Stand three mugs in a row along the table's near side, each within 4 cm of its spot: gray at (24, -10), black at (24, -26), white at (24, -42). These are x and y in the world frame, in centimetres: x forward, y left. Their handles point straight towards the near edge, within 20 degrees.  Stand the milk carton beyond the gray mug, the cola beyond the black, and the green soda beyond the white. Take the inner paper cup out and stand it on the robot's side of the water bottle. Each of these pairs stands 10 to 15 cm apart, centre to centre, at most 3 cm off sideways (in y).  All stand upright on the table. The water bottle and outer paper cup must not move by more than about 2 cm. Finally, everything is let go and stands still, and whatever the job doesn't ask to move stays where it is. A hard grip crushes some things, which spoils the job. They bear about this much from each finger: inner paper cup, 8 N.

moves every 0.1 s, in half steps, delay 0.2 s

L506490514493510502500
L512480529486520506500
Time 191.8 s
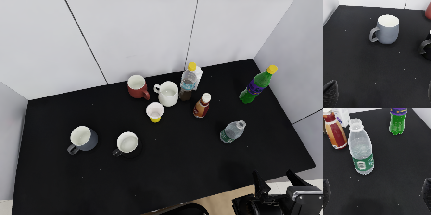C565 R586643264496548587600504502100 L434642221480551584596493528100

L519470549481532509500
L525466564480538511500
L529468577481542509500
L531470584481544509500
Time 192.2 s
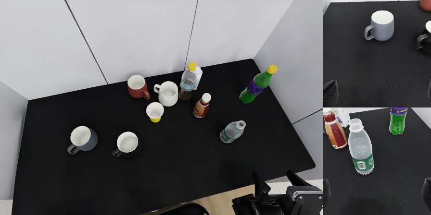C565 R586643264496548587600504502100 L435640226486558580598499518100

L524478559488532505500
L524484561490530505500
L528490569488532505500
L525490564491530503500
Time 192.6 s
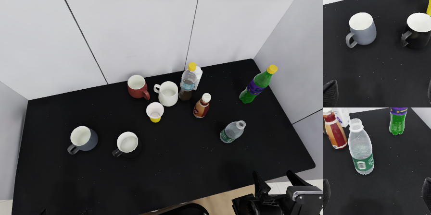C565 R586643264496548587600504502100 L439637237499567574600505498100

L528496567491530503500
L530500574491532503500
L529502571491528503500
L533508572491530503500
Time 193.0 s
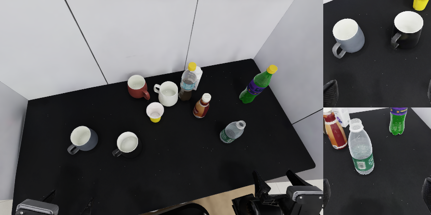C565 R586643264496548587600504502100 L443636247508573568598507481100

L536514575491530502500
L536518575491530502500
L538524576491530502500
L540528575491530502500
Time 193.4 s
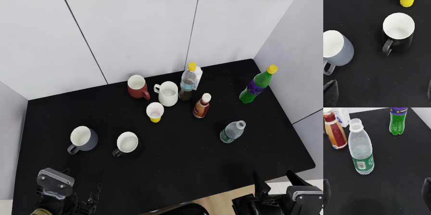C565 R586643264496548587600504502100 L447639258517578560593507464100

L542534575492530500500
L532522553496522499500
L533526549496522499500
L539534553496524499500
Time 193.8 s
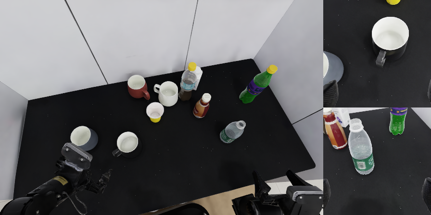C565 R586643264496548587600504502100 L452645270525583550586505449100

L543540561496526501500
L534532548496520499500
L530528538496516499500
L528526533499514498500
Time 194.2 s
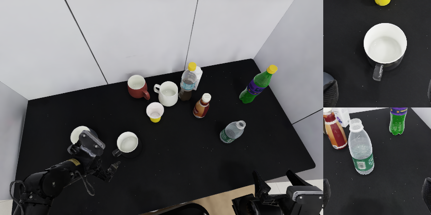C565 R586643264496548587600504502100 L457652278530585543579504439100

L528526531499512498500
L526522526499510498500
L523516521499508498500
L520512518501508498500
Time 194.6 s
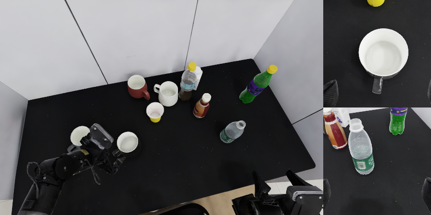C565 R586643264496548587600504502100 L460657283533586539574502433100

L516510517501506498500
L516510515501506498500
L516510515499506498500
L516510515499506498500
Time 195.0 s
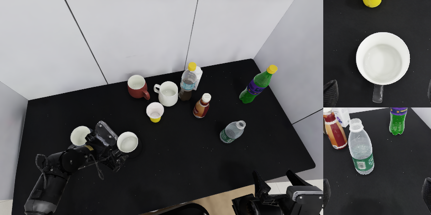C565 R586643264496548587600504502100 L462659285534587537571502430100

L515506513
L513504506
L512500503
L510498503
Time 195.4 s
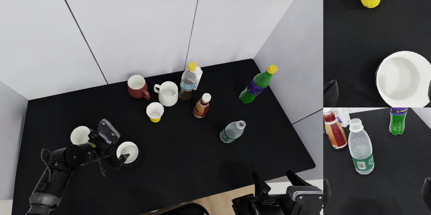C565 R586643264496548587600504502100 L463661287534587535570501428100

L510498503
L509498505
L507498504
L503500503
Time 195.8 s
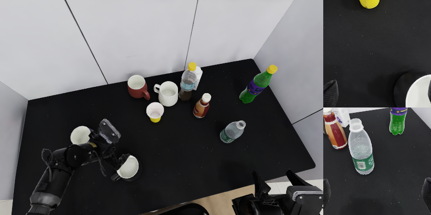C565 R586643264496548587600504502100 L464661287535587535570501428100

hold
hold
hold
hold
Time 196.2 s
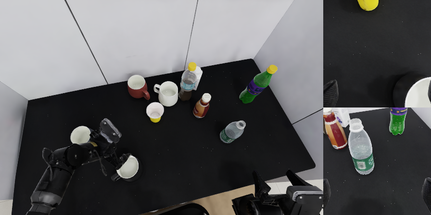C565 R586643264496548587600504502100 L464661287536587535569500428100

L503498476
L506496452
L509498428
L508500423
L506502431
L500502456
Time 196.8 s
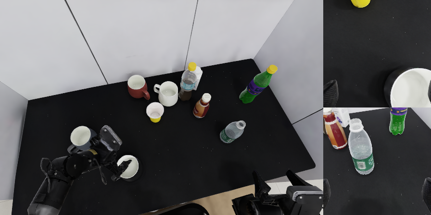C565 R586643264496549587600504502100 L466661280536586535569501427100

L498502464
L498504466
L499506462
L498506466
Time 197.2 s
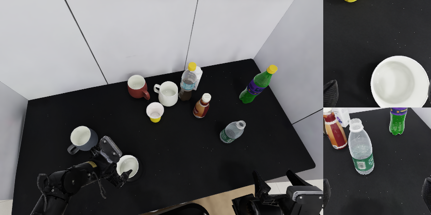C565 R586643264496549587600504502100 L467660273537586535569501427100

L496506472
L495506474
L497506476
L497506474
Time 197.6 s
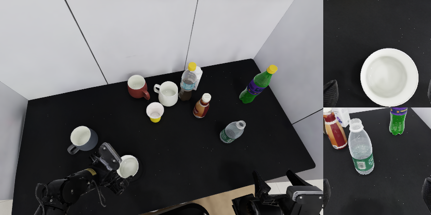C565 R586643264496549587600504502100 L467661268537586535569501427100

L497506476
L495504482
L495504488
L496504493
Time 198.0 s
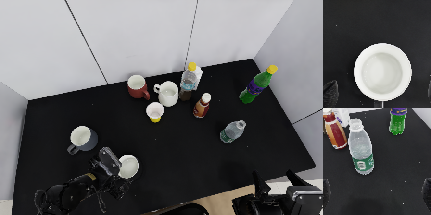C565 R586643264496549587600504502100 L467661265537586535569501427100

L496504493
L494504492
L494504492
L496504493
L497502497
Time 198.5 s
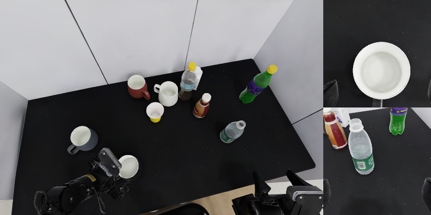C565 R586643264496549587600504502100 L467661265536586535569501427100

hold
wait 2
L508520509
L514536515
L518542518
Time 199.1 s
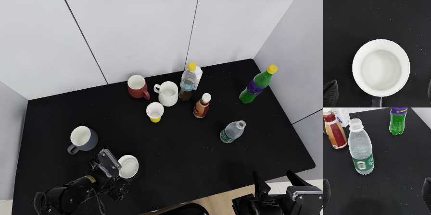C565 R586643264496549587600504502100 L467661264536586535569501428100

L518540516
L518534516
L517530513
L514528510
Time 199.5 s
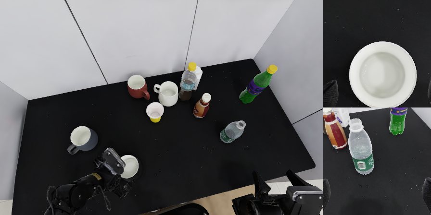C565 R586643264496549587600504502100 L469667267535587536570501428100

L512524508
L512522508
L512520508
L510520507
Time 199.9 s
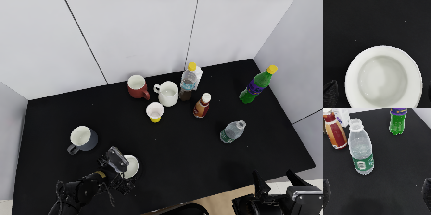C565 R586643264496549587600504502100 L470671268535586536570501428100

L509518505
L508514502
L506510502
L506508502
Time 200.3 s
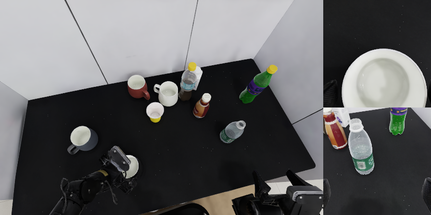C565 R586643264496549587600504502100 L471673269535586536570501428100

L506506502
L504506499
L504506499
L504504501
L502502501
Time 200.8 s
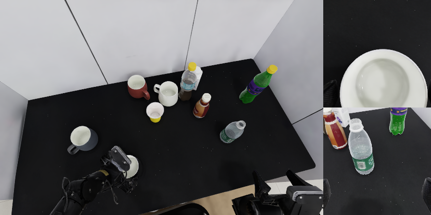C565 R586643264496549587600504502100 L472674269535586536570501428100

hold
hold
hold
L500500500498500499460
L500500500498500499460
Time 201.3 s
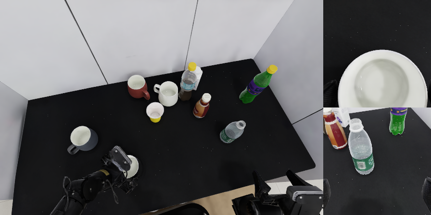C565 R586643264496549587600504502100 L472674269536586535569501428100

L500500500498500499460
L500500500498500499460
L500500500498500499460
L502482501501496498490
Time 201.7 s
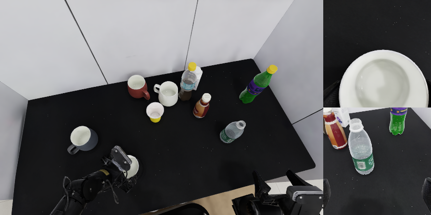C565 R586643264496549587600504502100 L472674269536586535569501428087

L501464502501494498490
L503456505502480499490
L504450507504468499490
L506446514509456498490
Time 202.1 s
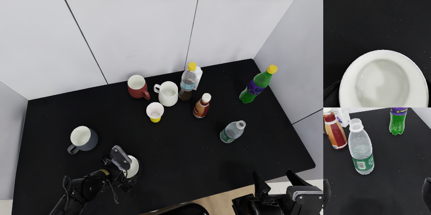C565 R586643264496549587600504502100 L472673269535587533571499429087

L507444519511450497490
L512446522514448496490
L519446527514448494490
L525448528514448494490
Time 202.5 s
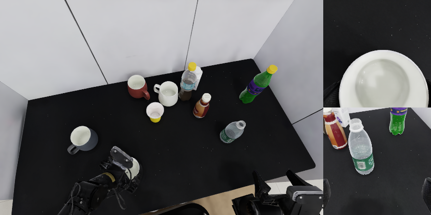C565 R586643264496549587600504502100 L473670267525590537584498446087

L527452527514448494490
L529464523512448495490
L527472521511448497490
L527474521509450497490
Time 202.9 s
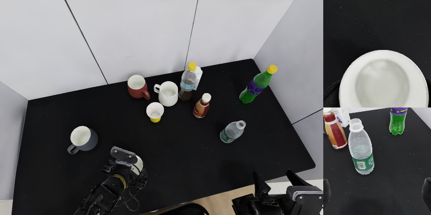C565 R586643264496549587600504502100 L477666269513589544596500473087

L527476521510450495490
L527478521510450495490
L527482521510450495490
L523488519509450497490
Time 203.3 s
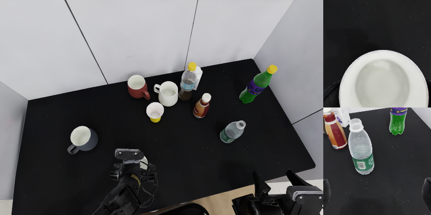C565 R586643264496549587600504502100 L481666270498589546600501502087

L520494516509452497490
L513502514509454498490
L509506513511456499490
L504498514511470499490
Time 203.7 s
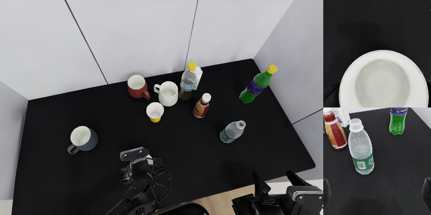C565 R586643264496549587600504502100 L485669272486589544595501530087

L502496513511484499490
L502494513509496498490
L501494511509500498490
L503496511509502498490
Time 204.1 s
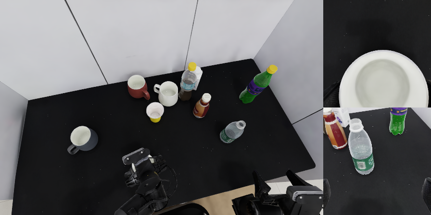C565 R586643264496549587600504502100 L485673272478588542589501545087

L503500511509502498490
L501502511507502498490
L502506509506502500490
L500504506504502499490
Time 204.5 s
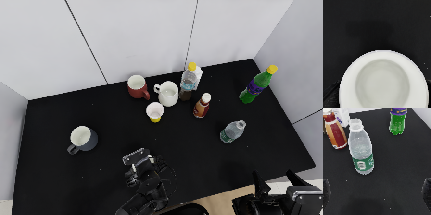C565 R586643264496549587600504502100 L485674272477588542589501546087

L500504506
L501504504
L501504504
L501504504
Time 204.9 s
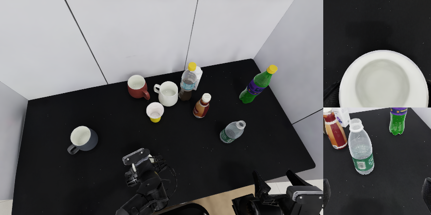C565 R586643264496549587600504502100 L485674273477587543589500546087

L501504504
L501504504
L501502502
L501502502
L501502502502502499515
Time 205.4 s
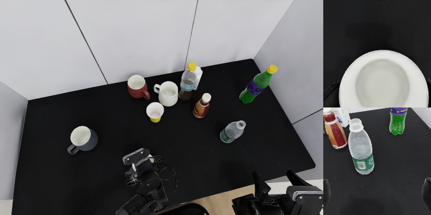C565 R586643264496549587600504502100 L485674273477587544589500546087

L501502502502502499515
L501502502502500499511
L496496501
L499474489
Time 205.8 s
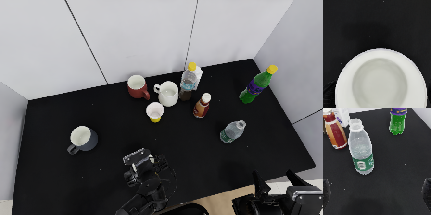C565 R586643264496549587600504502100 L486675273480587545590498545099

L506454481
L505426470496502501500
L504406464492506500500
L473420477484514499500
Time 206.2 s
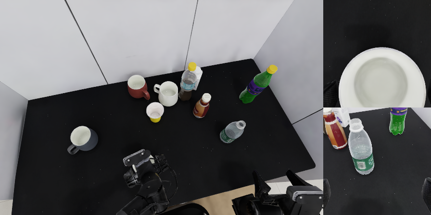C565 R586643264496549587600504502100 L486672272478587545589499545099

L446442492479520502500
L436462504477520501500
L430472511479522502500
L428474512480526498500
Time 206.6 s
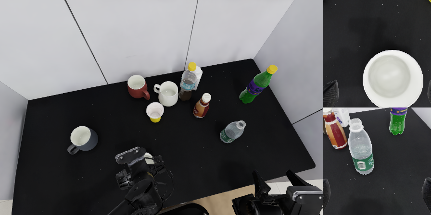C565 R586643264496549587600504502100 L481661270481590539592503539099

L431476513482526497500
L432480519483530495500
L434482526485532494500
L445484525488532492500
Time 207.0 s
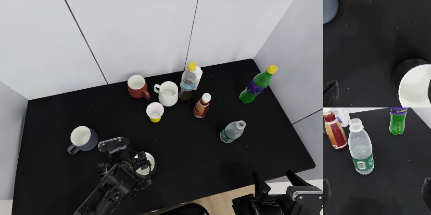C565 R586643264496549587600504502100 L468659272484594530596508528099

L443486531492530491500
L443488537497532491500
L444492540497532491500
L443496546500532492500
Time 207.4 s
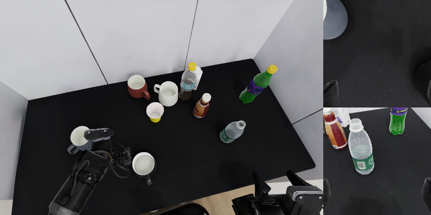C565 R586643264496549587600504502100 L456658277490597523599507513099

L438496546502532492500
L440496547507530492500
L438496546509530492500
L436496546511528493500
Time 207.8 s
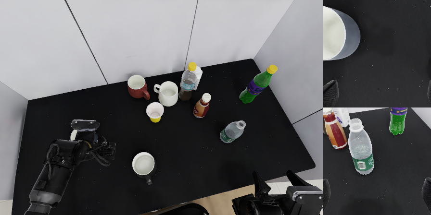C565 R586643264496549587600504502100 L444659283497598522600504498099

L439496543512524495500
L461494532509518497500
L467492526509514497500
L474492524509514497500
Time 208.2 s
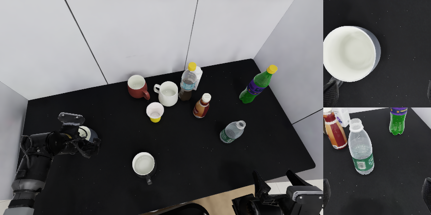C565 R586643264496549587600504502100 L432661288503597524599501485099

L472492523511512497500
L475492522511510499500
L482490520509508498500
L486490519507508498500
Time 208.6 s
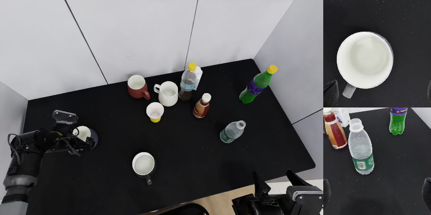C565 R586643264496549587600504502100 L426662291505596526598500479099

L489490517507508498500
L491490516507508498500
L490490514507506498500
L492490514507506498500
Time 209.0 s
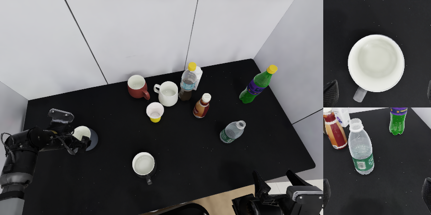C565 R586643264496549587600504502100 L423662292506596527597501476099

L496488513507504498500
L500488513507504498500
L505488512507502498500
L505488512507502498500
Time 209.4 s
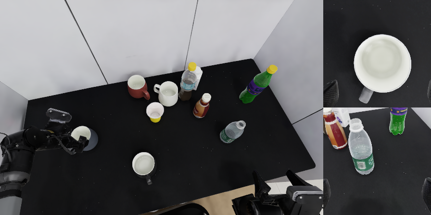C565 R586643264496549587600504502100 L421662293507596528597501475099

L505488510505502497500
L505488510
L504490507
L503494503
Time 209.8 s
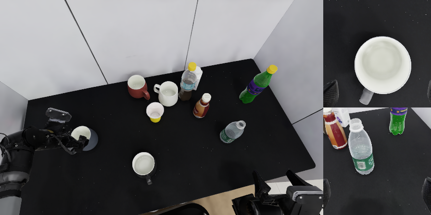C565 R586643264496549587600504502100 L421662293507595529597501474099

hold
hold
hold
L503522505
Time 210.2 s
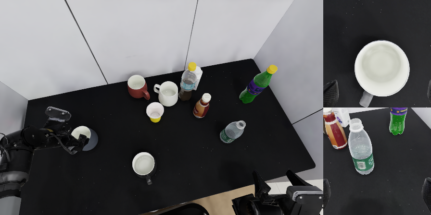C565 R586643264496549587600504502100 L421661294508595530596500474099

L505542510
L507548512
L507548511
L509542511
L508536509
L508532507
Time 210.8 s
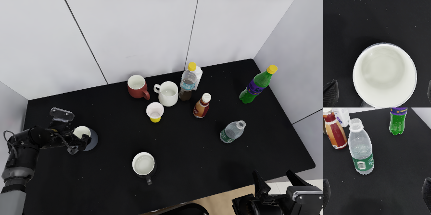C565 R586643264496549587600504502100 L421667296508595530597500474099

L507528504
L507526504
L507524504
L509524505
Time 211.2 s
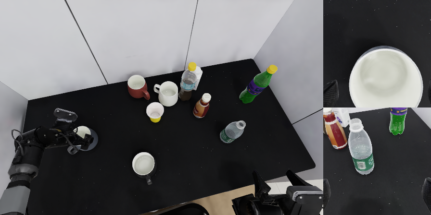C565 R586643264496549587600504502100 L422671298508595530597500474099

L510522503
L508518500
L507512498
L507510498
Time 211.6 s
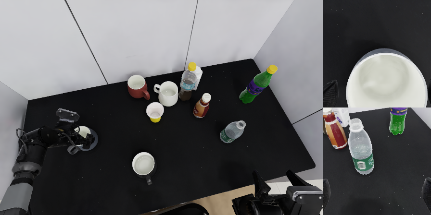C565 R586643264496549587600504502100 L422674299508595531597500474099

L507508498
L505508497
L505508497
L505506497
L504504499
hold
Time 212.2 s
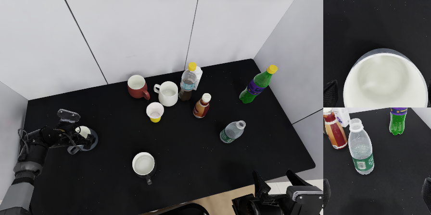C565 R586643264496549587600504502100 L422675299508595530597500474099

hold
hold
L498500499499500502460
L498500499499500502460
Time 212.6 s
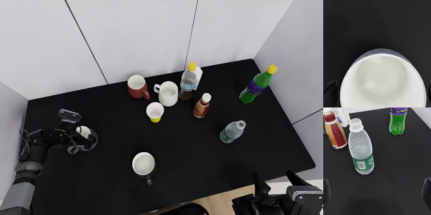C565 R586643264496549587600504502100 L423675299508595530596500474099

L501500498499500502460
L501500498499500502460
L501500498500500500460
L501480498502498501490
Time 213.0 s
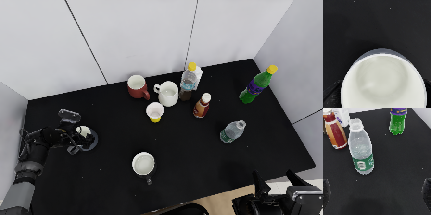C565 R586643264496549587600504502100 L423675299508595530596500474086

L501460498502496501490
L508446486502480501490
L514432473504468499490
L522432463506456500490
L529444450506452500490
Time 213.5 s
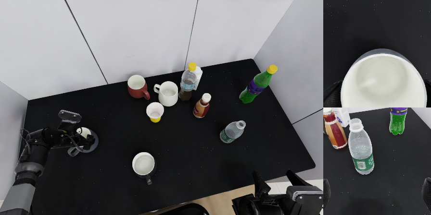C565 R586643264496549587600504502100 L424673296506596528598500479086

L534460441506450500490
L535468439506450500490
L532470443508448500490
L530472446510448501490
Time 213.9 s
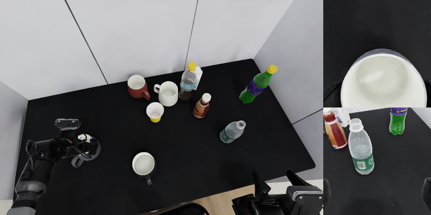C565 R586643264496549587600504502100 L430668287499596527600500504086

L530476446510448501490
L533478445510448501490
L534482443508448500490
L533486439506448500490
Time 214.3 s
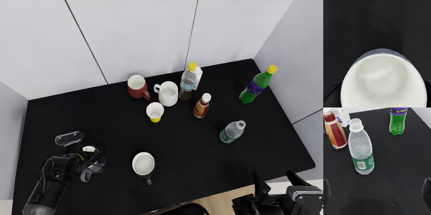C565 R586643264496549587600504502100 L437667276490596526595501531086

L531492438506448500490
L528496441506448500490
L516494461506462500490
L510502472506468500490
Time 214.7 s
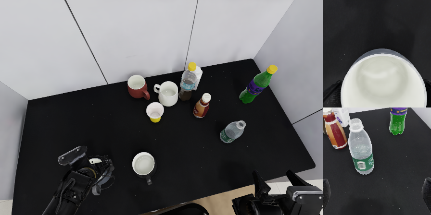C565 R586643264496549587600504502100 L444668265483596523583501556086

L509508478506474502490
L508510479506474502490
L504504487504480501490
L499504498504488501490
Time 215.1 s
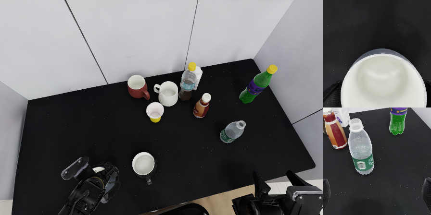C565 R586643264496549587600504502100 L447671258478596520571501570086

L497506503504496501490
L494510505
L496510507
L497510510
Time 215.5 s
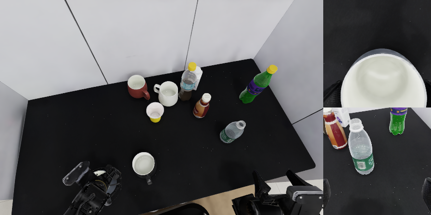C565 R586643264496549587600504502100 L447673256477596519567501575086

L497510510
L497508510
L496506505
L496506505
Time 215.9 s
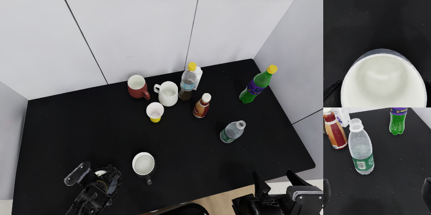C565 R586643264496549587600504502100 L447675257477595520567501574086

L497506503
L497506503
L497506503
L497506503
L497506503
L497506503
R484480518499490498500 L497506503500498500515
R471462535497480497500 L497506503500498500515
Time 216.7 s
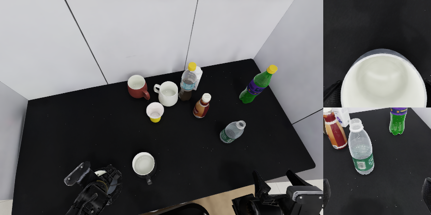C565 R586643264496549587600504502100 L447675257477595520567500574086

R470460537497480497500 L497506503502498501512
R464456546499478496500 L495500503
R459454555499476496500 L496498501
R454450564499472496500 L498498499
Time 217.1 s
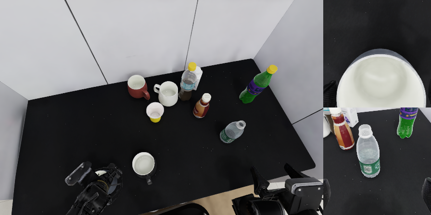C565 R583640268490551585599503510100 L448676257477595521567500574099

R452452569499474498500 L503480497
R450458571499474498500 L506464493
R449462573499476498500 L511452493
R464474550501482498500 L511460493
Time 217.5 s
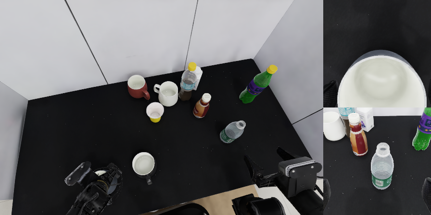C565 R576633277479554582597501524100 L447675257476595521566500575099

R463478554502484499500 L504452493502504494500
R458482563500484500500 L495442494504506493500
R453480576500482500500 L489430495507508490500
R465484554502486501500 L491448495504506493500
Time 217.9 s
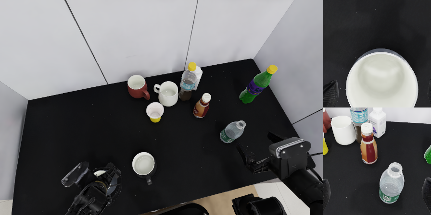C565 R570630286472555578594500534100 L448669256477595522566499575099

R467486555502488501500 L470460495508508494500
R463490562502488501500 L449464497512510495500
R457492575500486500500 L432462499516512494500
R466492557502490501500 L452474498514512496500
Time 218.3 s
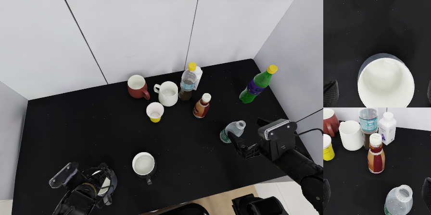C565 R563628296466556575591501541100 L443661256480595526568494573099

R466496557502490501500 L453474497516512501500
R464500566502490501500 L446472492520512504500
R456502577502490499500 L430466490523512507500
R468500557502492499500 L452474492517510505500
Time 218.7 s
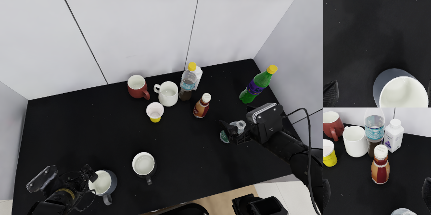C565 R558628305461557572588501547100 L433657255482592533571489570099

R468504557502494501500 L455472491516510511500
R466508565502494501500 L448468485518508516500
R458512577502494501500 L433464478521508521500
R470508558 L456472487516508515500
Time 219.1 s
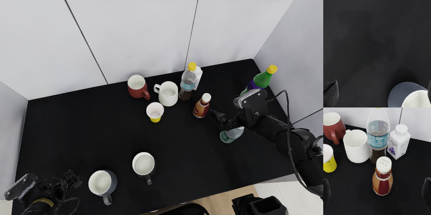C565 R552631315459559569586501551100 L422653253478588542574487566099

R470510558502496499500 L461472484516506517500
R469514564501496498500 L458470479515504521500
R464518571 L451466475515502525500
R473514555 L465472483513504520500
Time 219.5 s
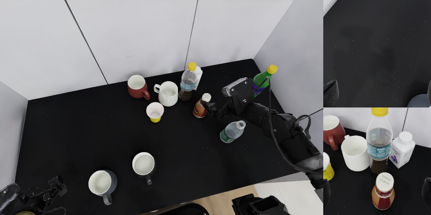C565 R547633325457560568585501553100 L412649249470582549576489564099

R478514548502498501500 L475476486509504517500
R481512542 L479478487508502517500
R482512540 L481478488508502517500
R483510537 L484480489506502514500
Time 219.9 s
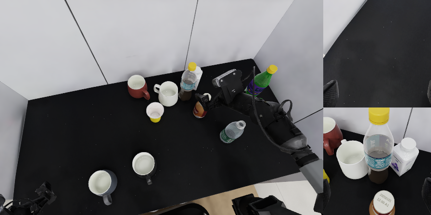C565 R543637334457561567584501554100 L406646245462576552577495564099

R487506531502498499500 L486482492507502512500
R488504526 L491484495505502510500
R489504522 L493484496506502508500
R489504522 L495484496506502508500
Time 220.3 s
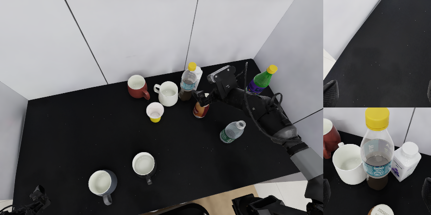C565 R541639338457561566584500555100 L402644242456573552576500564099

R489504522 L493484496506502508500
R491502522 L494484498506502508500
R493500517 L498486501507502506500
R495498511 L501488502505502504500
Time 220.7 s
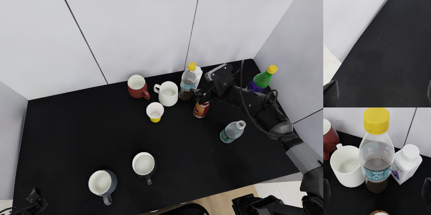C565 R539641341457561566583500555100 L401643241453571553576502565099

R495498509 L503490505506502502500
R496498507 L503490505506502502500
R498498508 L503490505506502502500
R498496508 L503490505
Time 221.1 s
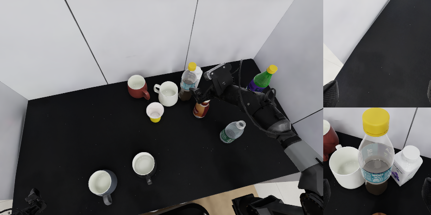C565 R539641342456561566583500555100 L400643241453570553576503565099

R498498506 L503492503
R499498504 L501496502
hold
hold
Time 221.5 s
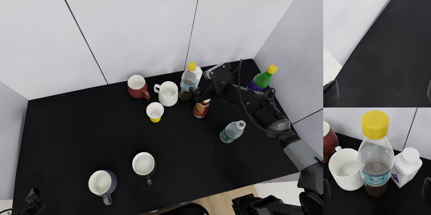C565 R539641343456560567583500555100 L400642241453569555577502564099

hold
hold
R489516516
R476530531
R468542545
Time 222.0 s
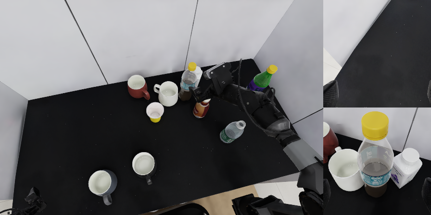C565 R538641343456560567583500555100 L400642241453569555577502564099

R468542545
R474536540
R481522528
R485516523
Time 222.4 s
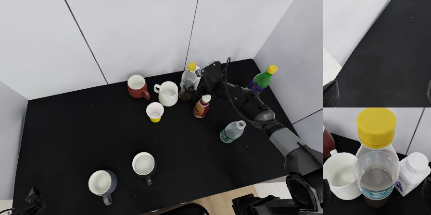C565 R534648350456561566583500555100 L400642241453569555577502564099

R486514519
R488514519
R489512516
R490510514
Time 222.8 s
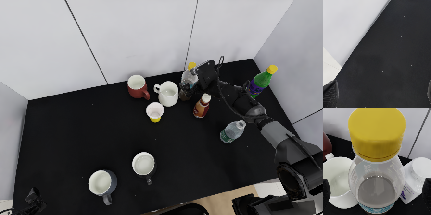C565 R531651354456561566583500555100 L400642241453569555577502564099

R490510512
R492508512
R493508510
R493506508
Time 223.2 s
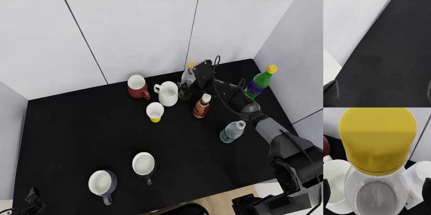C565 R529654356456561566583500555100 L400642241453569555577502564099

R496502505
hold
hold
hold
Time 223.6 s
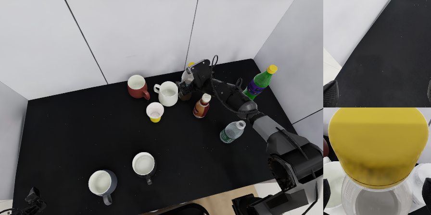C565 R528655358456561566583500555100 L400642241453569555577502564099

hold
R501500498500498500460
R501500498500498500460
R501500498500498500460
R502502499498500499460
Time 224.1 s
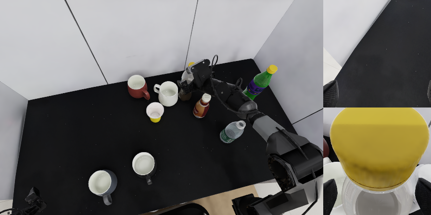C565 R528655358456560566583499556075 L400642241453569555577502564099

R502502499498500501460
R502502499498500501460
R501502498498500499460
R504478499499502502490
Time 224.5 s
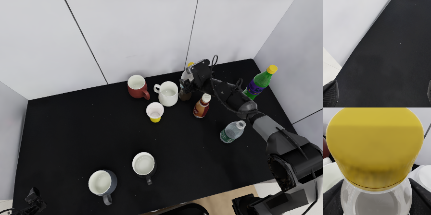C565 R528654358456560566583499556060 L400642241453569555577502564099

R513454500
R515416490502506501490
R520378481506508502490
R511346462510508503490
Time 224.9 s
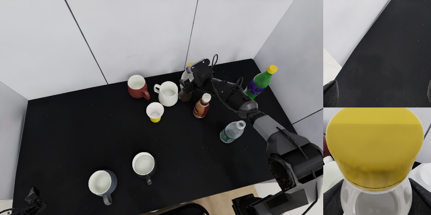C565 R528654357456563564583501556060 L400642241453569555577502564099

R499336446512504503490
R475352424511498505490
R456370410509492505490
R445400417509488505490
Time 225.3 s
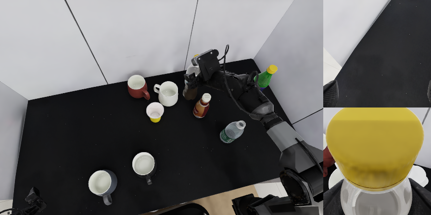C565 R530636350458564565584500554060 L400642241453569555577502564099

R442422429509488505490
R443436437509488505490
R459446456509492505490
R456448460511490505490
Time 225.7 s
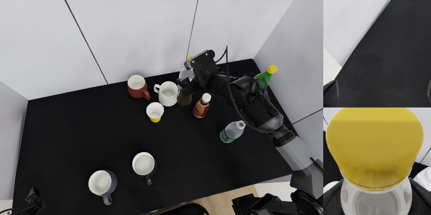C565 R521625336454564561580501559060 L400642241453569555577502564099

R448450456510488507490
R438450448510486507490
R452452459510490507490
R449454460510490507490
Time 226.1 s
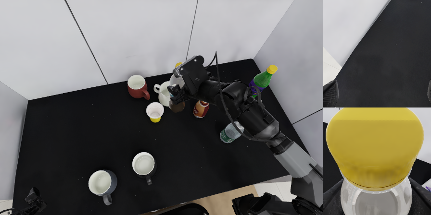C565 R512623329450565558576501565060 L400642241453569555577502564099

R444458458510488507490
R433460451510486509490
R448466464510488509490
R446478465508490507490
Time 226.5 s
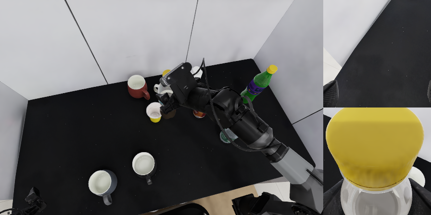C565 R503621321446564554571501570060 L400642241453569555577502564099

R440484463508488507490
R429486458508488509490
R443480468510490509490
R445490473509492511490
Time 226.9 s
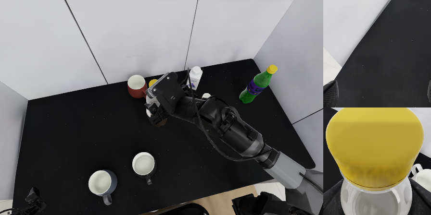C565 R494622313443565550566501575060 L400642241453569555577502564099

R445502475511492512490
R440516470509492511490
R453512476507494511490
R463524483508496509490
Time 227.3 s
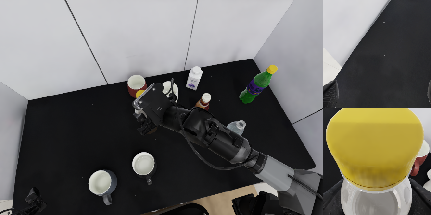C565 R486626307440564548563501578060 L400642241453569555577502564099

R468536488509498511490
R465548490509498511490
R471532491507498511490
R476530495507498511490
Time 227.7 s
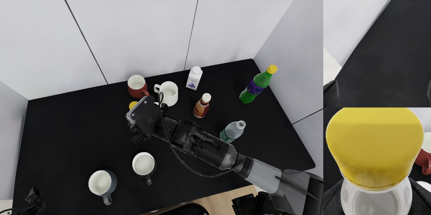C565 R481636303439564547562501579060 L400642241453569555577502564099

R482528499507500511490
R484528499507500511490
R484524497505498510490
R484510497505498510490
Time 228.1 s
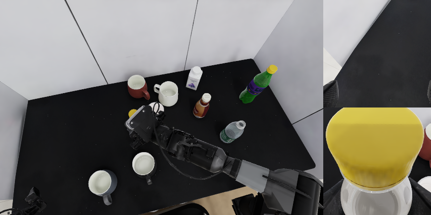C565 R479646303440564548563500578060 L400642241453569555577502564099

R484502497505496510490
R487498496506496508490
R487498496506494508490
R487498496506496508490
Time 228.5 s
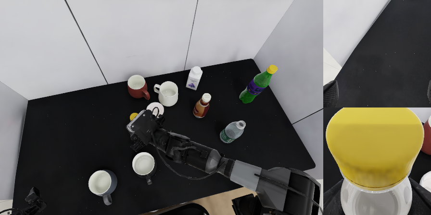C565 R479652303441564549564500577060 L400642241453569555577502564099

R487496496506496508490
R487496496504496507490
R489502495503494505490
R490502493503494505490
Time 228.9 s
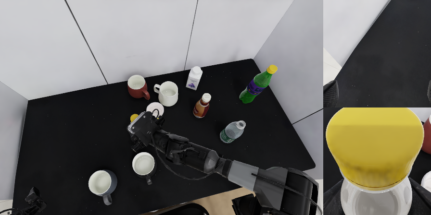C565 R479654303440563550565500576060 L400642241453569555577502564099

R492500493503494505490
R493500496
R493500496
R495500496
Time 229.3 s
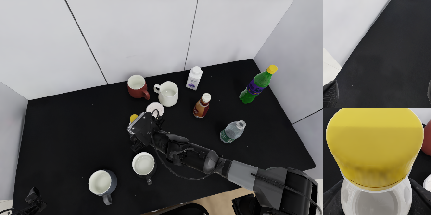C565 R478654303439561550564500577060 L400642241453569555577502564099

R495500496
R495500496
hold
hold
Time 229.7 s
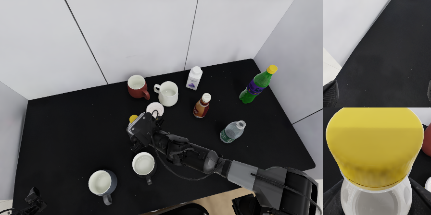C565 R478654303438561549563500578060 L400642241453569555577502564099

hold
hold
R500500500500500500540
R500500500500500500540
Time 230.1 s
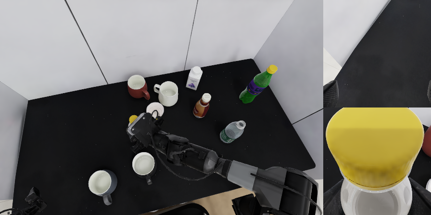C565 R477654303437560549562500578060 L400642241453569555577502564099

R500500500500500500533
R502500501501502498513
R520484489
R535468475
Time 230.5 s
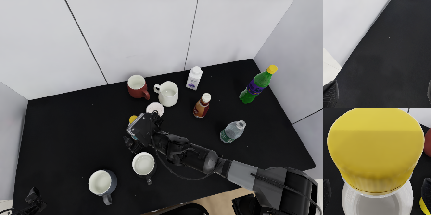C565 R477654302437560549562501578098 L400642241453569555577502564099

R563452464499504496500
R581440457497506497500
R591452483495514494500
R589468508493522494500
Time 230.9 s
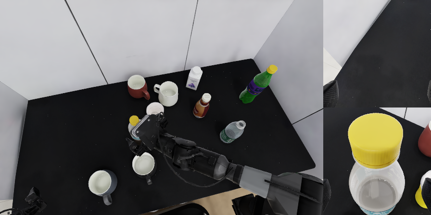C565 R483648299437559550563501578099 L400642241453569555577502564099

R588482526492528491500
R591488537490534493500
R592490542490536493500
R582490539489534495500
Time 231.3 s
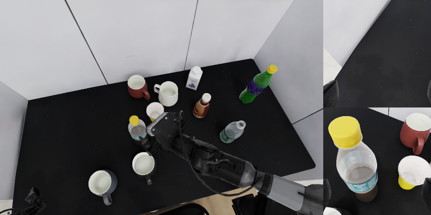C565 R495641299443562555570502571099 L400642241453569555577502564099

R579492542489536495500
R578488548488540497500
R563486542492534500500
R558484551492536500500
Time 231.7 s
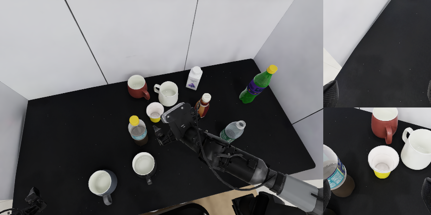C565 R508640306456566561582502557099 L400642241453569555577502564099

R555484562492540498500
R545488553494532498500
R541500558493534496500
R538504568491536495500
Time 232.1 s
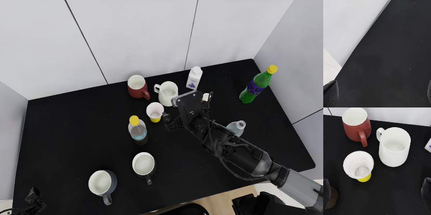C565 R516638314468568566592505539099 L400642241453569555577502564099

R534502560491532495500
R533506564491534495500
R533510570491536495500
R531512565493532496500
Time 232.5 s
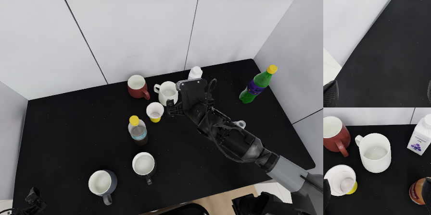C565 R521638324480571567597505523099 L400642241453569555577502564099

R534518568493534496500
R535522573493534496500
R535522571493534496500
R538528570493534496500
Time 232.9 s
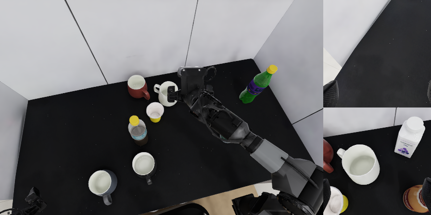C565 R524640335493574567600505505099 L400642241453569555577502564099

R538532570493534496500
R538532568493534496500
R531524545495524496500
R530522534495520496500
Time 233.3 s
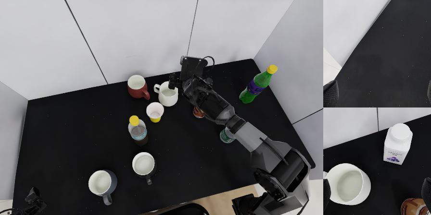C565 R527645348505576565599505487099 L400642241453569555577502564099

R528520531495518496500
R528520531497518497500
R527520527497516497500
R525514520497514497500
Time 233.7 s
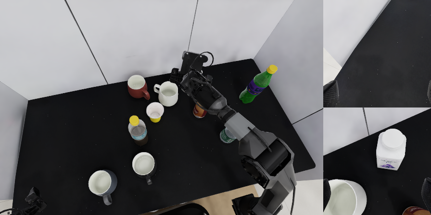C565 R530649354512577562597504477099 L400642241453569555577502564099

R522510517497512497500
R521508514497512497500
R519508514497510497500
R521510513497510495500
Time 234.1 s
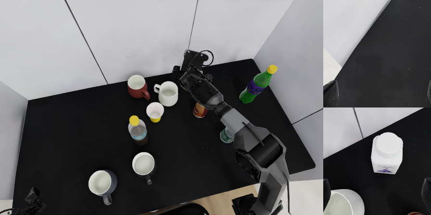C565 R532652358515578561596503472099 L400642241453569555577502564099

R521510513497510495500
R519506508497510497500
R515502505499508498500
R515498500499506498500
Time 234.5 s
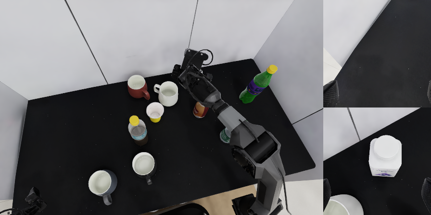C565 R533654360518578560595502469099 L400642241453569555577502564099

R513498500
R513498500
R513498500
R511500499
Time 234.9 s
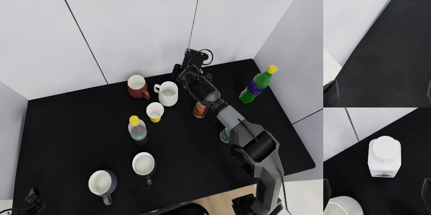C565 R533654360519578560594503467099 L400642241453569555577502564099

R508500500
R504500501
hold
hold
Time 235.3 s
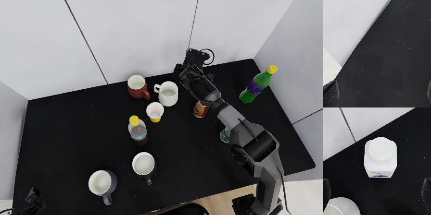C565 R535654360520578559594501466099 L400642241453569555577502564099

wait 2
R510520515500502500500
R518540530499504498500
R522556546
R519558549502502501500
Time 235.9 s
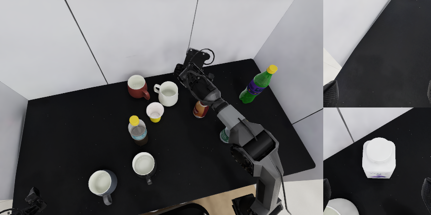C565 R536655361522578558594500465099 L400642241453569555577502564099

R514548546
R505530533
R500522527
R498518527
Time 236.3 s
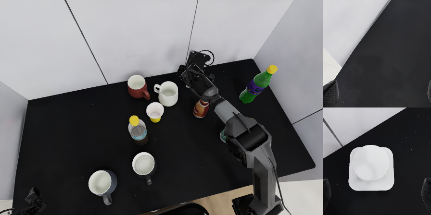C565 R540665368524579556593498462099 L400642241453569555577502564099

R499518525
R500516523
R499512518
R497510518
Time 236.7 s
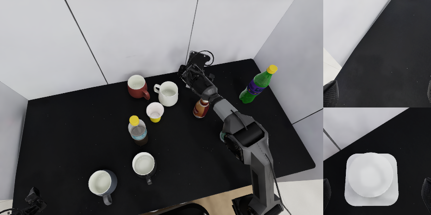C565 R541669371524579556593499462099 L400642241453569555577502564099

R497508516
R497508516
R497508516
R494504513
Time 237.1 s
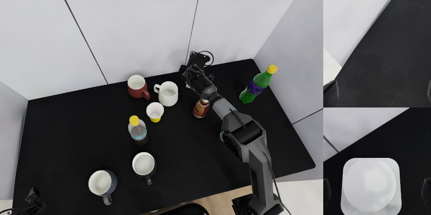C565 R542672373524579556592499462099 L400642241453569555577502564099

R493500508
R494496507
R492496506
R494496507
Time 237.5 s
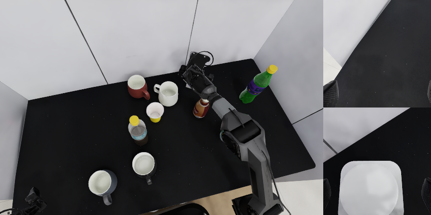C565 R543673374524579556592499462099 L400642241453569555577502564099

R494496507
R494496505
R497496503
hold
hold
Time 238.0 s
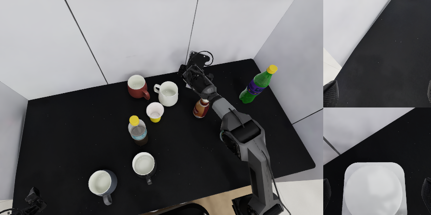C565 R542673374523578558593500463099 L400642241453569555577502564099

hold
hold
R500500500500502500460
R500500500500502500460
R501502498498502499460
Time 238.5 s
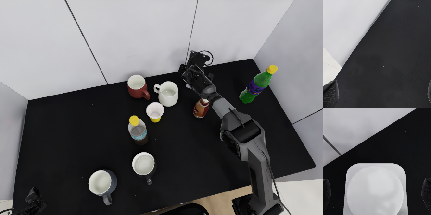C565 R542673375523578558593501463091 L400642241453569555577502564099

R501504496498502499460
R501504496498502499460
R501504496498502499460
R501504496498502499460
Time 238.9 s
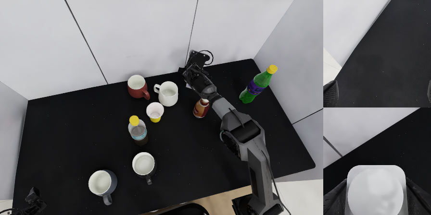C565 R542672375523578558593501463054 L400642241453569555577502564099

R501504496
R501478498500498500490
R499452498
R493416488500486500490
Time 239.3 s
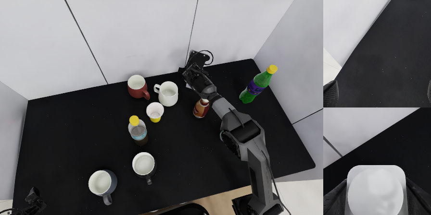C565 R542672375523578558593501463053 L400642241453569555577502564099

R485380479504478501490
R467360457508466502490
R454350436512460503490
R447378424509458505490
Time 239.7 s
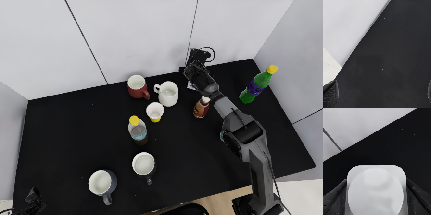C565 R542665372521580556595497468053 L400642241453569555577502564099

R442414422507460504490
R442436429507464504490
R456452452507472504490
R456452452509472505490
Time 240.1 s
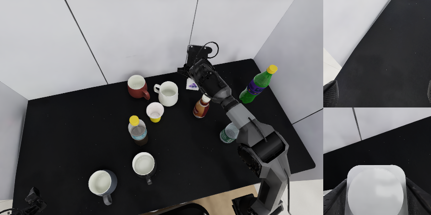C565 R535650360510580559599497487053 L400642241453569555577502564099

R452452444510470507490
R445450432510466507490
R453452448510472507490
R453456447510472507490
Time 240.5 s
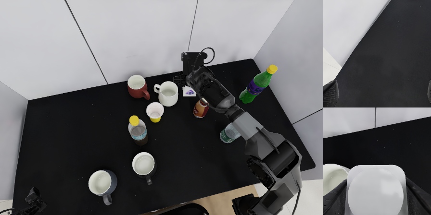C565 R530647350502581558600497501053 L400642241453569555577502564099

R453458440510470509490
R448458428508466509490
R454460445510472509490
R456460443510472509490
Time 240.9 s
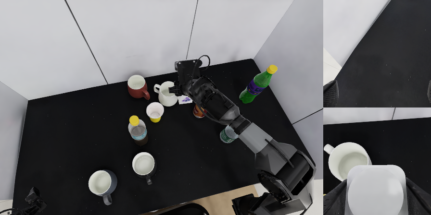C565 R524645340494581558599497515053 L400642241453569555577502564099

R456464437510470509490
R451464425508466509490
R459464442508472509490
R459466440507472511490
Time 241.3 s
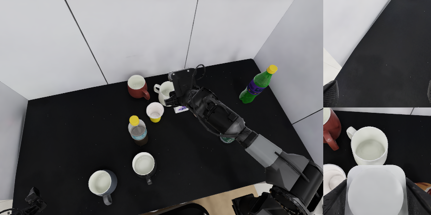C565 R518643329485581556596497529053 L400642241453569555577502564099

R459468434507470511490
R454470422507466511490
R461470441507474511490
R464472439507474511490
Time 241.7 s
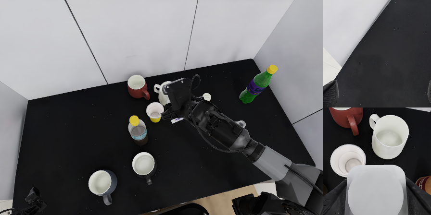C565 R513642318477582553590498543053 L400642241453569555577502564099

R462474430507472511490
R459476419507468511490
R464476437507474512490
R464476437507474512490
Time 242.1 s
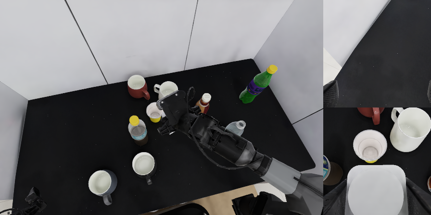C565 R509642307470582549584498555053 L400642241453569555577502564099

R460478432507472512490
R455480420507468512490
R462478437505474512490
R454478443505476512490
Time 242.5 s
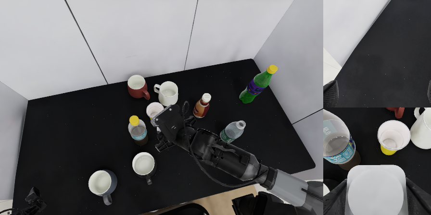C565 R505643296464582545575498566053 L400642241453569555577502564099

R442480441505474512490
R433482432504470514490
R444482450505476512490
R432482461503480511490
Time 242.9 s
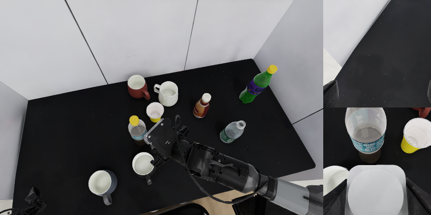C565 R499644286458581540566498575053 L400642241453569555577502564099

R419480470503482511490
R405480468502480513490
R426478474502484513490
R423478486502488513490
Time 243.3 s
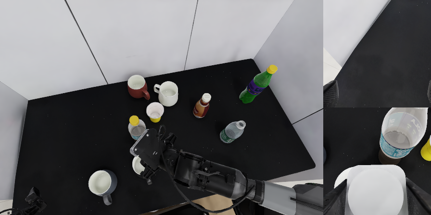C565 R489645280454581535558498581053 L400642241453569555577502564099

R413474497502490513490
R400474500502490513490
R424476496503492511490
R429476502503494511490
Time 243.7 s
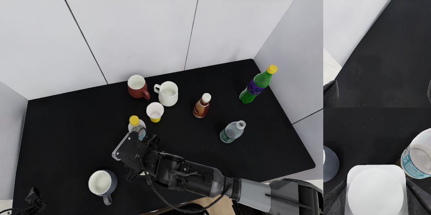C565 R477646278451581533554499584053 L400642241453569555577502564099

R423476506502496509490
R409474513501498511490
R429474506502498509490
R432482505502498509490
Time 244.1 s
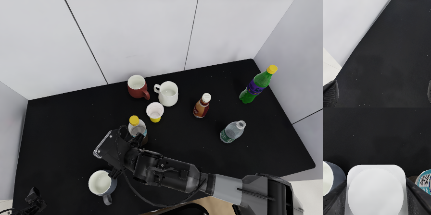C565 R465647280450580532553499585053 L400642241453569555577502564099

R425488505502498509490
R414492510503498511490
R434488505503496511490
R443500502502498509490
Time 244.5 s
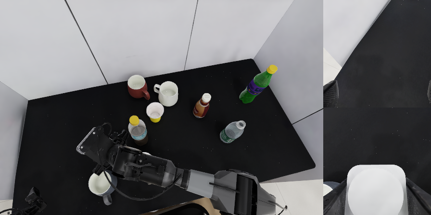C565 R453650283451581533554499584053 L400642241453569555577502564099

R443510502501498511490
R434520503501500511490
R449510502501498511490
R465516498501500511490
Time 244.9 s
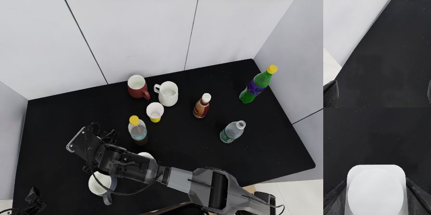C565 R444656285451580533554499584053 L400642241453569555577502564099

R474516496503500511490
R472512496502500513490
R471510498504500514490
R476502497504500514490
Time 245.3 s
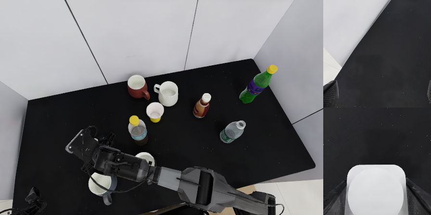C565 R440666286452582533555498584053 L400642241453569555577502564099

R480494498504498514490
R480488496504498514490
R482484497502498513490
R485488495503498511490
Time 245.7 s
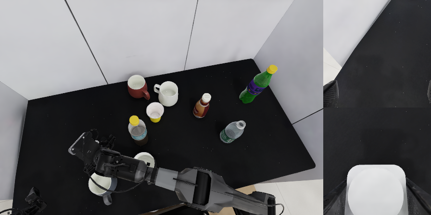C565 R439672286452581534556498583053 L400642241453569555577502564099

R487492494502496509490
R487498494502496509490
R489502495502498507490
R489502495502498507490
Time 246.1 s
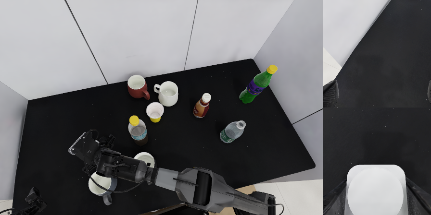C565 R438672286451580534556499583053 L400642241453569555577502564100

R489502495
R491500495
R492500493
R491502495
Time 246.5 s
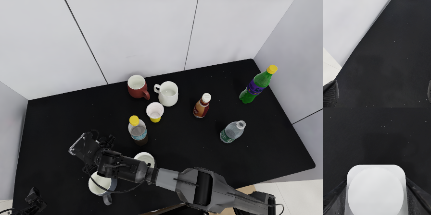C565 R438672286450579535556499583053 L400642241453569555577502564100

R491500495
R493500494
R495500494
R495500494
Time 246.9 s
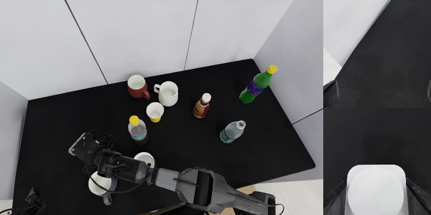C565 R437672286449578535556499583053 L400642241453569555577502564100

R497500495
R497500495
R497500495498500499540
R497500495498500499540
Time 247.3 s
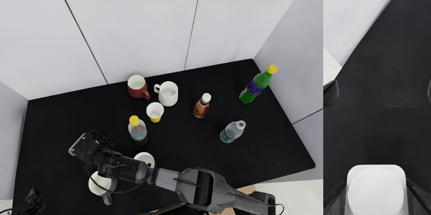C565 R437672286448578535555500583053 L400642241453569555577502564100

R499498496498500499540
R503492503500500500519
R517468499500502500505
R530448490
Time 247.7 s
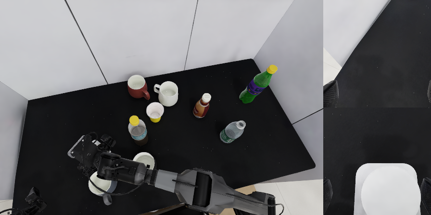C565 R436674284448578534554500584097 L400642241453569555577502564100

R553424476
R568410466
R589410462
R602414466
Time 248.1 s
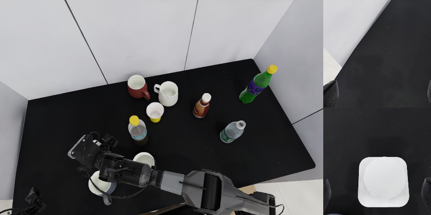C565 R441665282447578534555501584099 L400642241453569555577502564100

R603438476502502494500
R596456485502504494500
R593472490500504494500
R566486497500502494500
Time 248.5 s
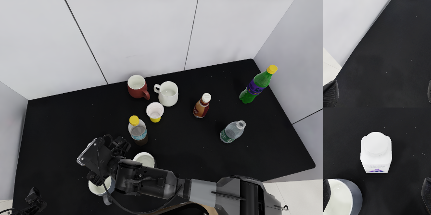C565 R455651276448578533555501584099 L400642241453569555577502564100

R567494499502502494500
R579502502500504494500
R591504502500504494500
R563498504
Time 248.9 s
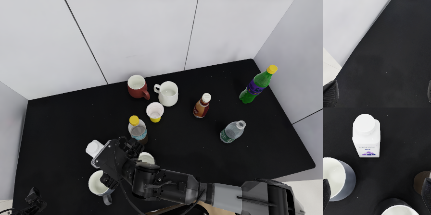C565 R467649273450580533556500583099 L400642241453569555577502564100

R562502516501506496500
R569510527499510496500
R584516533500512494500
R563512527501510496500
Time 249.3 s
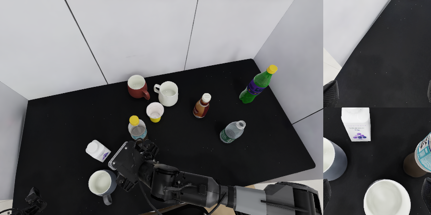C565 R478649273453582533557499582099 L400642241453569555577502564100

R559512534499512498500
R560516545499516498500
R571520556497520495500
R553516541499516496500
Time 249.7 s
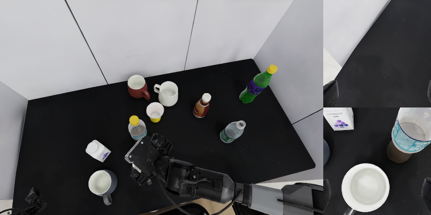C565 R489651277457583535562498579099 L400642241453569555577502564100

R552514544497518497500
R555516554497522497500
R564520567497526495500
R547514547497520497500
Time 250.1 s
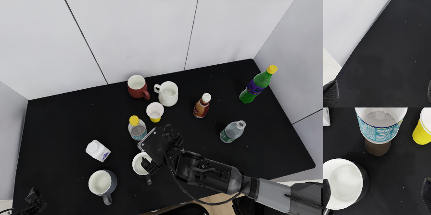C565 R498654285463585538569498572099 L400642241453569555577502564100

R546514549497520497500
R549514558497524497500
R559518570495528496500
R544518548495520496500
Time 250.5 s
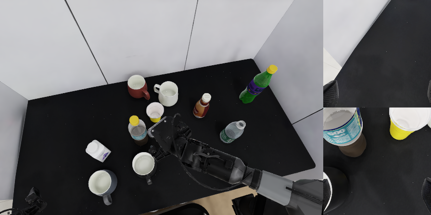C565 R505656294469586541577498564099 L400642241453569555577502564100

R537518553495520496500
R533516566495524496500
R536516582495528496500
R530510559497522497500
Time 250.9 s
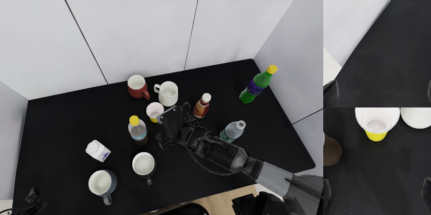C565 R511658303474587543584498554099 L400642241453569555577502564100

R522508559497520497500
R517506570497520497500
R514506586497522497500
R517508561497518497500
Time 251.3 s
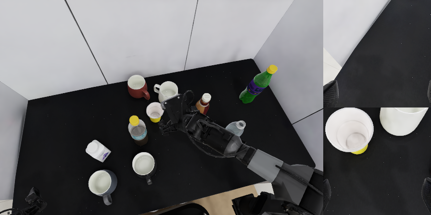C565 R514658314479587545590499544099 L400642241453569555577502564100

R510508559499516498500
R503508568498516499500
R500508579498516499500
R505508562499514498500
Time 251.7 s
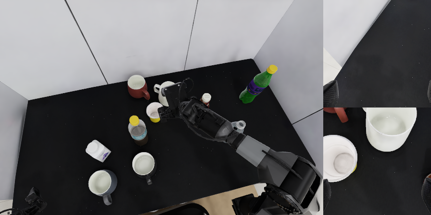C565 R514659326483587547594499535099 L400642241453569555577502564100

R504510549499510498500
R502510542499510498500
R502508542499508498500
R504508537499508498500
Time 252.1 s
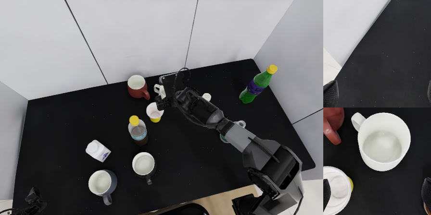C565 R512660336485586548596500530099 L400642241453569555577502564100

R506508529499508498500
R508508523498506499500
R508506521499506498500
R508506521499506498500
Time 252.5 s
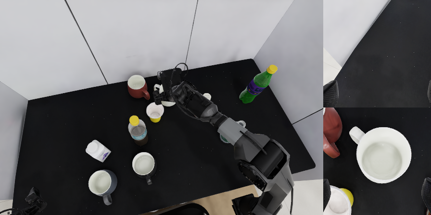C565 R510660341486586549596500527099 L400642241453569555577502564100

R507506519499506498500
R509506519499506498500
R512506516
R514506510
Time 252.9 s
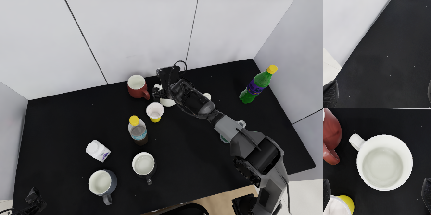C565 R509661344486586550597501526099 L400642241453569555577502564100

R515506506
R513504504
R513504504
R513504504
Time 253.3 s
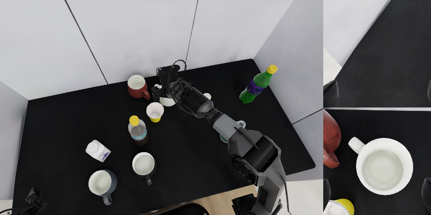C565 R508661346487586550597501525099 L400642241453569555577502564100

R512504503
R508502502
R504500501
hold
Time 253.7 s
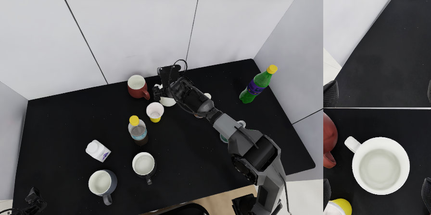C565 R510662346488586549597500524099 L400642241453569555577502564100

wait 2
R502520515
R501538525
R500542527
R494538527
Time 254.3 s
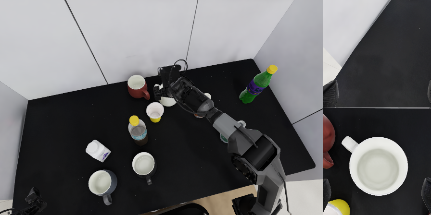C565 R511663347489587549597499523099 L400642241453569555577502564100

R491530524
R489524522
R490518520
R491514516
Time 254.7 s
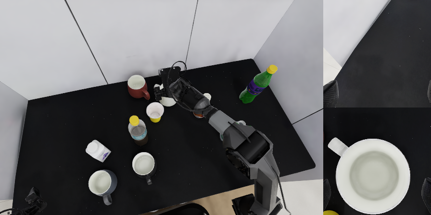C565 R511671350490587548598499522099 L400642241453569555577502564100

R492512514
R492510514
R492510514
R492508514
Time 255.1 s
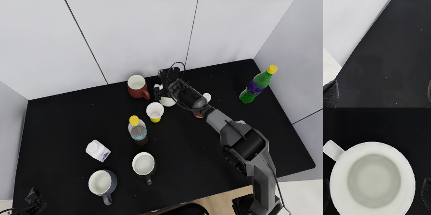C565 R511674352490587548598499522099 L400642241453569555577502564100

R493504510
R493500508
R492496506
R492496506
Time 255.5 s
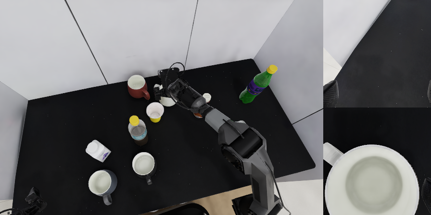C565 R510676353490587548598499522099 L400642241453569555577502564100

R494496505
R494496505
R495498503
hold
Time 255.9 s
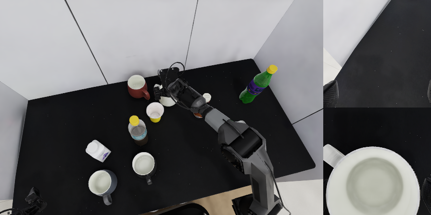C565 R510676354489587549598500522099 L400642241453569555577502564100

hold
R500500500500498500460
R500500500500498500460
R501502498500500500460
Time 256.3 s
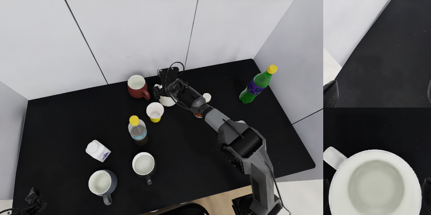C565 R509675354488586549597500523092 L400642241453569555577502564100

R501502498498500499460
R501502498498500499460
R500478500500498500490
R500456500502496501490
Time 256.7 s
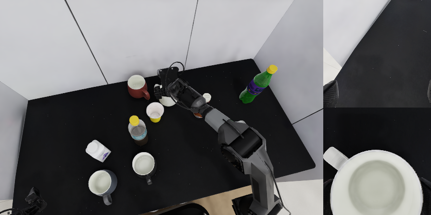C565 R509675354488586549597500523086 L400642241453569555577502564100

R508418494502484501490
R512384487503472503490
R524352476505460506490
R533334466508456509490
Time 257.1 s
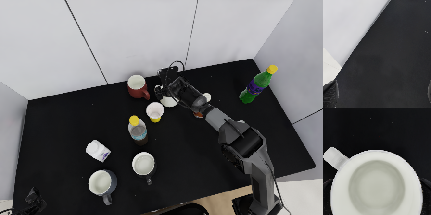C565 R511673353488588546596497529086 L400642241453569555577502564100

R542346444508454507490
R546366424508452507490
R533412410505456506490
R520450406503462505490
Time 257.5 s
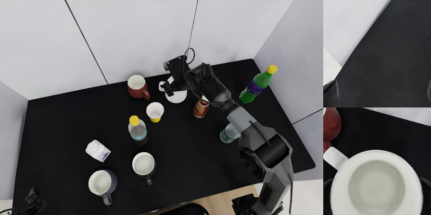C565 R517653347476588542586498551086 L400642241453569555577502564100

R509472407503466505490
R501476440504478507490
R493478446508480509490
R489484438509476511490
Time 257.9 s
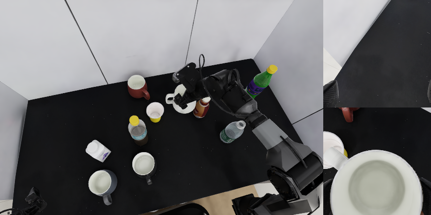C565 R523648332469589534573499569086 L400642241453569555577502564100

R489492424508472509490
R485486445508478509490
R481488444507478511490
R483494439507476511490
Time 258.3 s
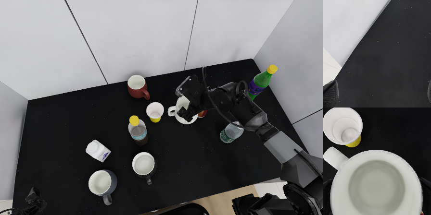C565 R525651321465589529563500578086 L400642241453569555577502564100

R483502424507472511490
R483494445505480510490
R480496446505480510490
R482498440505478510490
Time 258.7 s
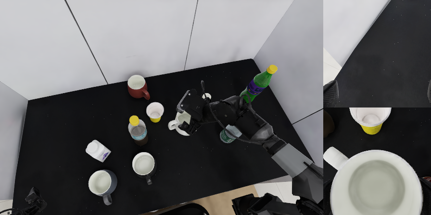C565 R525654310461589523551500586086 L400642241453569555577502564100

R482506428506472508490
R482500447506480508490
R482504449505480510490
R483510445505478510490
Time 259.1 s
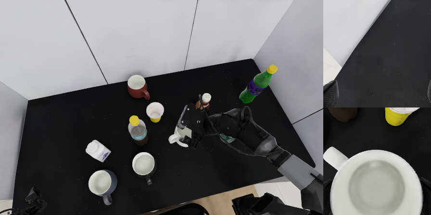C565 R524658300458589518539501592086 L400642241453569555577502564100

R483520432503474509490
R484510449503480509490
R484514462503484509490
R485518473503486509490
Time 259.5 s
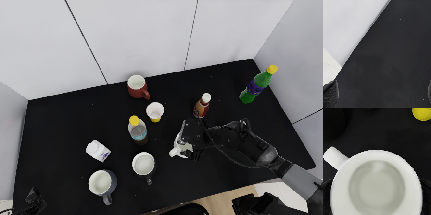C565 R524664290455589511526501596086 L400642241453569555577502564100

R485520475504486507490
R484518476504486507490
R484510483502490507490
R486510492502496507490
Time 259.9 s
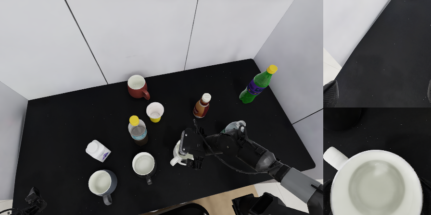C565 R524670285454588507517501599086 L400642241453569555577502564100

R487510496500500506490
R488510499
R487508500
R487508500
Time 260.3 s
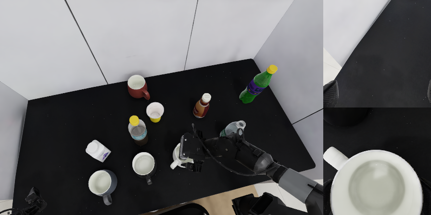C565 R523673283453588506513500599086 L400642241453569555577502564100

R487508500
R489506501
R492506498
R493504496
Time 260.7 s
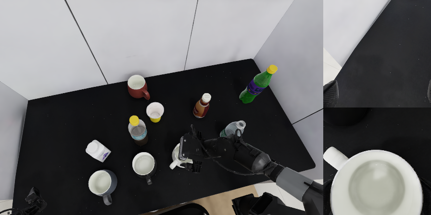C565 R523675283451587507513499599086 L400642241453569555577502564100

R495504496
R495504496
R495504494
R495504496
R495504496
R497504495
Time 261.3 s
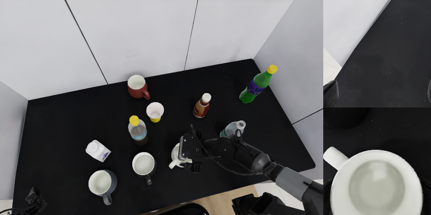C565 R522675283450587508514499599086 L400642241453569555577502564100

R499504496
R499504496
R499504496
R501502496498498499515
R501502496498498499515
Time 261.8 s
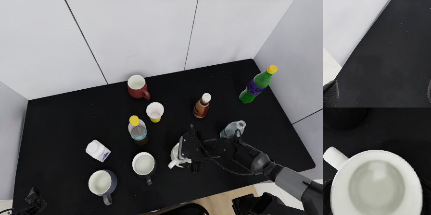C565 R522675283450586508514499599086 L400642241453569555577502564100

R501502496498498499512
hold
R513474498
R526452497
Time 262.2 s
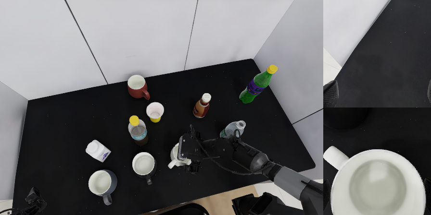C565 R522676283450586507514500599099 L400642241453569555577502564100

R540428493499504498500
R549412496497510495500
R537426494490524491500
R523448492483532487500
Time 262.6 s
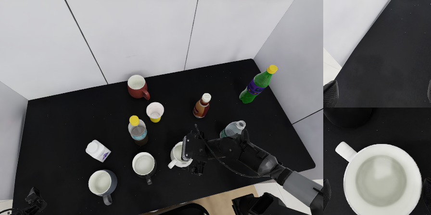C565 R525669281451587506513501599099 L400642241453569555577502564100

R510466495482540484500
R503472497484542485500
R500476500488544484500
R498480501488546484500
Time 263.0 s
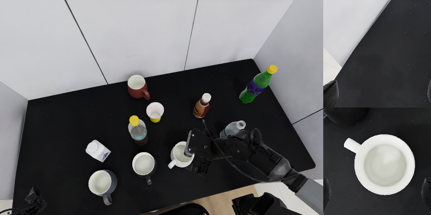C565 R529662279458591504530509595099 L400642241453569555577502564100

R497482503490548485500
R496482507494548486500
R493482508496548486500
R493482508497550489500
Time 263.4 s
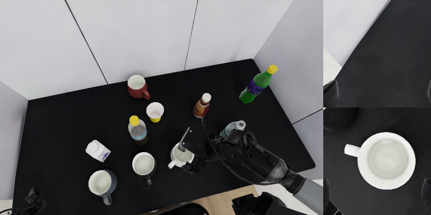C565 R527659278468594506554513583099 L400642241453569555577502564100

R493484508501550490500
R495486509503550490500
R495488511505550491500
R495488511506550493500
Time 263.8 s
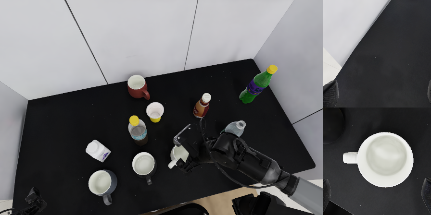C565 R526658278477597511574510566099 L400642241453569555577502564100

R495490511508550494500
R495494511510552495500
R495498511512552495500
R497502512512550495500
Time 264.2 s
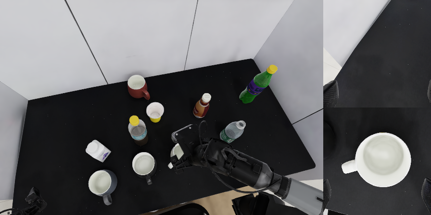C565 R524658278485597518590506544099 L400642241453569555577502564100

R499504510511542497500
R500504508511536497500
R502506507511530497500
R504508507511526497500
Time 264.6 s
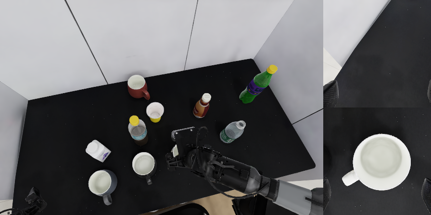C565 R523660278493596525598502521099 L400642241453569555577502564100

R506504508509518498500
R506500508507510498500
R506498508505504497500
R506496508
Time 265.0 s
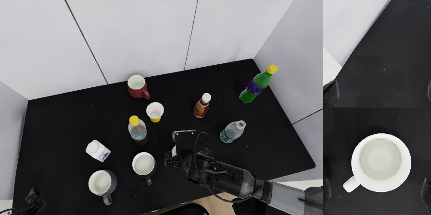C565 R522661278496596529600501509099 L400642241453569555577502564100

R506496508
R506496508
R504496507
R503498505
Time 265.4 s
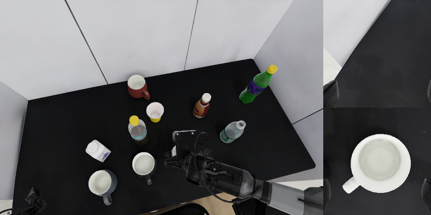C565 R523661278497595530600501508099 L400642241453569555577502564100

hold
hold
hold
R501522511
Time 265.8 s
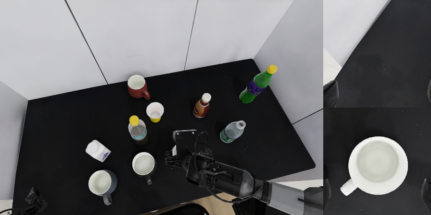C565 R523661279498595531600500508099 L400642241453569555577502564100

R503540518499502502500
R503546518
R499542518
R495536517
R495532515
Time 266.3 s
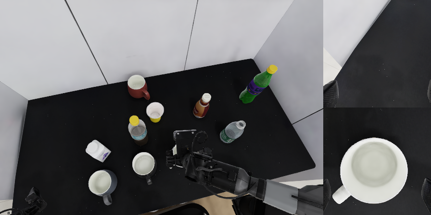C565 R524666280500595531600498507099 L400642241453569555577502564100

R496528513
R497524510
R497522510
R497520510
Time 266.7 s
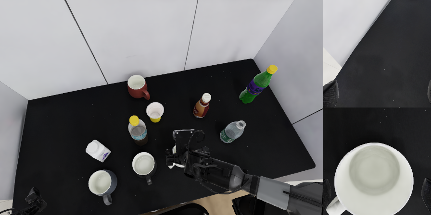C565 R524671282499595531600498507099 L400642241453569555577502564100

R497520510
R498518508
R496514505
R497508503
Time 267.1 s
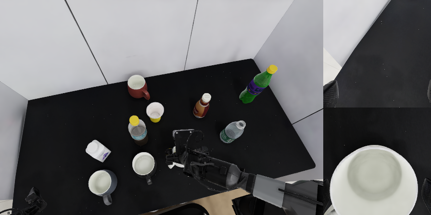C565 R524674283499595531600498507099 L400642241453569555577502564100

R499504504
R499504504
R499504504
R499504502
hold
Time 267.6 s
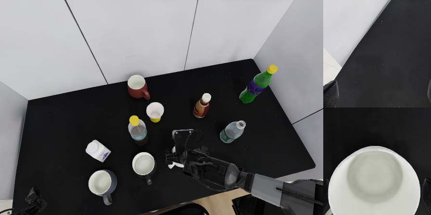C565 R524675283499595531600499507099 L400642241453569555577502564100

hold
hold
hold
R500498500500500500460
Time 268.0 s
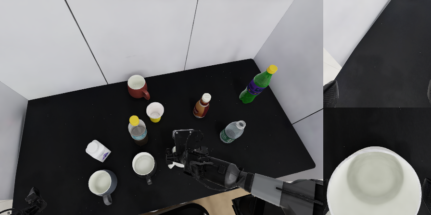C565 R524676284498595531600499507099 L400642241453569555577502564100

R500498500500500500460
R500500500500500500460
R500500500500500500460
R500500500500500500460
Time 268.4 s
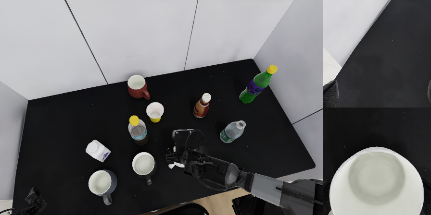C565 R524676284498595531600500507087 L400642241453569555577502564100

R499482502502496501490
R498466501502494501490
R498462501502480501490
R493458502501468502490
R489458503503460505490
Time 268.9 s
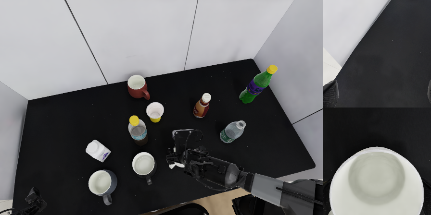C565 R524675284498595531600498510087 L400642241453569555577502564100

R487460502502456507490
R487460502502454507490
R487462502502452507490
R485462502504450507490
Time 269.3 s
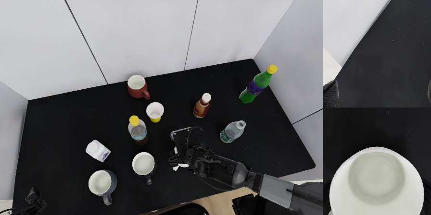C565 R525672283494596529595497530087 L400642241453569555577502564100

R483462501503450509490
R483462501503450509490
R481462501503452509490
R479470500505452510490
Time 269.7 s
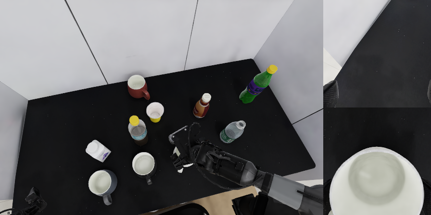C565 R525669283487596525584497555087 L400642241453569555577502564100

R477476501505452512490
R476484503505452512490
R479490502505450512490
R481496501503450509490
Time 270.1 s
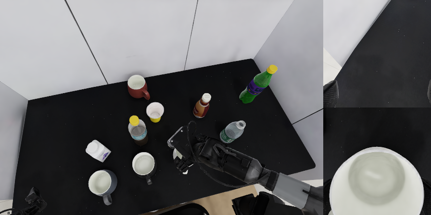C565 R524668283481596519566498575087 L400642241453569555577502564100

R483498501503452509490
R482504503503454509490
R482512503503456509490
R482514503504472507490
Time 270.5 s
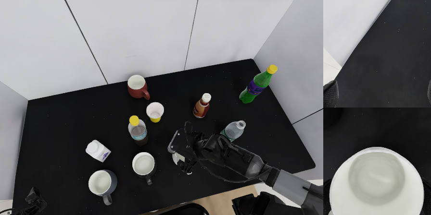C565 R524670282476596513544499590087 L400642241453569555577502564100

R484510504504486507490
R484506506504496507490
R484504506502500509490
R484504506502500509490
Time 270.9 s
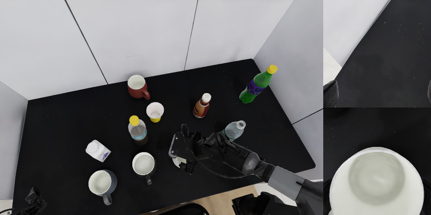C565 R524674282474596508529500596087 L400642241453569555577502564100

R486504506502500509490
R486502506504500507490
R488502505503502505490
R489500503
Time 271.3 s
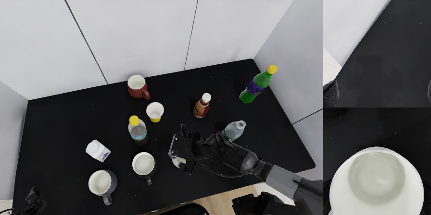C565 R523676282473596508528500596087 L400642241453569555577502564100

R491500503
R491500503
R491500503
R491500503
R493500502
hold
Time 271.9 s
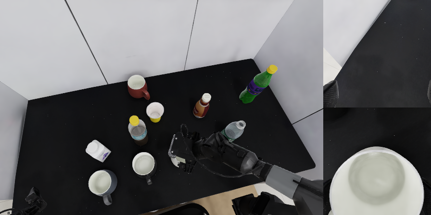C565 R523676283472595509529499596087 L400642241453569555577502564100

hold
hold
hold
R499500498499498502514
R499500498499498502514
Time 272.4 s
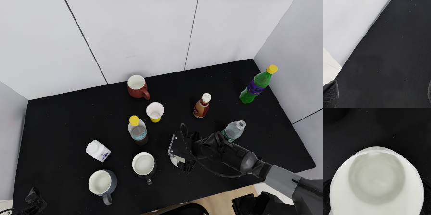C565 R522676283471595510529499596087 L400642241453569555577502564100

R501500498500500500511
R503500497
R512476493
R519452493
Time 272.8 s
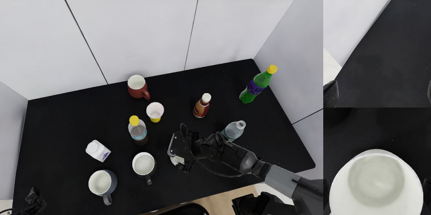C565 R521676284470595510530499595099 L400642241453569555577502564100

R516422503499500502500
R508404517502504507500
R488422540505506510500
R469444555504508514500
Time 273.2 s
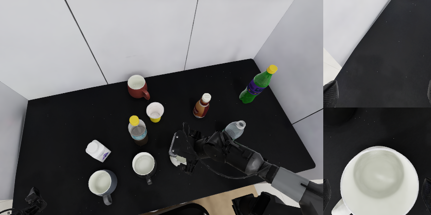C565 R523669283470595509529500596099 L400642241453569555577502564100

R458464565504508516500
R470480545501506511500
R468484551503506511489
R460484563506508514489
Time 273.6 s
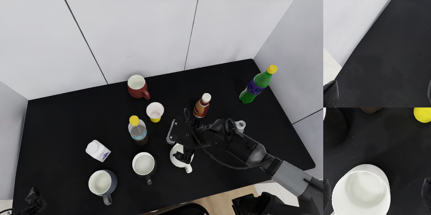C565 R518661291464592513533500594099 L400642241453569555577502564100

R452482578509510517495
R466484557507506512500
R468486559507506512500
R467488568508508515500
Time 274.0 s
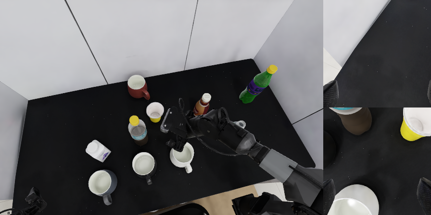C565 R511660300458590516537501593089 L400642241453569555577502564100

R463490577510510515500
R472488560509508513500
R478488552507506511500
R481488549505506510500
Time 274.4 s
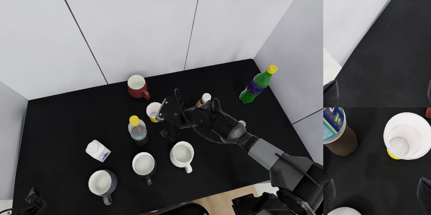C565 R506661310454586520541500591089 L400642241453569555577502564100

R484490547505506510500
R488490542506506508500
R489488536506504508500
R491488531507504506500
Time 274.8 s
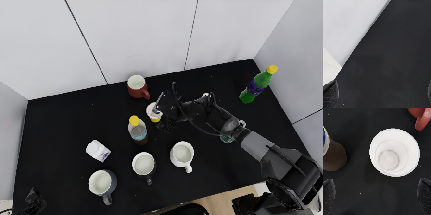C565 R503661316451584523544501590089 L400642241453569555577502564100

R492488527505504506500
R494488527505504506500
R494488527505504506500
R494486527505504506500
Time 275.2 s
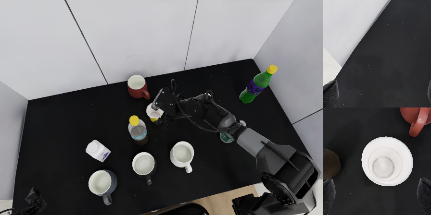C565 R501662320450583525545500589089 L400642241453569555577502564100

R496486520505502506500
R498484514505502506500
R499486510
R501486511
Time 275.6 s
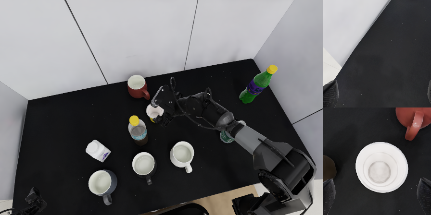C565 R500662322449582526546500589089 L400642241453569555577502564100

R502488509
R502488507
R502490507
R501490504
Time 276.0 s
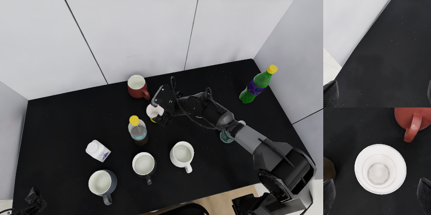C565 R500661323448581527546500589089 L400642241453569555577502564100

R499490504
R499492502
R500494500
R500496500
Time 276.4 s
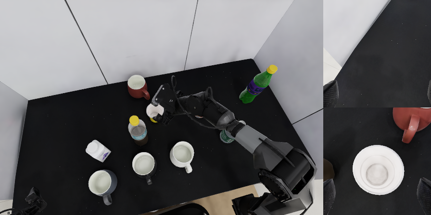C565 R500661324448581527547500589089 L400642241453569555577502564100

hold
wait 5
R489514507
R479526515
R476532516
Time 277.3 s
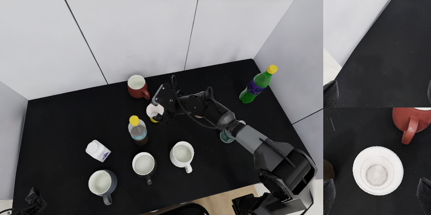C565 R500660324448580528547500588089 L400642241453569555577502564100

R478540512
R481538507
R482534505
R483530501
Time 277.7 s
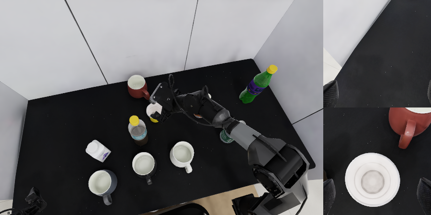C565 R498663327447580529548499588089 L400642241453569555577502564100

R483526501
R484526499
R482526499
R484526497
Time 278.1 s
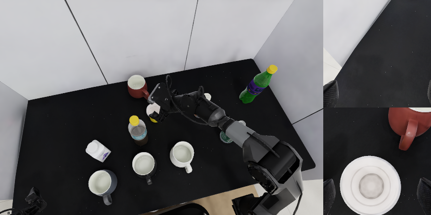C565 R496666329447580529548499588089 L400642241453569555577502564100

R487522496
R491518495
R491514495
R493514494
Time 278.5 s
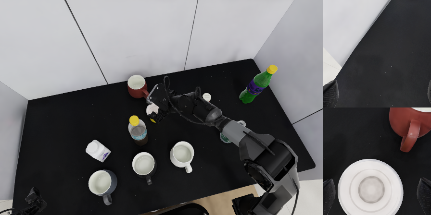C565 R495668329447580529548499588089 L400642241453569555577502564100

R493514494
R493514494
R495512494
R497508497
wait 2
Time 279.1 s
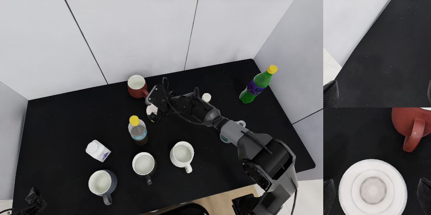C565 R494670329448580528547500588089 L400642241453569555577502564100

hold
hold
R500500500500500500482
R500498500500500500482
R500500500500500500492
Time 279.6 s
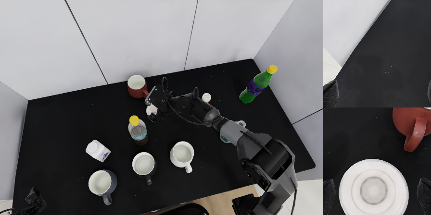C565 R494670328448581528547500588084 L400642241453569555577502564100

hold
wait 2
R500494500
R500488500
R500484500
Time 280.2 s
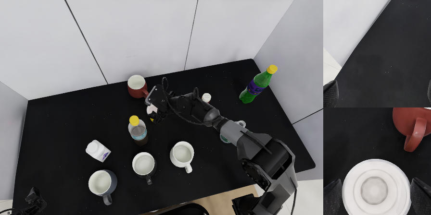C565 R494670329448581528547500588072 L400642241453569555577502564100

R503484497
R504486495
R506486495
R506488495
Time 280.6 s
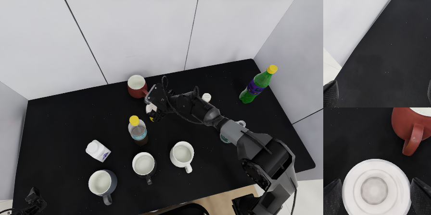C565 R493668329447580529547500588072 L400642241453569555577502564100

R506490495
R506492495
R506492495
R506492495
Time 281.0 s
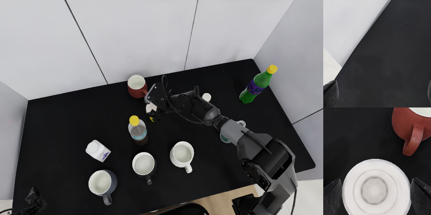C565 R493668329447580528547500588072 L400642241453569555577502564100

R506492495
R504492495
R503494497
hold
hold
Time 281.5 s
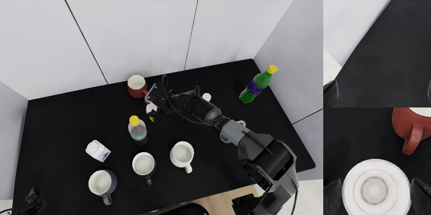C565 R494667329448580528547500588072 L400642241453569555577502564100

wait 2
R500476500
R500450500
R501410498
R502386499500502500500
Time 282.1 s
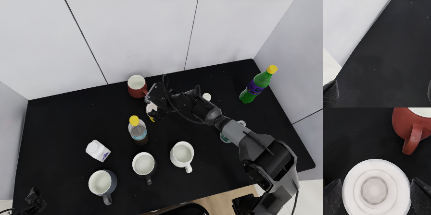C565 R494665328448581528547500588072 L400642241453569555577502564100

R530392482500506500500
R558408465499510498500
R573452457499510498500
R580492457497510497500
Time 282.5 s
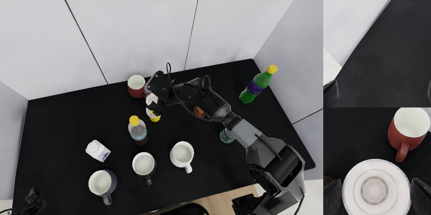C565 R496647327448580530548499588072 L400642241453569555577502564100

R583518460497512497500
R561520478498510499500
R558514480502510501500
R563514477502510501500
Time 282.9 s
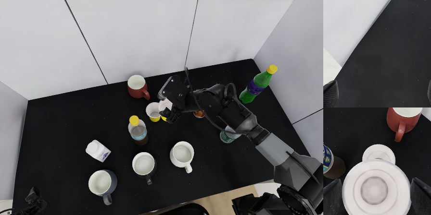C565 R508642318450581530552500585072 L400642241453569555577502564100

R574516470502512501500
R556512481502508501500
R554512479501510502500
R562514474501512502500
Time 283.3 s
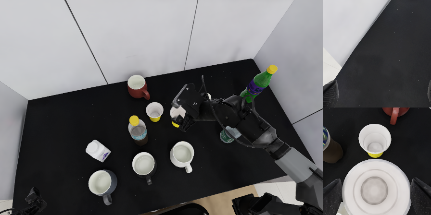C565 R518644313452582533557500582072 L400642241453569555577502564100

R572518467501514502500
R553514476501510502500
R553512476501512502500
R560514472501514502500
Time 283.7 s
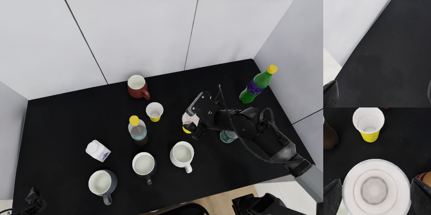C565 R529645307455581536561500579072 L400642241453569555577502564100

R572516467499516502500
R555514477500514500500
R554514474500514500500
R562518468498516499500
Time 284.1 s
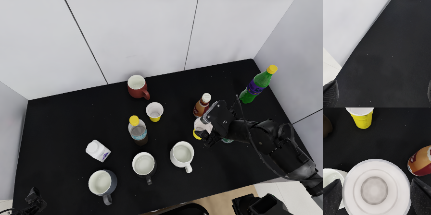C565 R539646302457581540567499574072 L400642241453569555577502564100

R575520464498520499500
R559520471496516499500
R559520470496518499500
R565520465496522499500
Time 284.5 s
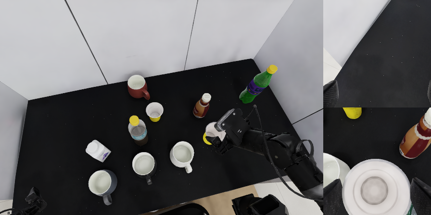C565 R549647296460580544573499568072 L400642241453569555577502564100

R575522458496526499500
R558520467496520499500
R558520467496522499500
R565522465496526499500
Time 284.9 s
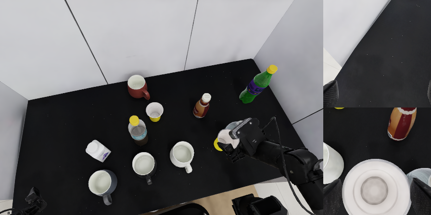C565 R559648291465580549581499559072 L400642241453569555577502564100

R575524458496528499500
R553520468494520500500
R547528468496522501500
R551538467497528503500
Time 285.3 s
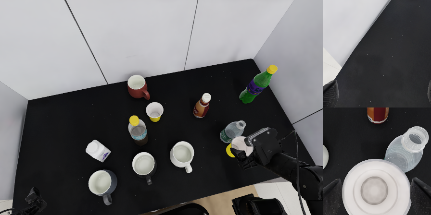C565 R571650285474580554589498545072 L400642241453569555577502564100

R549540469495528503500
R532552478495520503500
R517560486497512503500
R511564493499510502500
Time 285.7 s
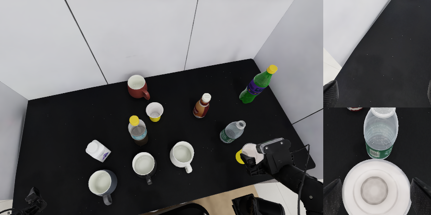C565 R580654280483580557595498531072 L400642241453569555577502564100

R511552499502508501500
R510536503502508501500
R505530504
R503528505
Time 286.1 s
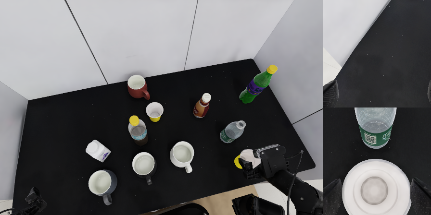C565 R581664277485581556596499527072 L400642241453569555577502564100

R503526505
R500522506
R500522506
R501524504
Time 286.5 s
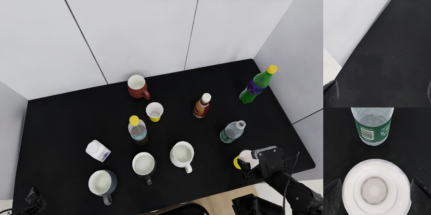C565 R582667277486581557597499525072 L400642241453569555577502564100

R501524504
R501518504
R501512504
R501510504
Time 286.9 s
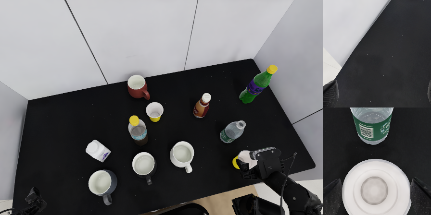C565 R582670278486581557597498525072 L400642241453569555577502564100

R501510502
R501510502
R499510502
R501508502
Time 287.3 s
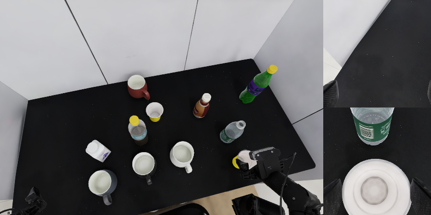C565 R582670278486580558597498526072 L400642241453569555577502564100

R501504502
hold
hold
hold
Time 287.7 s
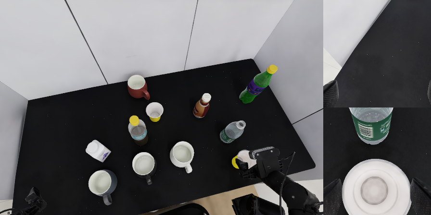C565 R582671278486581557597499525072 L400642241453569555577502564100

hold
R500500500500500500516
R500500500500500500516
R500498500500500500508
hold
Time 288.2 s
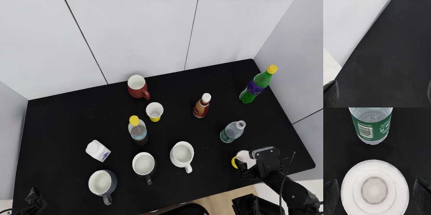C565 R582671278486581557597499525084 L400642241453569555577502564100

R503486488
R509472478
R515454477504502495500
R517440484511500491500
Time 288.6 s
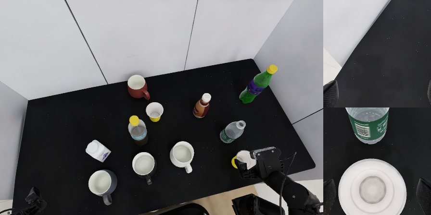C565 R584671278488581557597499522088 L400642241453569555577502564100

R544434498514512481500
R566434511514518473500
R577442514510524474512
R583450514505528476512
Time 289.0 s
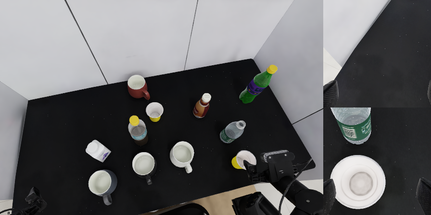C565 R590663276496579561598493516088 L400642241453569555577502564100

R580460511501530482506
R584470512500532485500
R585478515502532486500
R579484515502530486500
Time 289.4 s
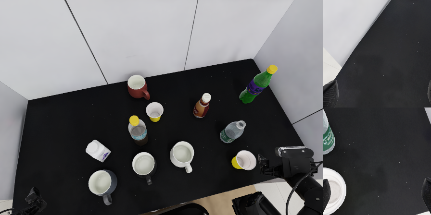C565 R602656278515576563598481501099 L400642241453569555577502564100

R579484523505528485500
R583482529507528483500
R582480533510528482500
R577476544514524479500
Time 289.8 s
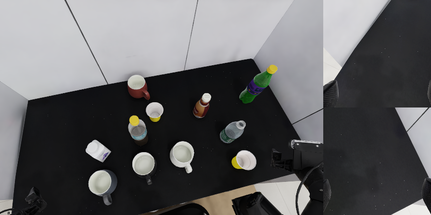C565 R615655281529575559596475484099 L400642241453569555577502564100

R573474555519520478500
R572470561523516478500
R553468574528508481500
R536468584532502482500
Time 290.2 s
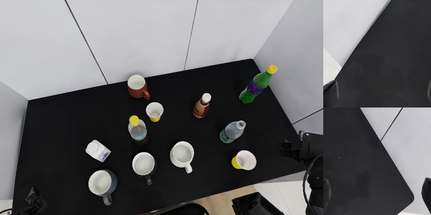C565 R627653288544568559590468470099 L400642241453569555577502564100

R523470586532498484500
R505472587533492489500
R488478590533484493500
R481482580530484496500
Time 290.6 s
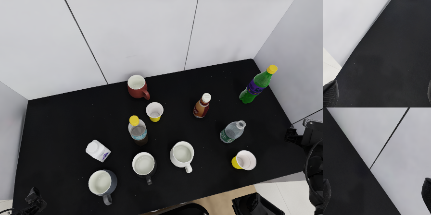C565 R634651301550555567587467463099 L400642241453569555577502564100

R467484576529480500500
R457488575530476505500
R456490564525476505500
R443494560524472509500
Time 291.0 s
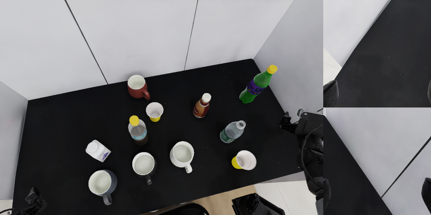C565 R631650314545543579589472465099 L400642241453569555577502564100

R432496559523470513500
R438496548519474512500
R436496541517474513500
R435498537514474515500
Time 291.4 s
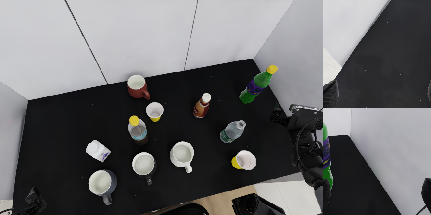C565 R623650323531534589595481474099 L400642241453569555577502564100

R436500533514474515500
R451498523510480509500
R458498517508484509500
R460498515506484508500
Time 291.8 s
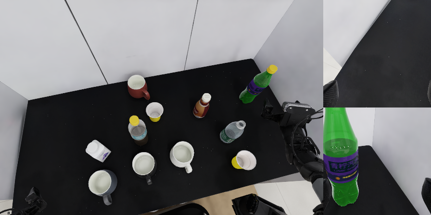C565 R615650329518529594598490485099 L400642241453569555577502564100

R461500513506484508500
R463498512507486506500
R467498511505488506500
R470498510505488506500
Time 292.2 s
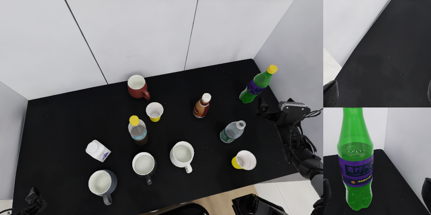C565 R610651331510527596599495491099 L400642241453569555577502564100

R472498509505490506500
R470496510505488506500
R473496507505490504500
R480496504503492503500
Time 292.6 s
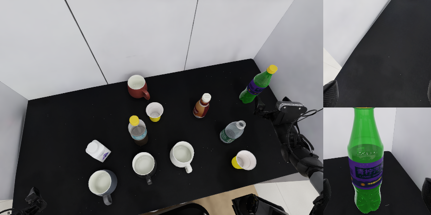C565 R607651333506525597600498495099 L400642241453569555577502564100

R484496504502494501500
R487498502
R487496502
R487496500
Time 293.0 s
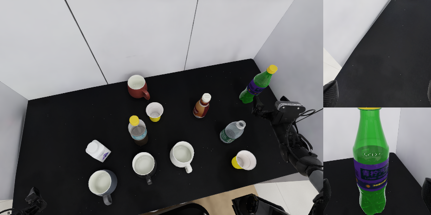C565 R606651333503524597600500497099 L400642241453569555577502564100

R491496502
R494496500
R496496501
R498496499
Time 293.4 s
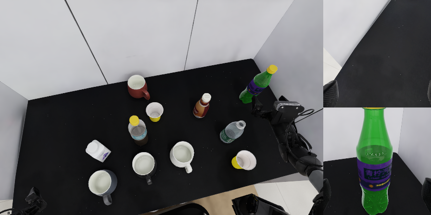C565 R605651333502525597600500498099 L400642241453569555577502564100

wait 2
R501502523
R500508548
R502512570
R506512573
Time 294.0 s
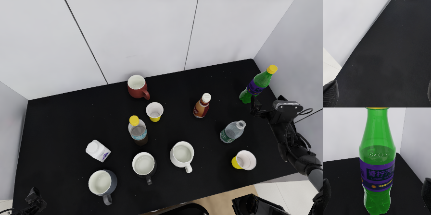C565 R604652335501525597600500499099 L400642241453569555577502564100

R505510566
R505506545
R506504537
R506504535502502499500
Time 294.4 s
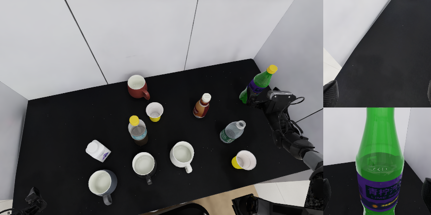C565 R603654346500525597600500500099 L400642241453569555577502564100

R507504533
R506504529
R505502526
R505502525
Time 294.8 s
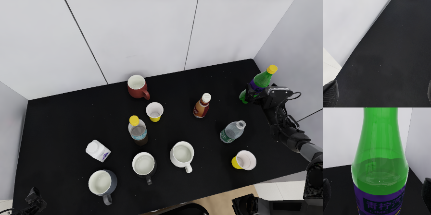C565 R603655350500524597600500500099 L400642241453569555577502564100

R505502525
R506502523
R505500518
R504500514
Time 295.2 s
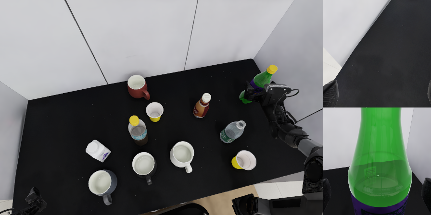C565 R603656354500524597600500500099 L400642241453569555577502564100

R503500509
R505502506
R507502506
R507502506
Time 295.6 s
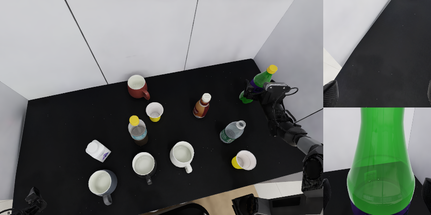C565 R603656355500523597600500500099 L400642241453569555577502564100

R507502506
R505502504
R504502501
hold
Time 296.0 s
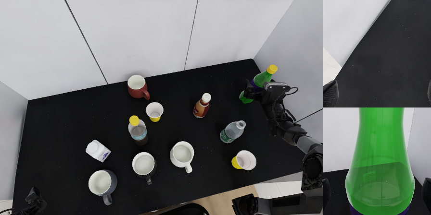C565 R604656356501523597600500499099 L400642241453569555577502564100

hold
R502502501500500500460
R500502500500500500460
R501502498500500500460
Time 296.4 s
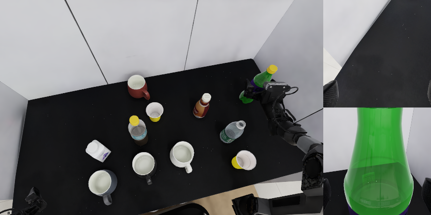C565 R604656356501523597600500499092 L400642241453569555577502564100

R501500498500500500460
R501500498500500500460
R500500500500500500460
R500500500500500500460
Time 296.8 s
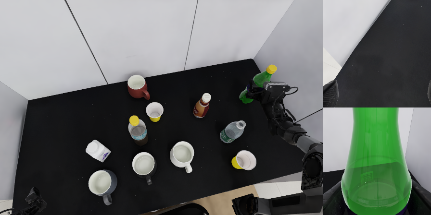C565 R604656356501523597600500499059 L400642241453569555577502564100

R498476499502498501490
R498454501
R481422507504496501490
R465388513506494500490
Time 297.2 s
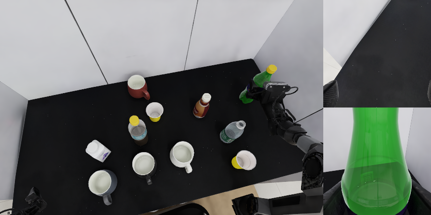C565 R604656356501524597600500499059 L400642241453569555577502564100

R443380523513488500490
R424384530516482501490
R416402531516480501490
R440424520515486500490
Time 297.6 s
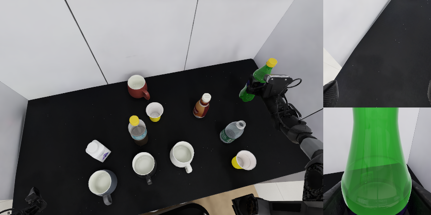C565 R599649357499529596600500501059 L400642241453569555577502564100

R437434521515486500490
R428438525515484500490
R416438531516482503490
R434444524516486503490
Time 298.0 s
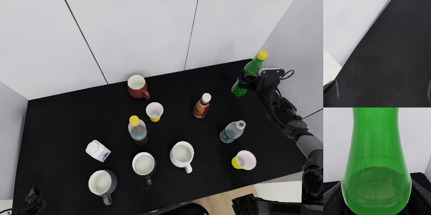C565 R589644361491529595600500509059 L400642241453569555577502564100

R434448524514486502490
R429450527513486504490
R418450532513484504490
R434450524513488504490
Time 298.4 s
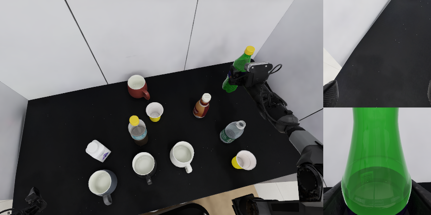C565 R578642365484529594599500517059 L400642241453569555577502564100

R434450524515488505490
R428448525516486503490
R416448529513484504490
R434448520513488504490
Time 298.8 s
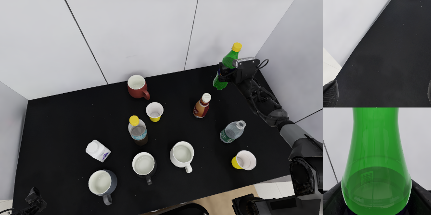C565 R567643368477529593597500523058 L400642241453569555577502564100

R431446513515488505490
R422446508515486505490
R410446507515484505490
R432444505515486505490
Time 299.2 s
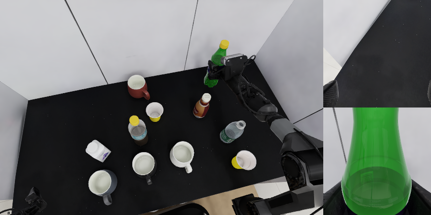C565 R556643371472529591596500530058 L400642241453569555577502564100

R434444489515486506490
R430446477513486506490
R420446468513484506490
R419446449515482506490
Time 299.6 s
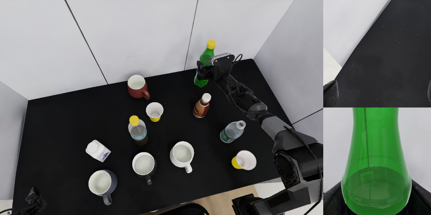C565 R545643371465529589593500536058 L400642241453569555577502564100

R430446433515482506490
R441442426514484508490
R458436450518488510490
R463434447518488510490
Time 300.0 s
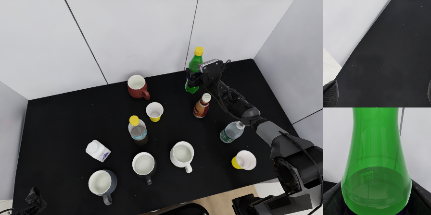C565 R533645362458531585590500544058 L400642241453569555577502564100

R464434437518488510490
R463438422518486510490
R469438443517488511490
R469438443517488511490
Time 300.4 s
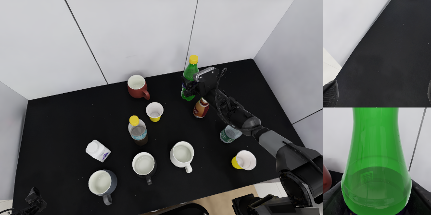C565 R528644352454532583587500549058 L400642241453569555577502564100

R469440437517488511490
R464442423517486511490
R471442443517488511490
R473444444517488511490
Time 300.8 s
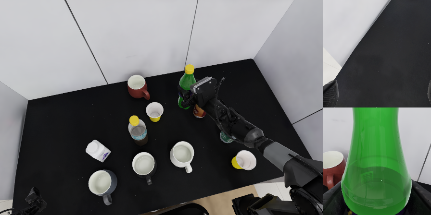C565 R524644342448532580584500554058 L400642241453569555577502564100

R469446437517486513490
R464450423517484513490
R472450446515488513490
R474460448515488513490
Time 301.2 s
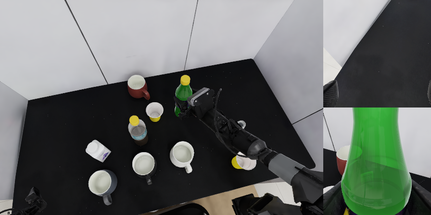C565 R520644331443531576580500560058 L400642241453569555577502564100

R473470442515486513490
R470480431515484513490
R473492444515488513490
R479496465515492513490
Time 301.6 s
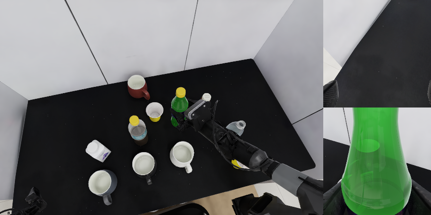C565 R516647320437531571575500566058 L400642241453569555577502564100

R485494481516496515490
R486494490515496513490
R489488495513498512490
R490482499511498512490
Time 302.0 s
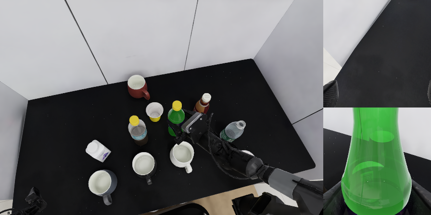C565 R513654313434530568572500570058 L400642241453569555577502564100

R491480502511500512490
R493482502511500512490
R494488500510500509490
R496492501507500506490
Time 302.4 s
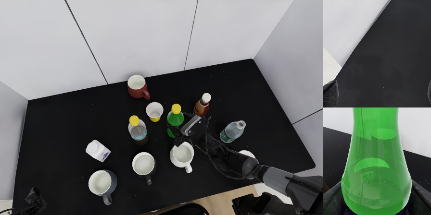C565 R513656312433528569571500570058 L400642241453569555577502564100

R496498499505498504490
R496502499
hold
hold
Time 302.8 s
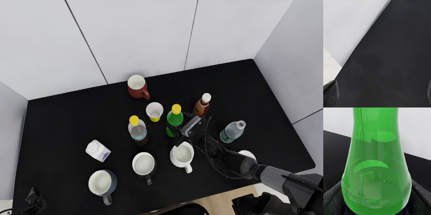C565 R512656313433526569572500570058 L400642241453569555577502564100

hold
hold
hold
R499500498500500500540
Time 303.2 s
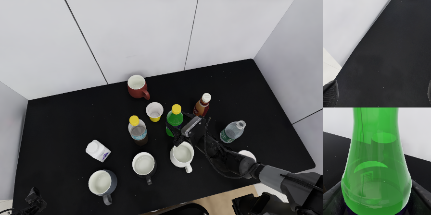C565 R512656313432524569572500570058 L400642241453569555577502564100

R501500498500500500540
R500498500500500500534
R500498500499500502514
R515494486
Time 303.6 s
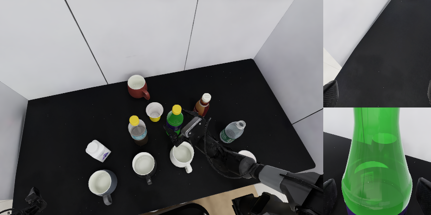C565 R512656313432524569571500570091 L400642241453569555577502564100

R529490471
R544476457500500500500
R552462451
R540470462
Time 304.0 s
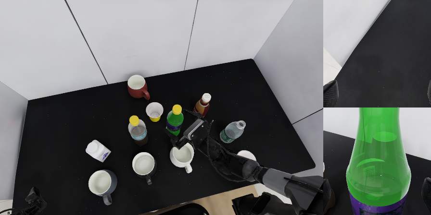C565 R515656310432524569571500570099 L400642241453569555577502564100

R532454470
R528430475497502497500
R523422480
R517422486
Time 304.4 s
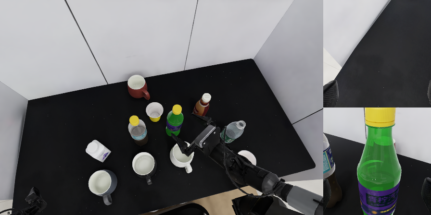C565 R521648303431523569571500571099 L400642241453569555577502564100

R511450493
R506474495
R502490499
R501490498
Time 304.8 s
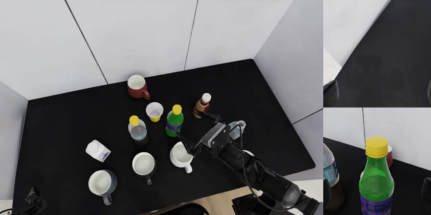C565 R524638301432524569571499570099 L400642241453569555577502564100

R500488500
R500490500
R500494500
hold
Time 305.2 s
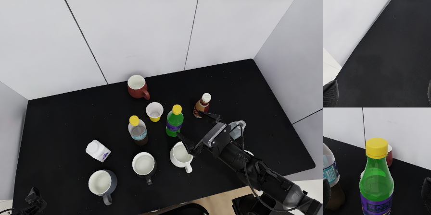C565 R524637301432524569572500570099 L400642241453569555577502564100

hold
hold
hold
hold
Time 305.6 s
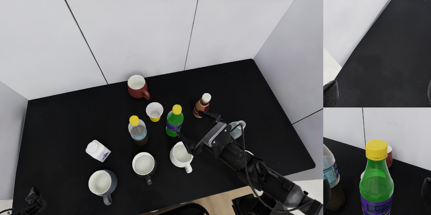C565 R524637301432524569572500570099 L400642241453569555577502564100

hold
hold
hold
hold
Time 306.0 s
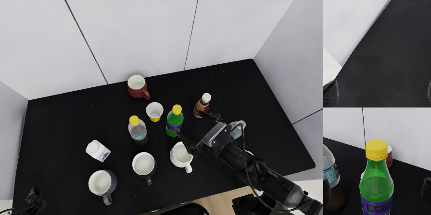C565 R524637301432524569572500570099 L400642241453569555577502564100

hold
hold
hold
hold
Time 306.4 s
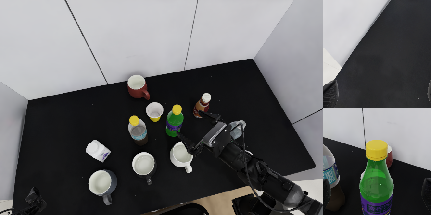C565 R524637301432524569572500570099 L400642241453569555577502564100

hold
hold
hold
hold
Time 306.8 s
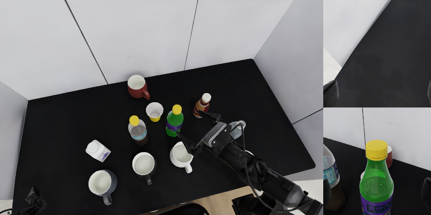C565 R524637301432524569572500570099 L400642241453569555577502564100

done
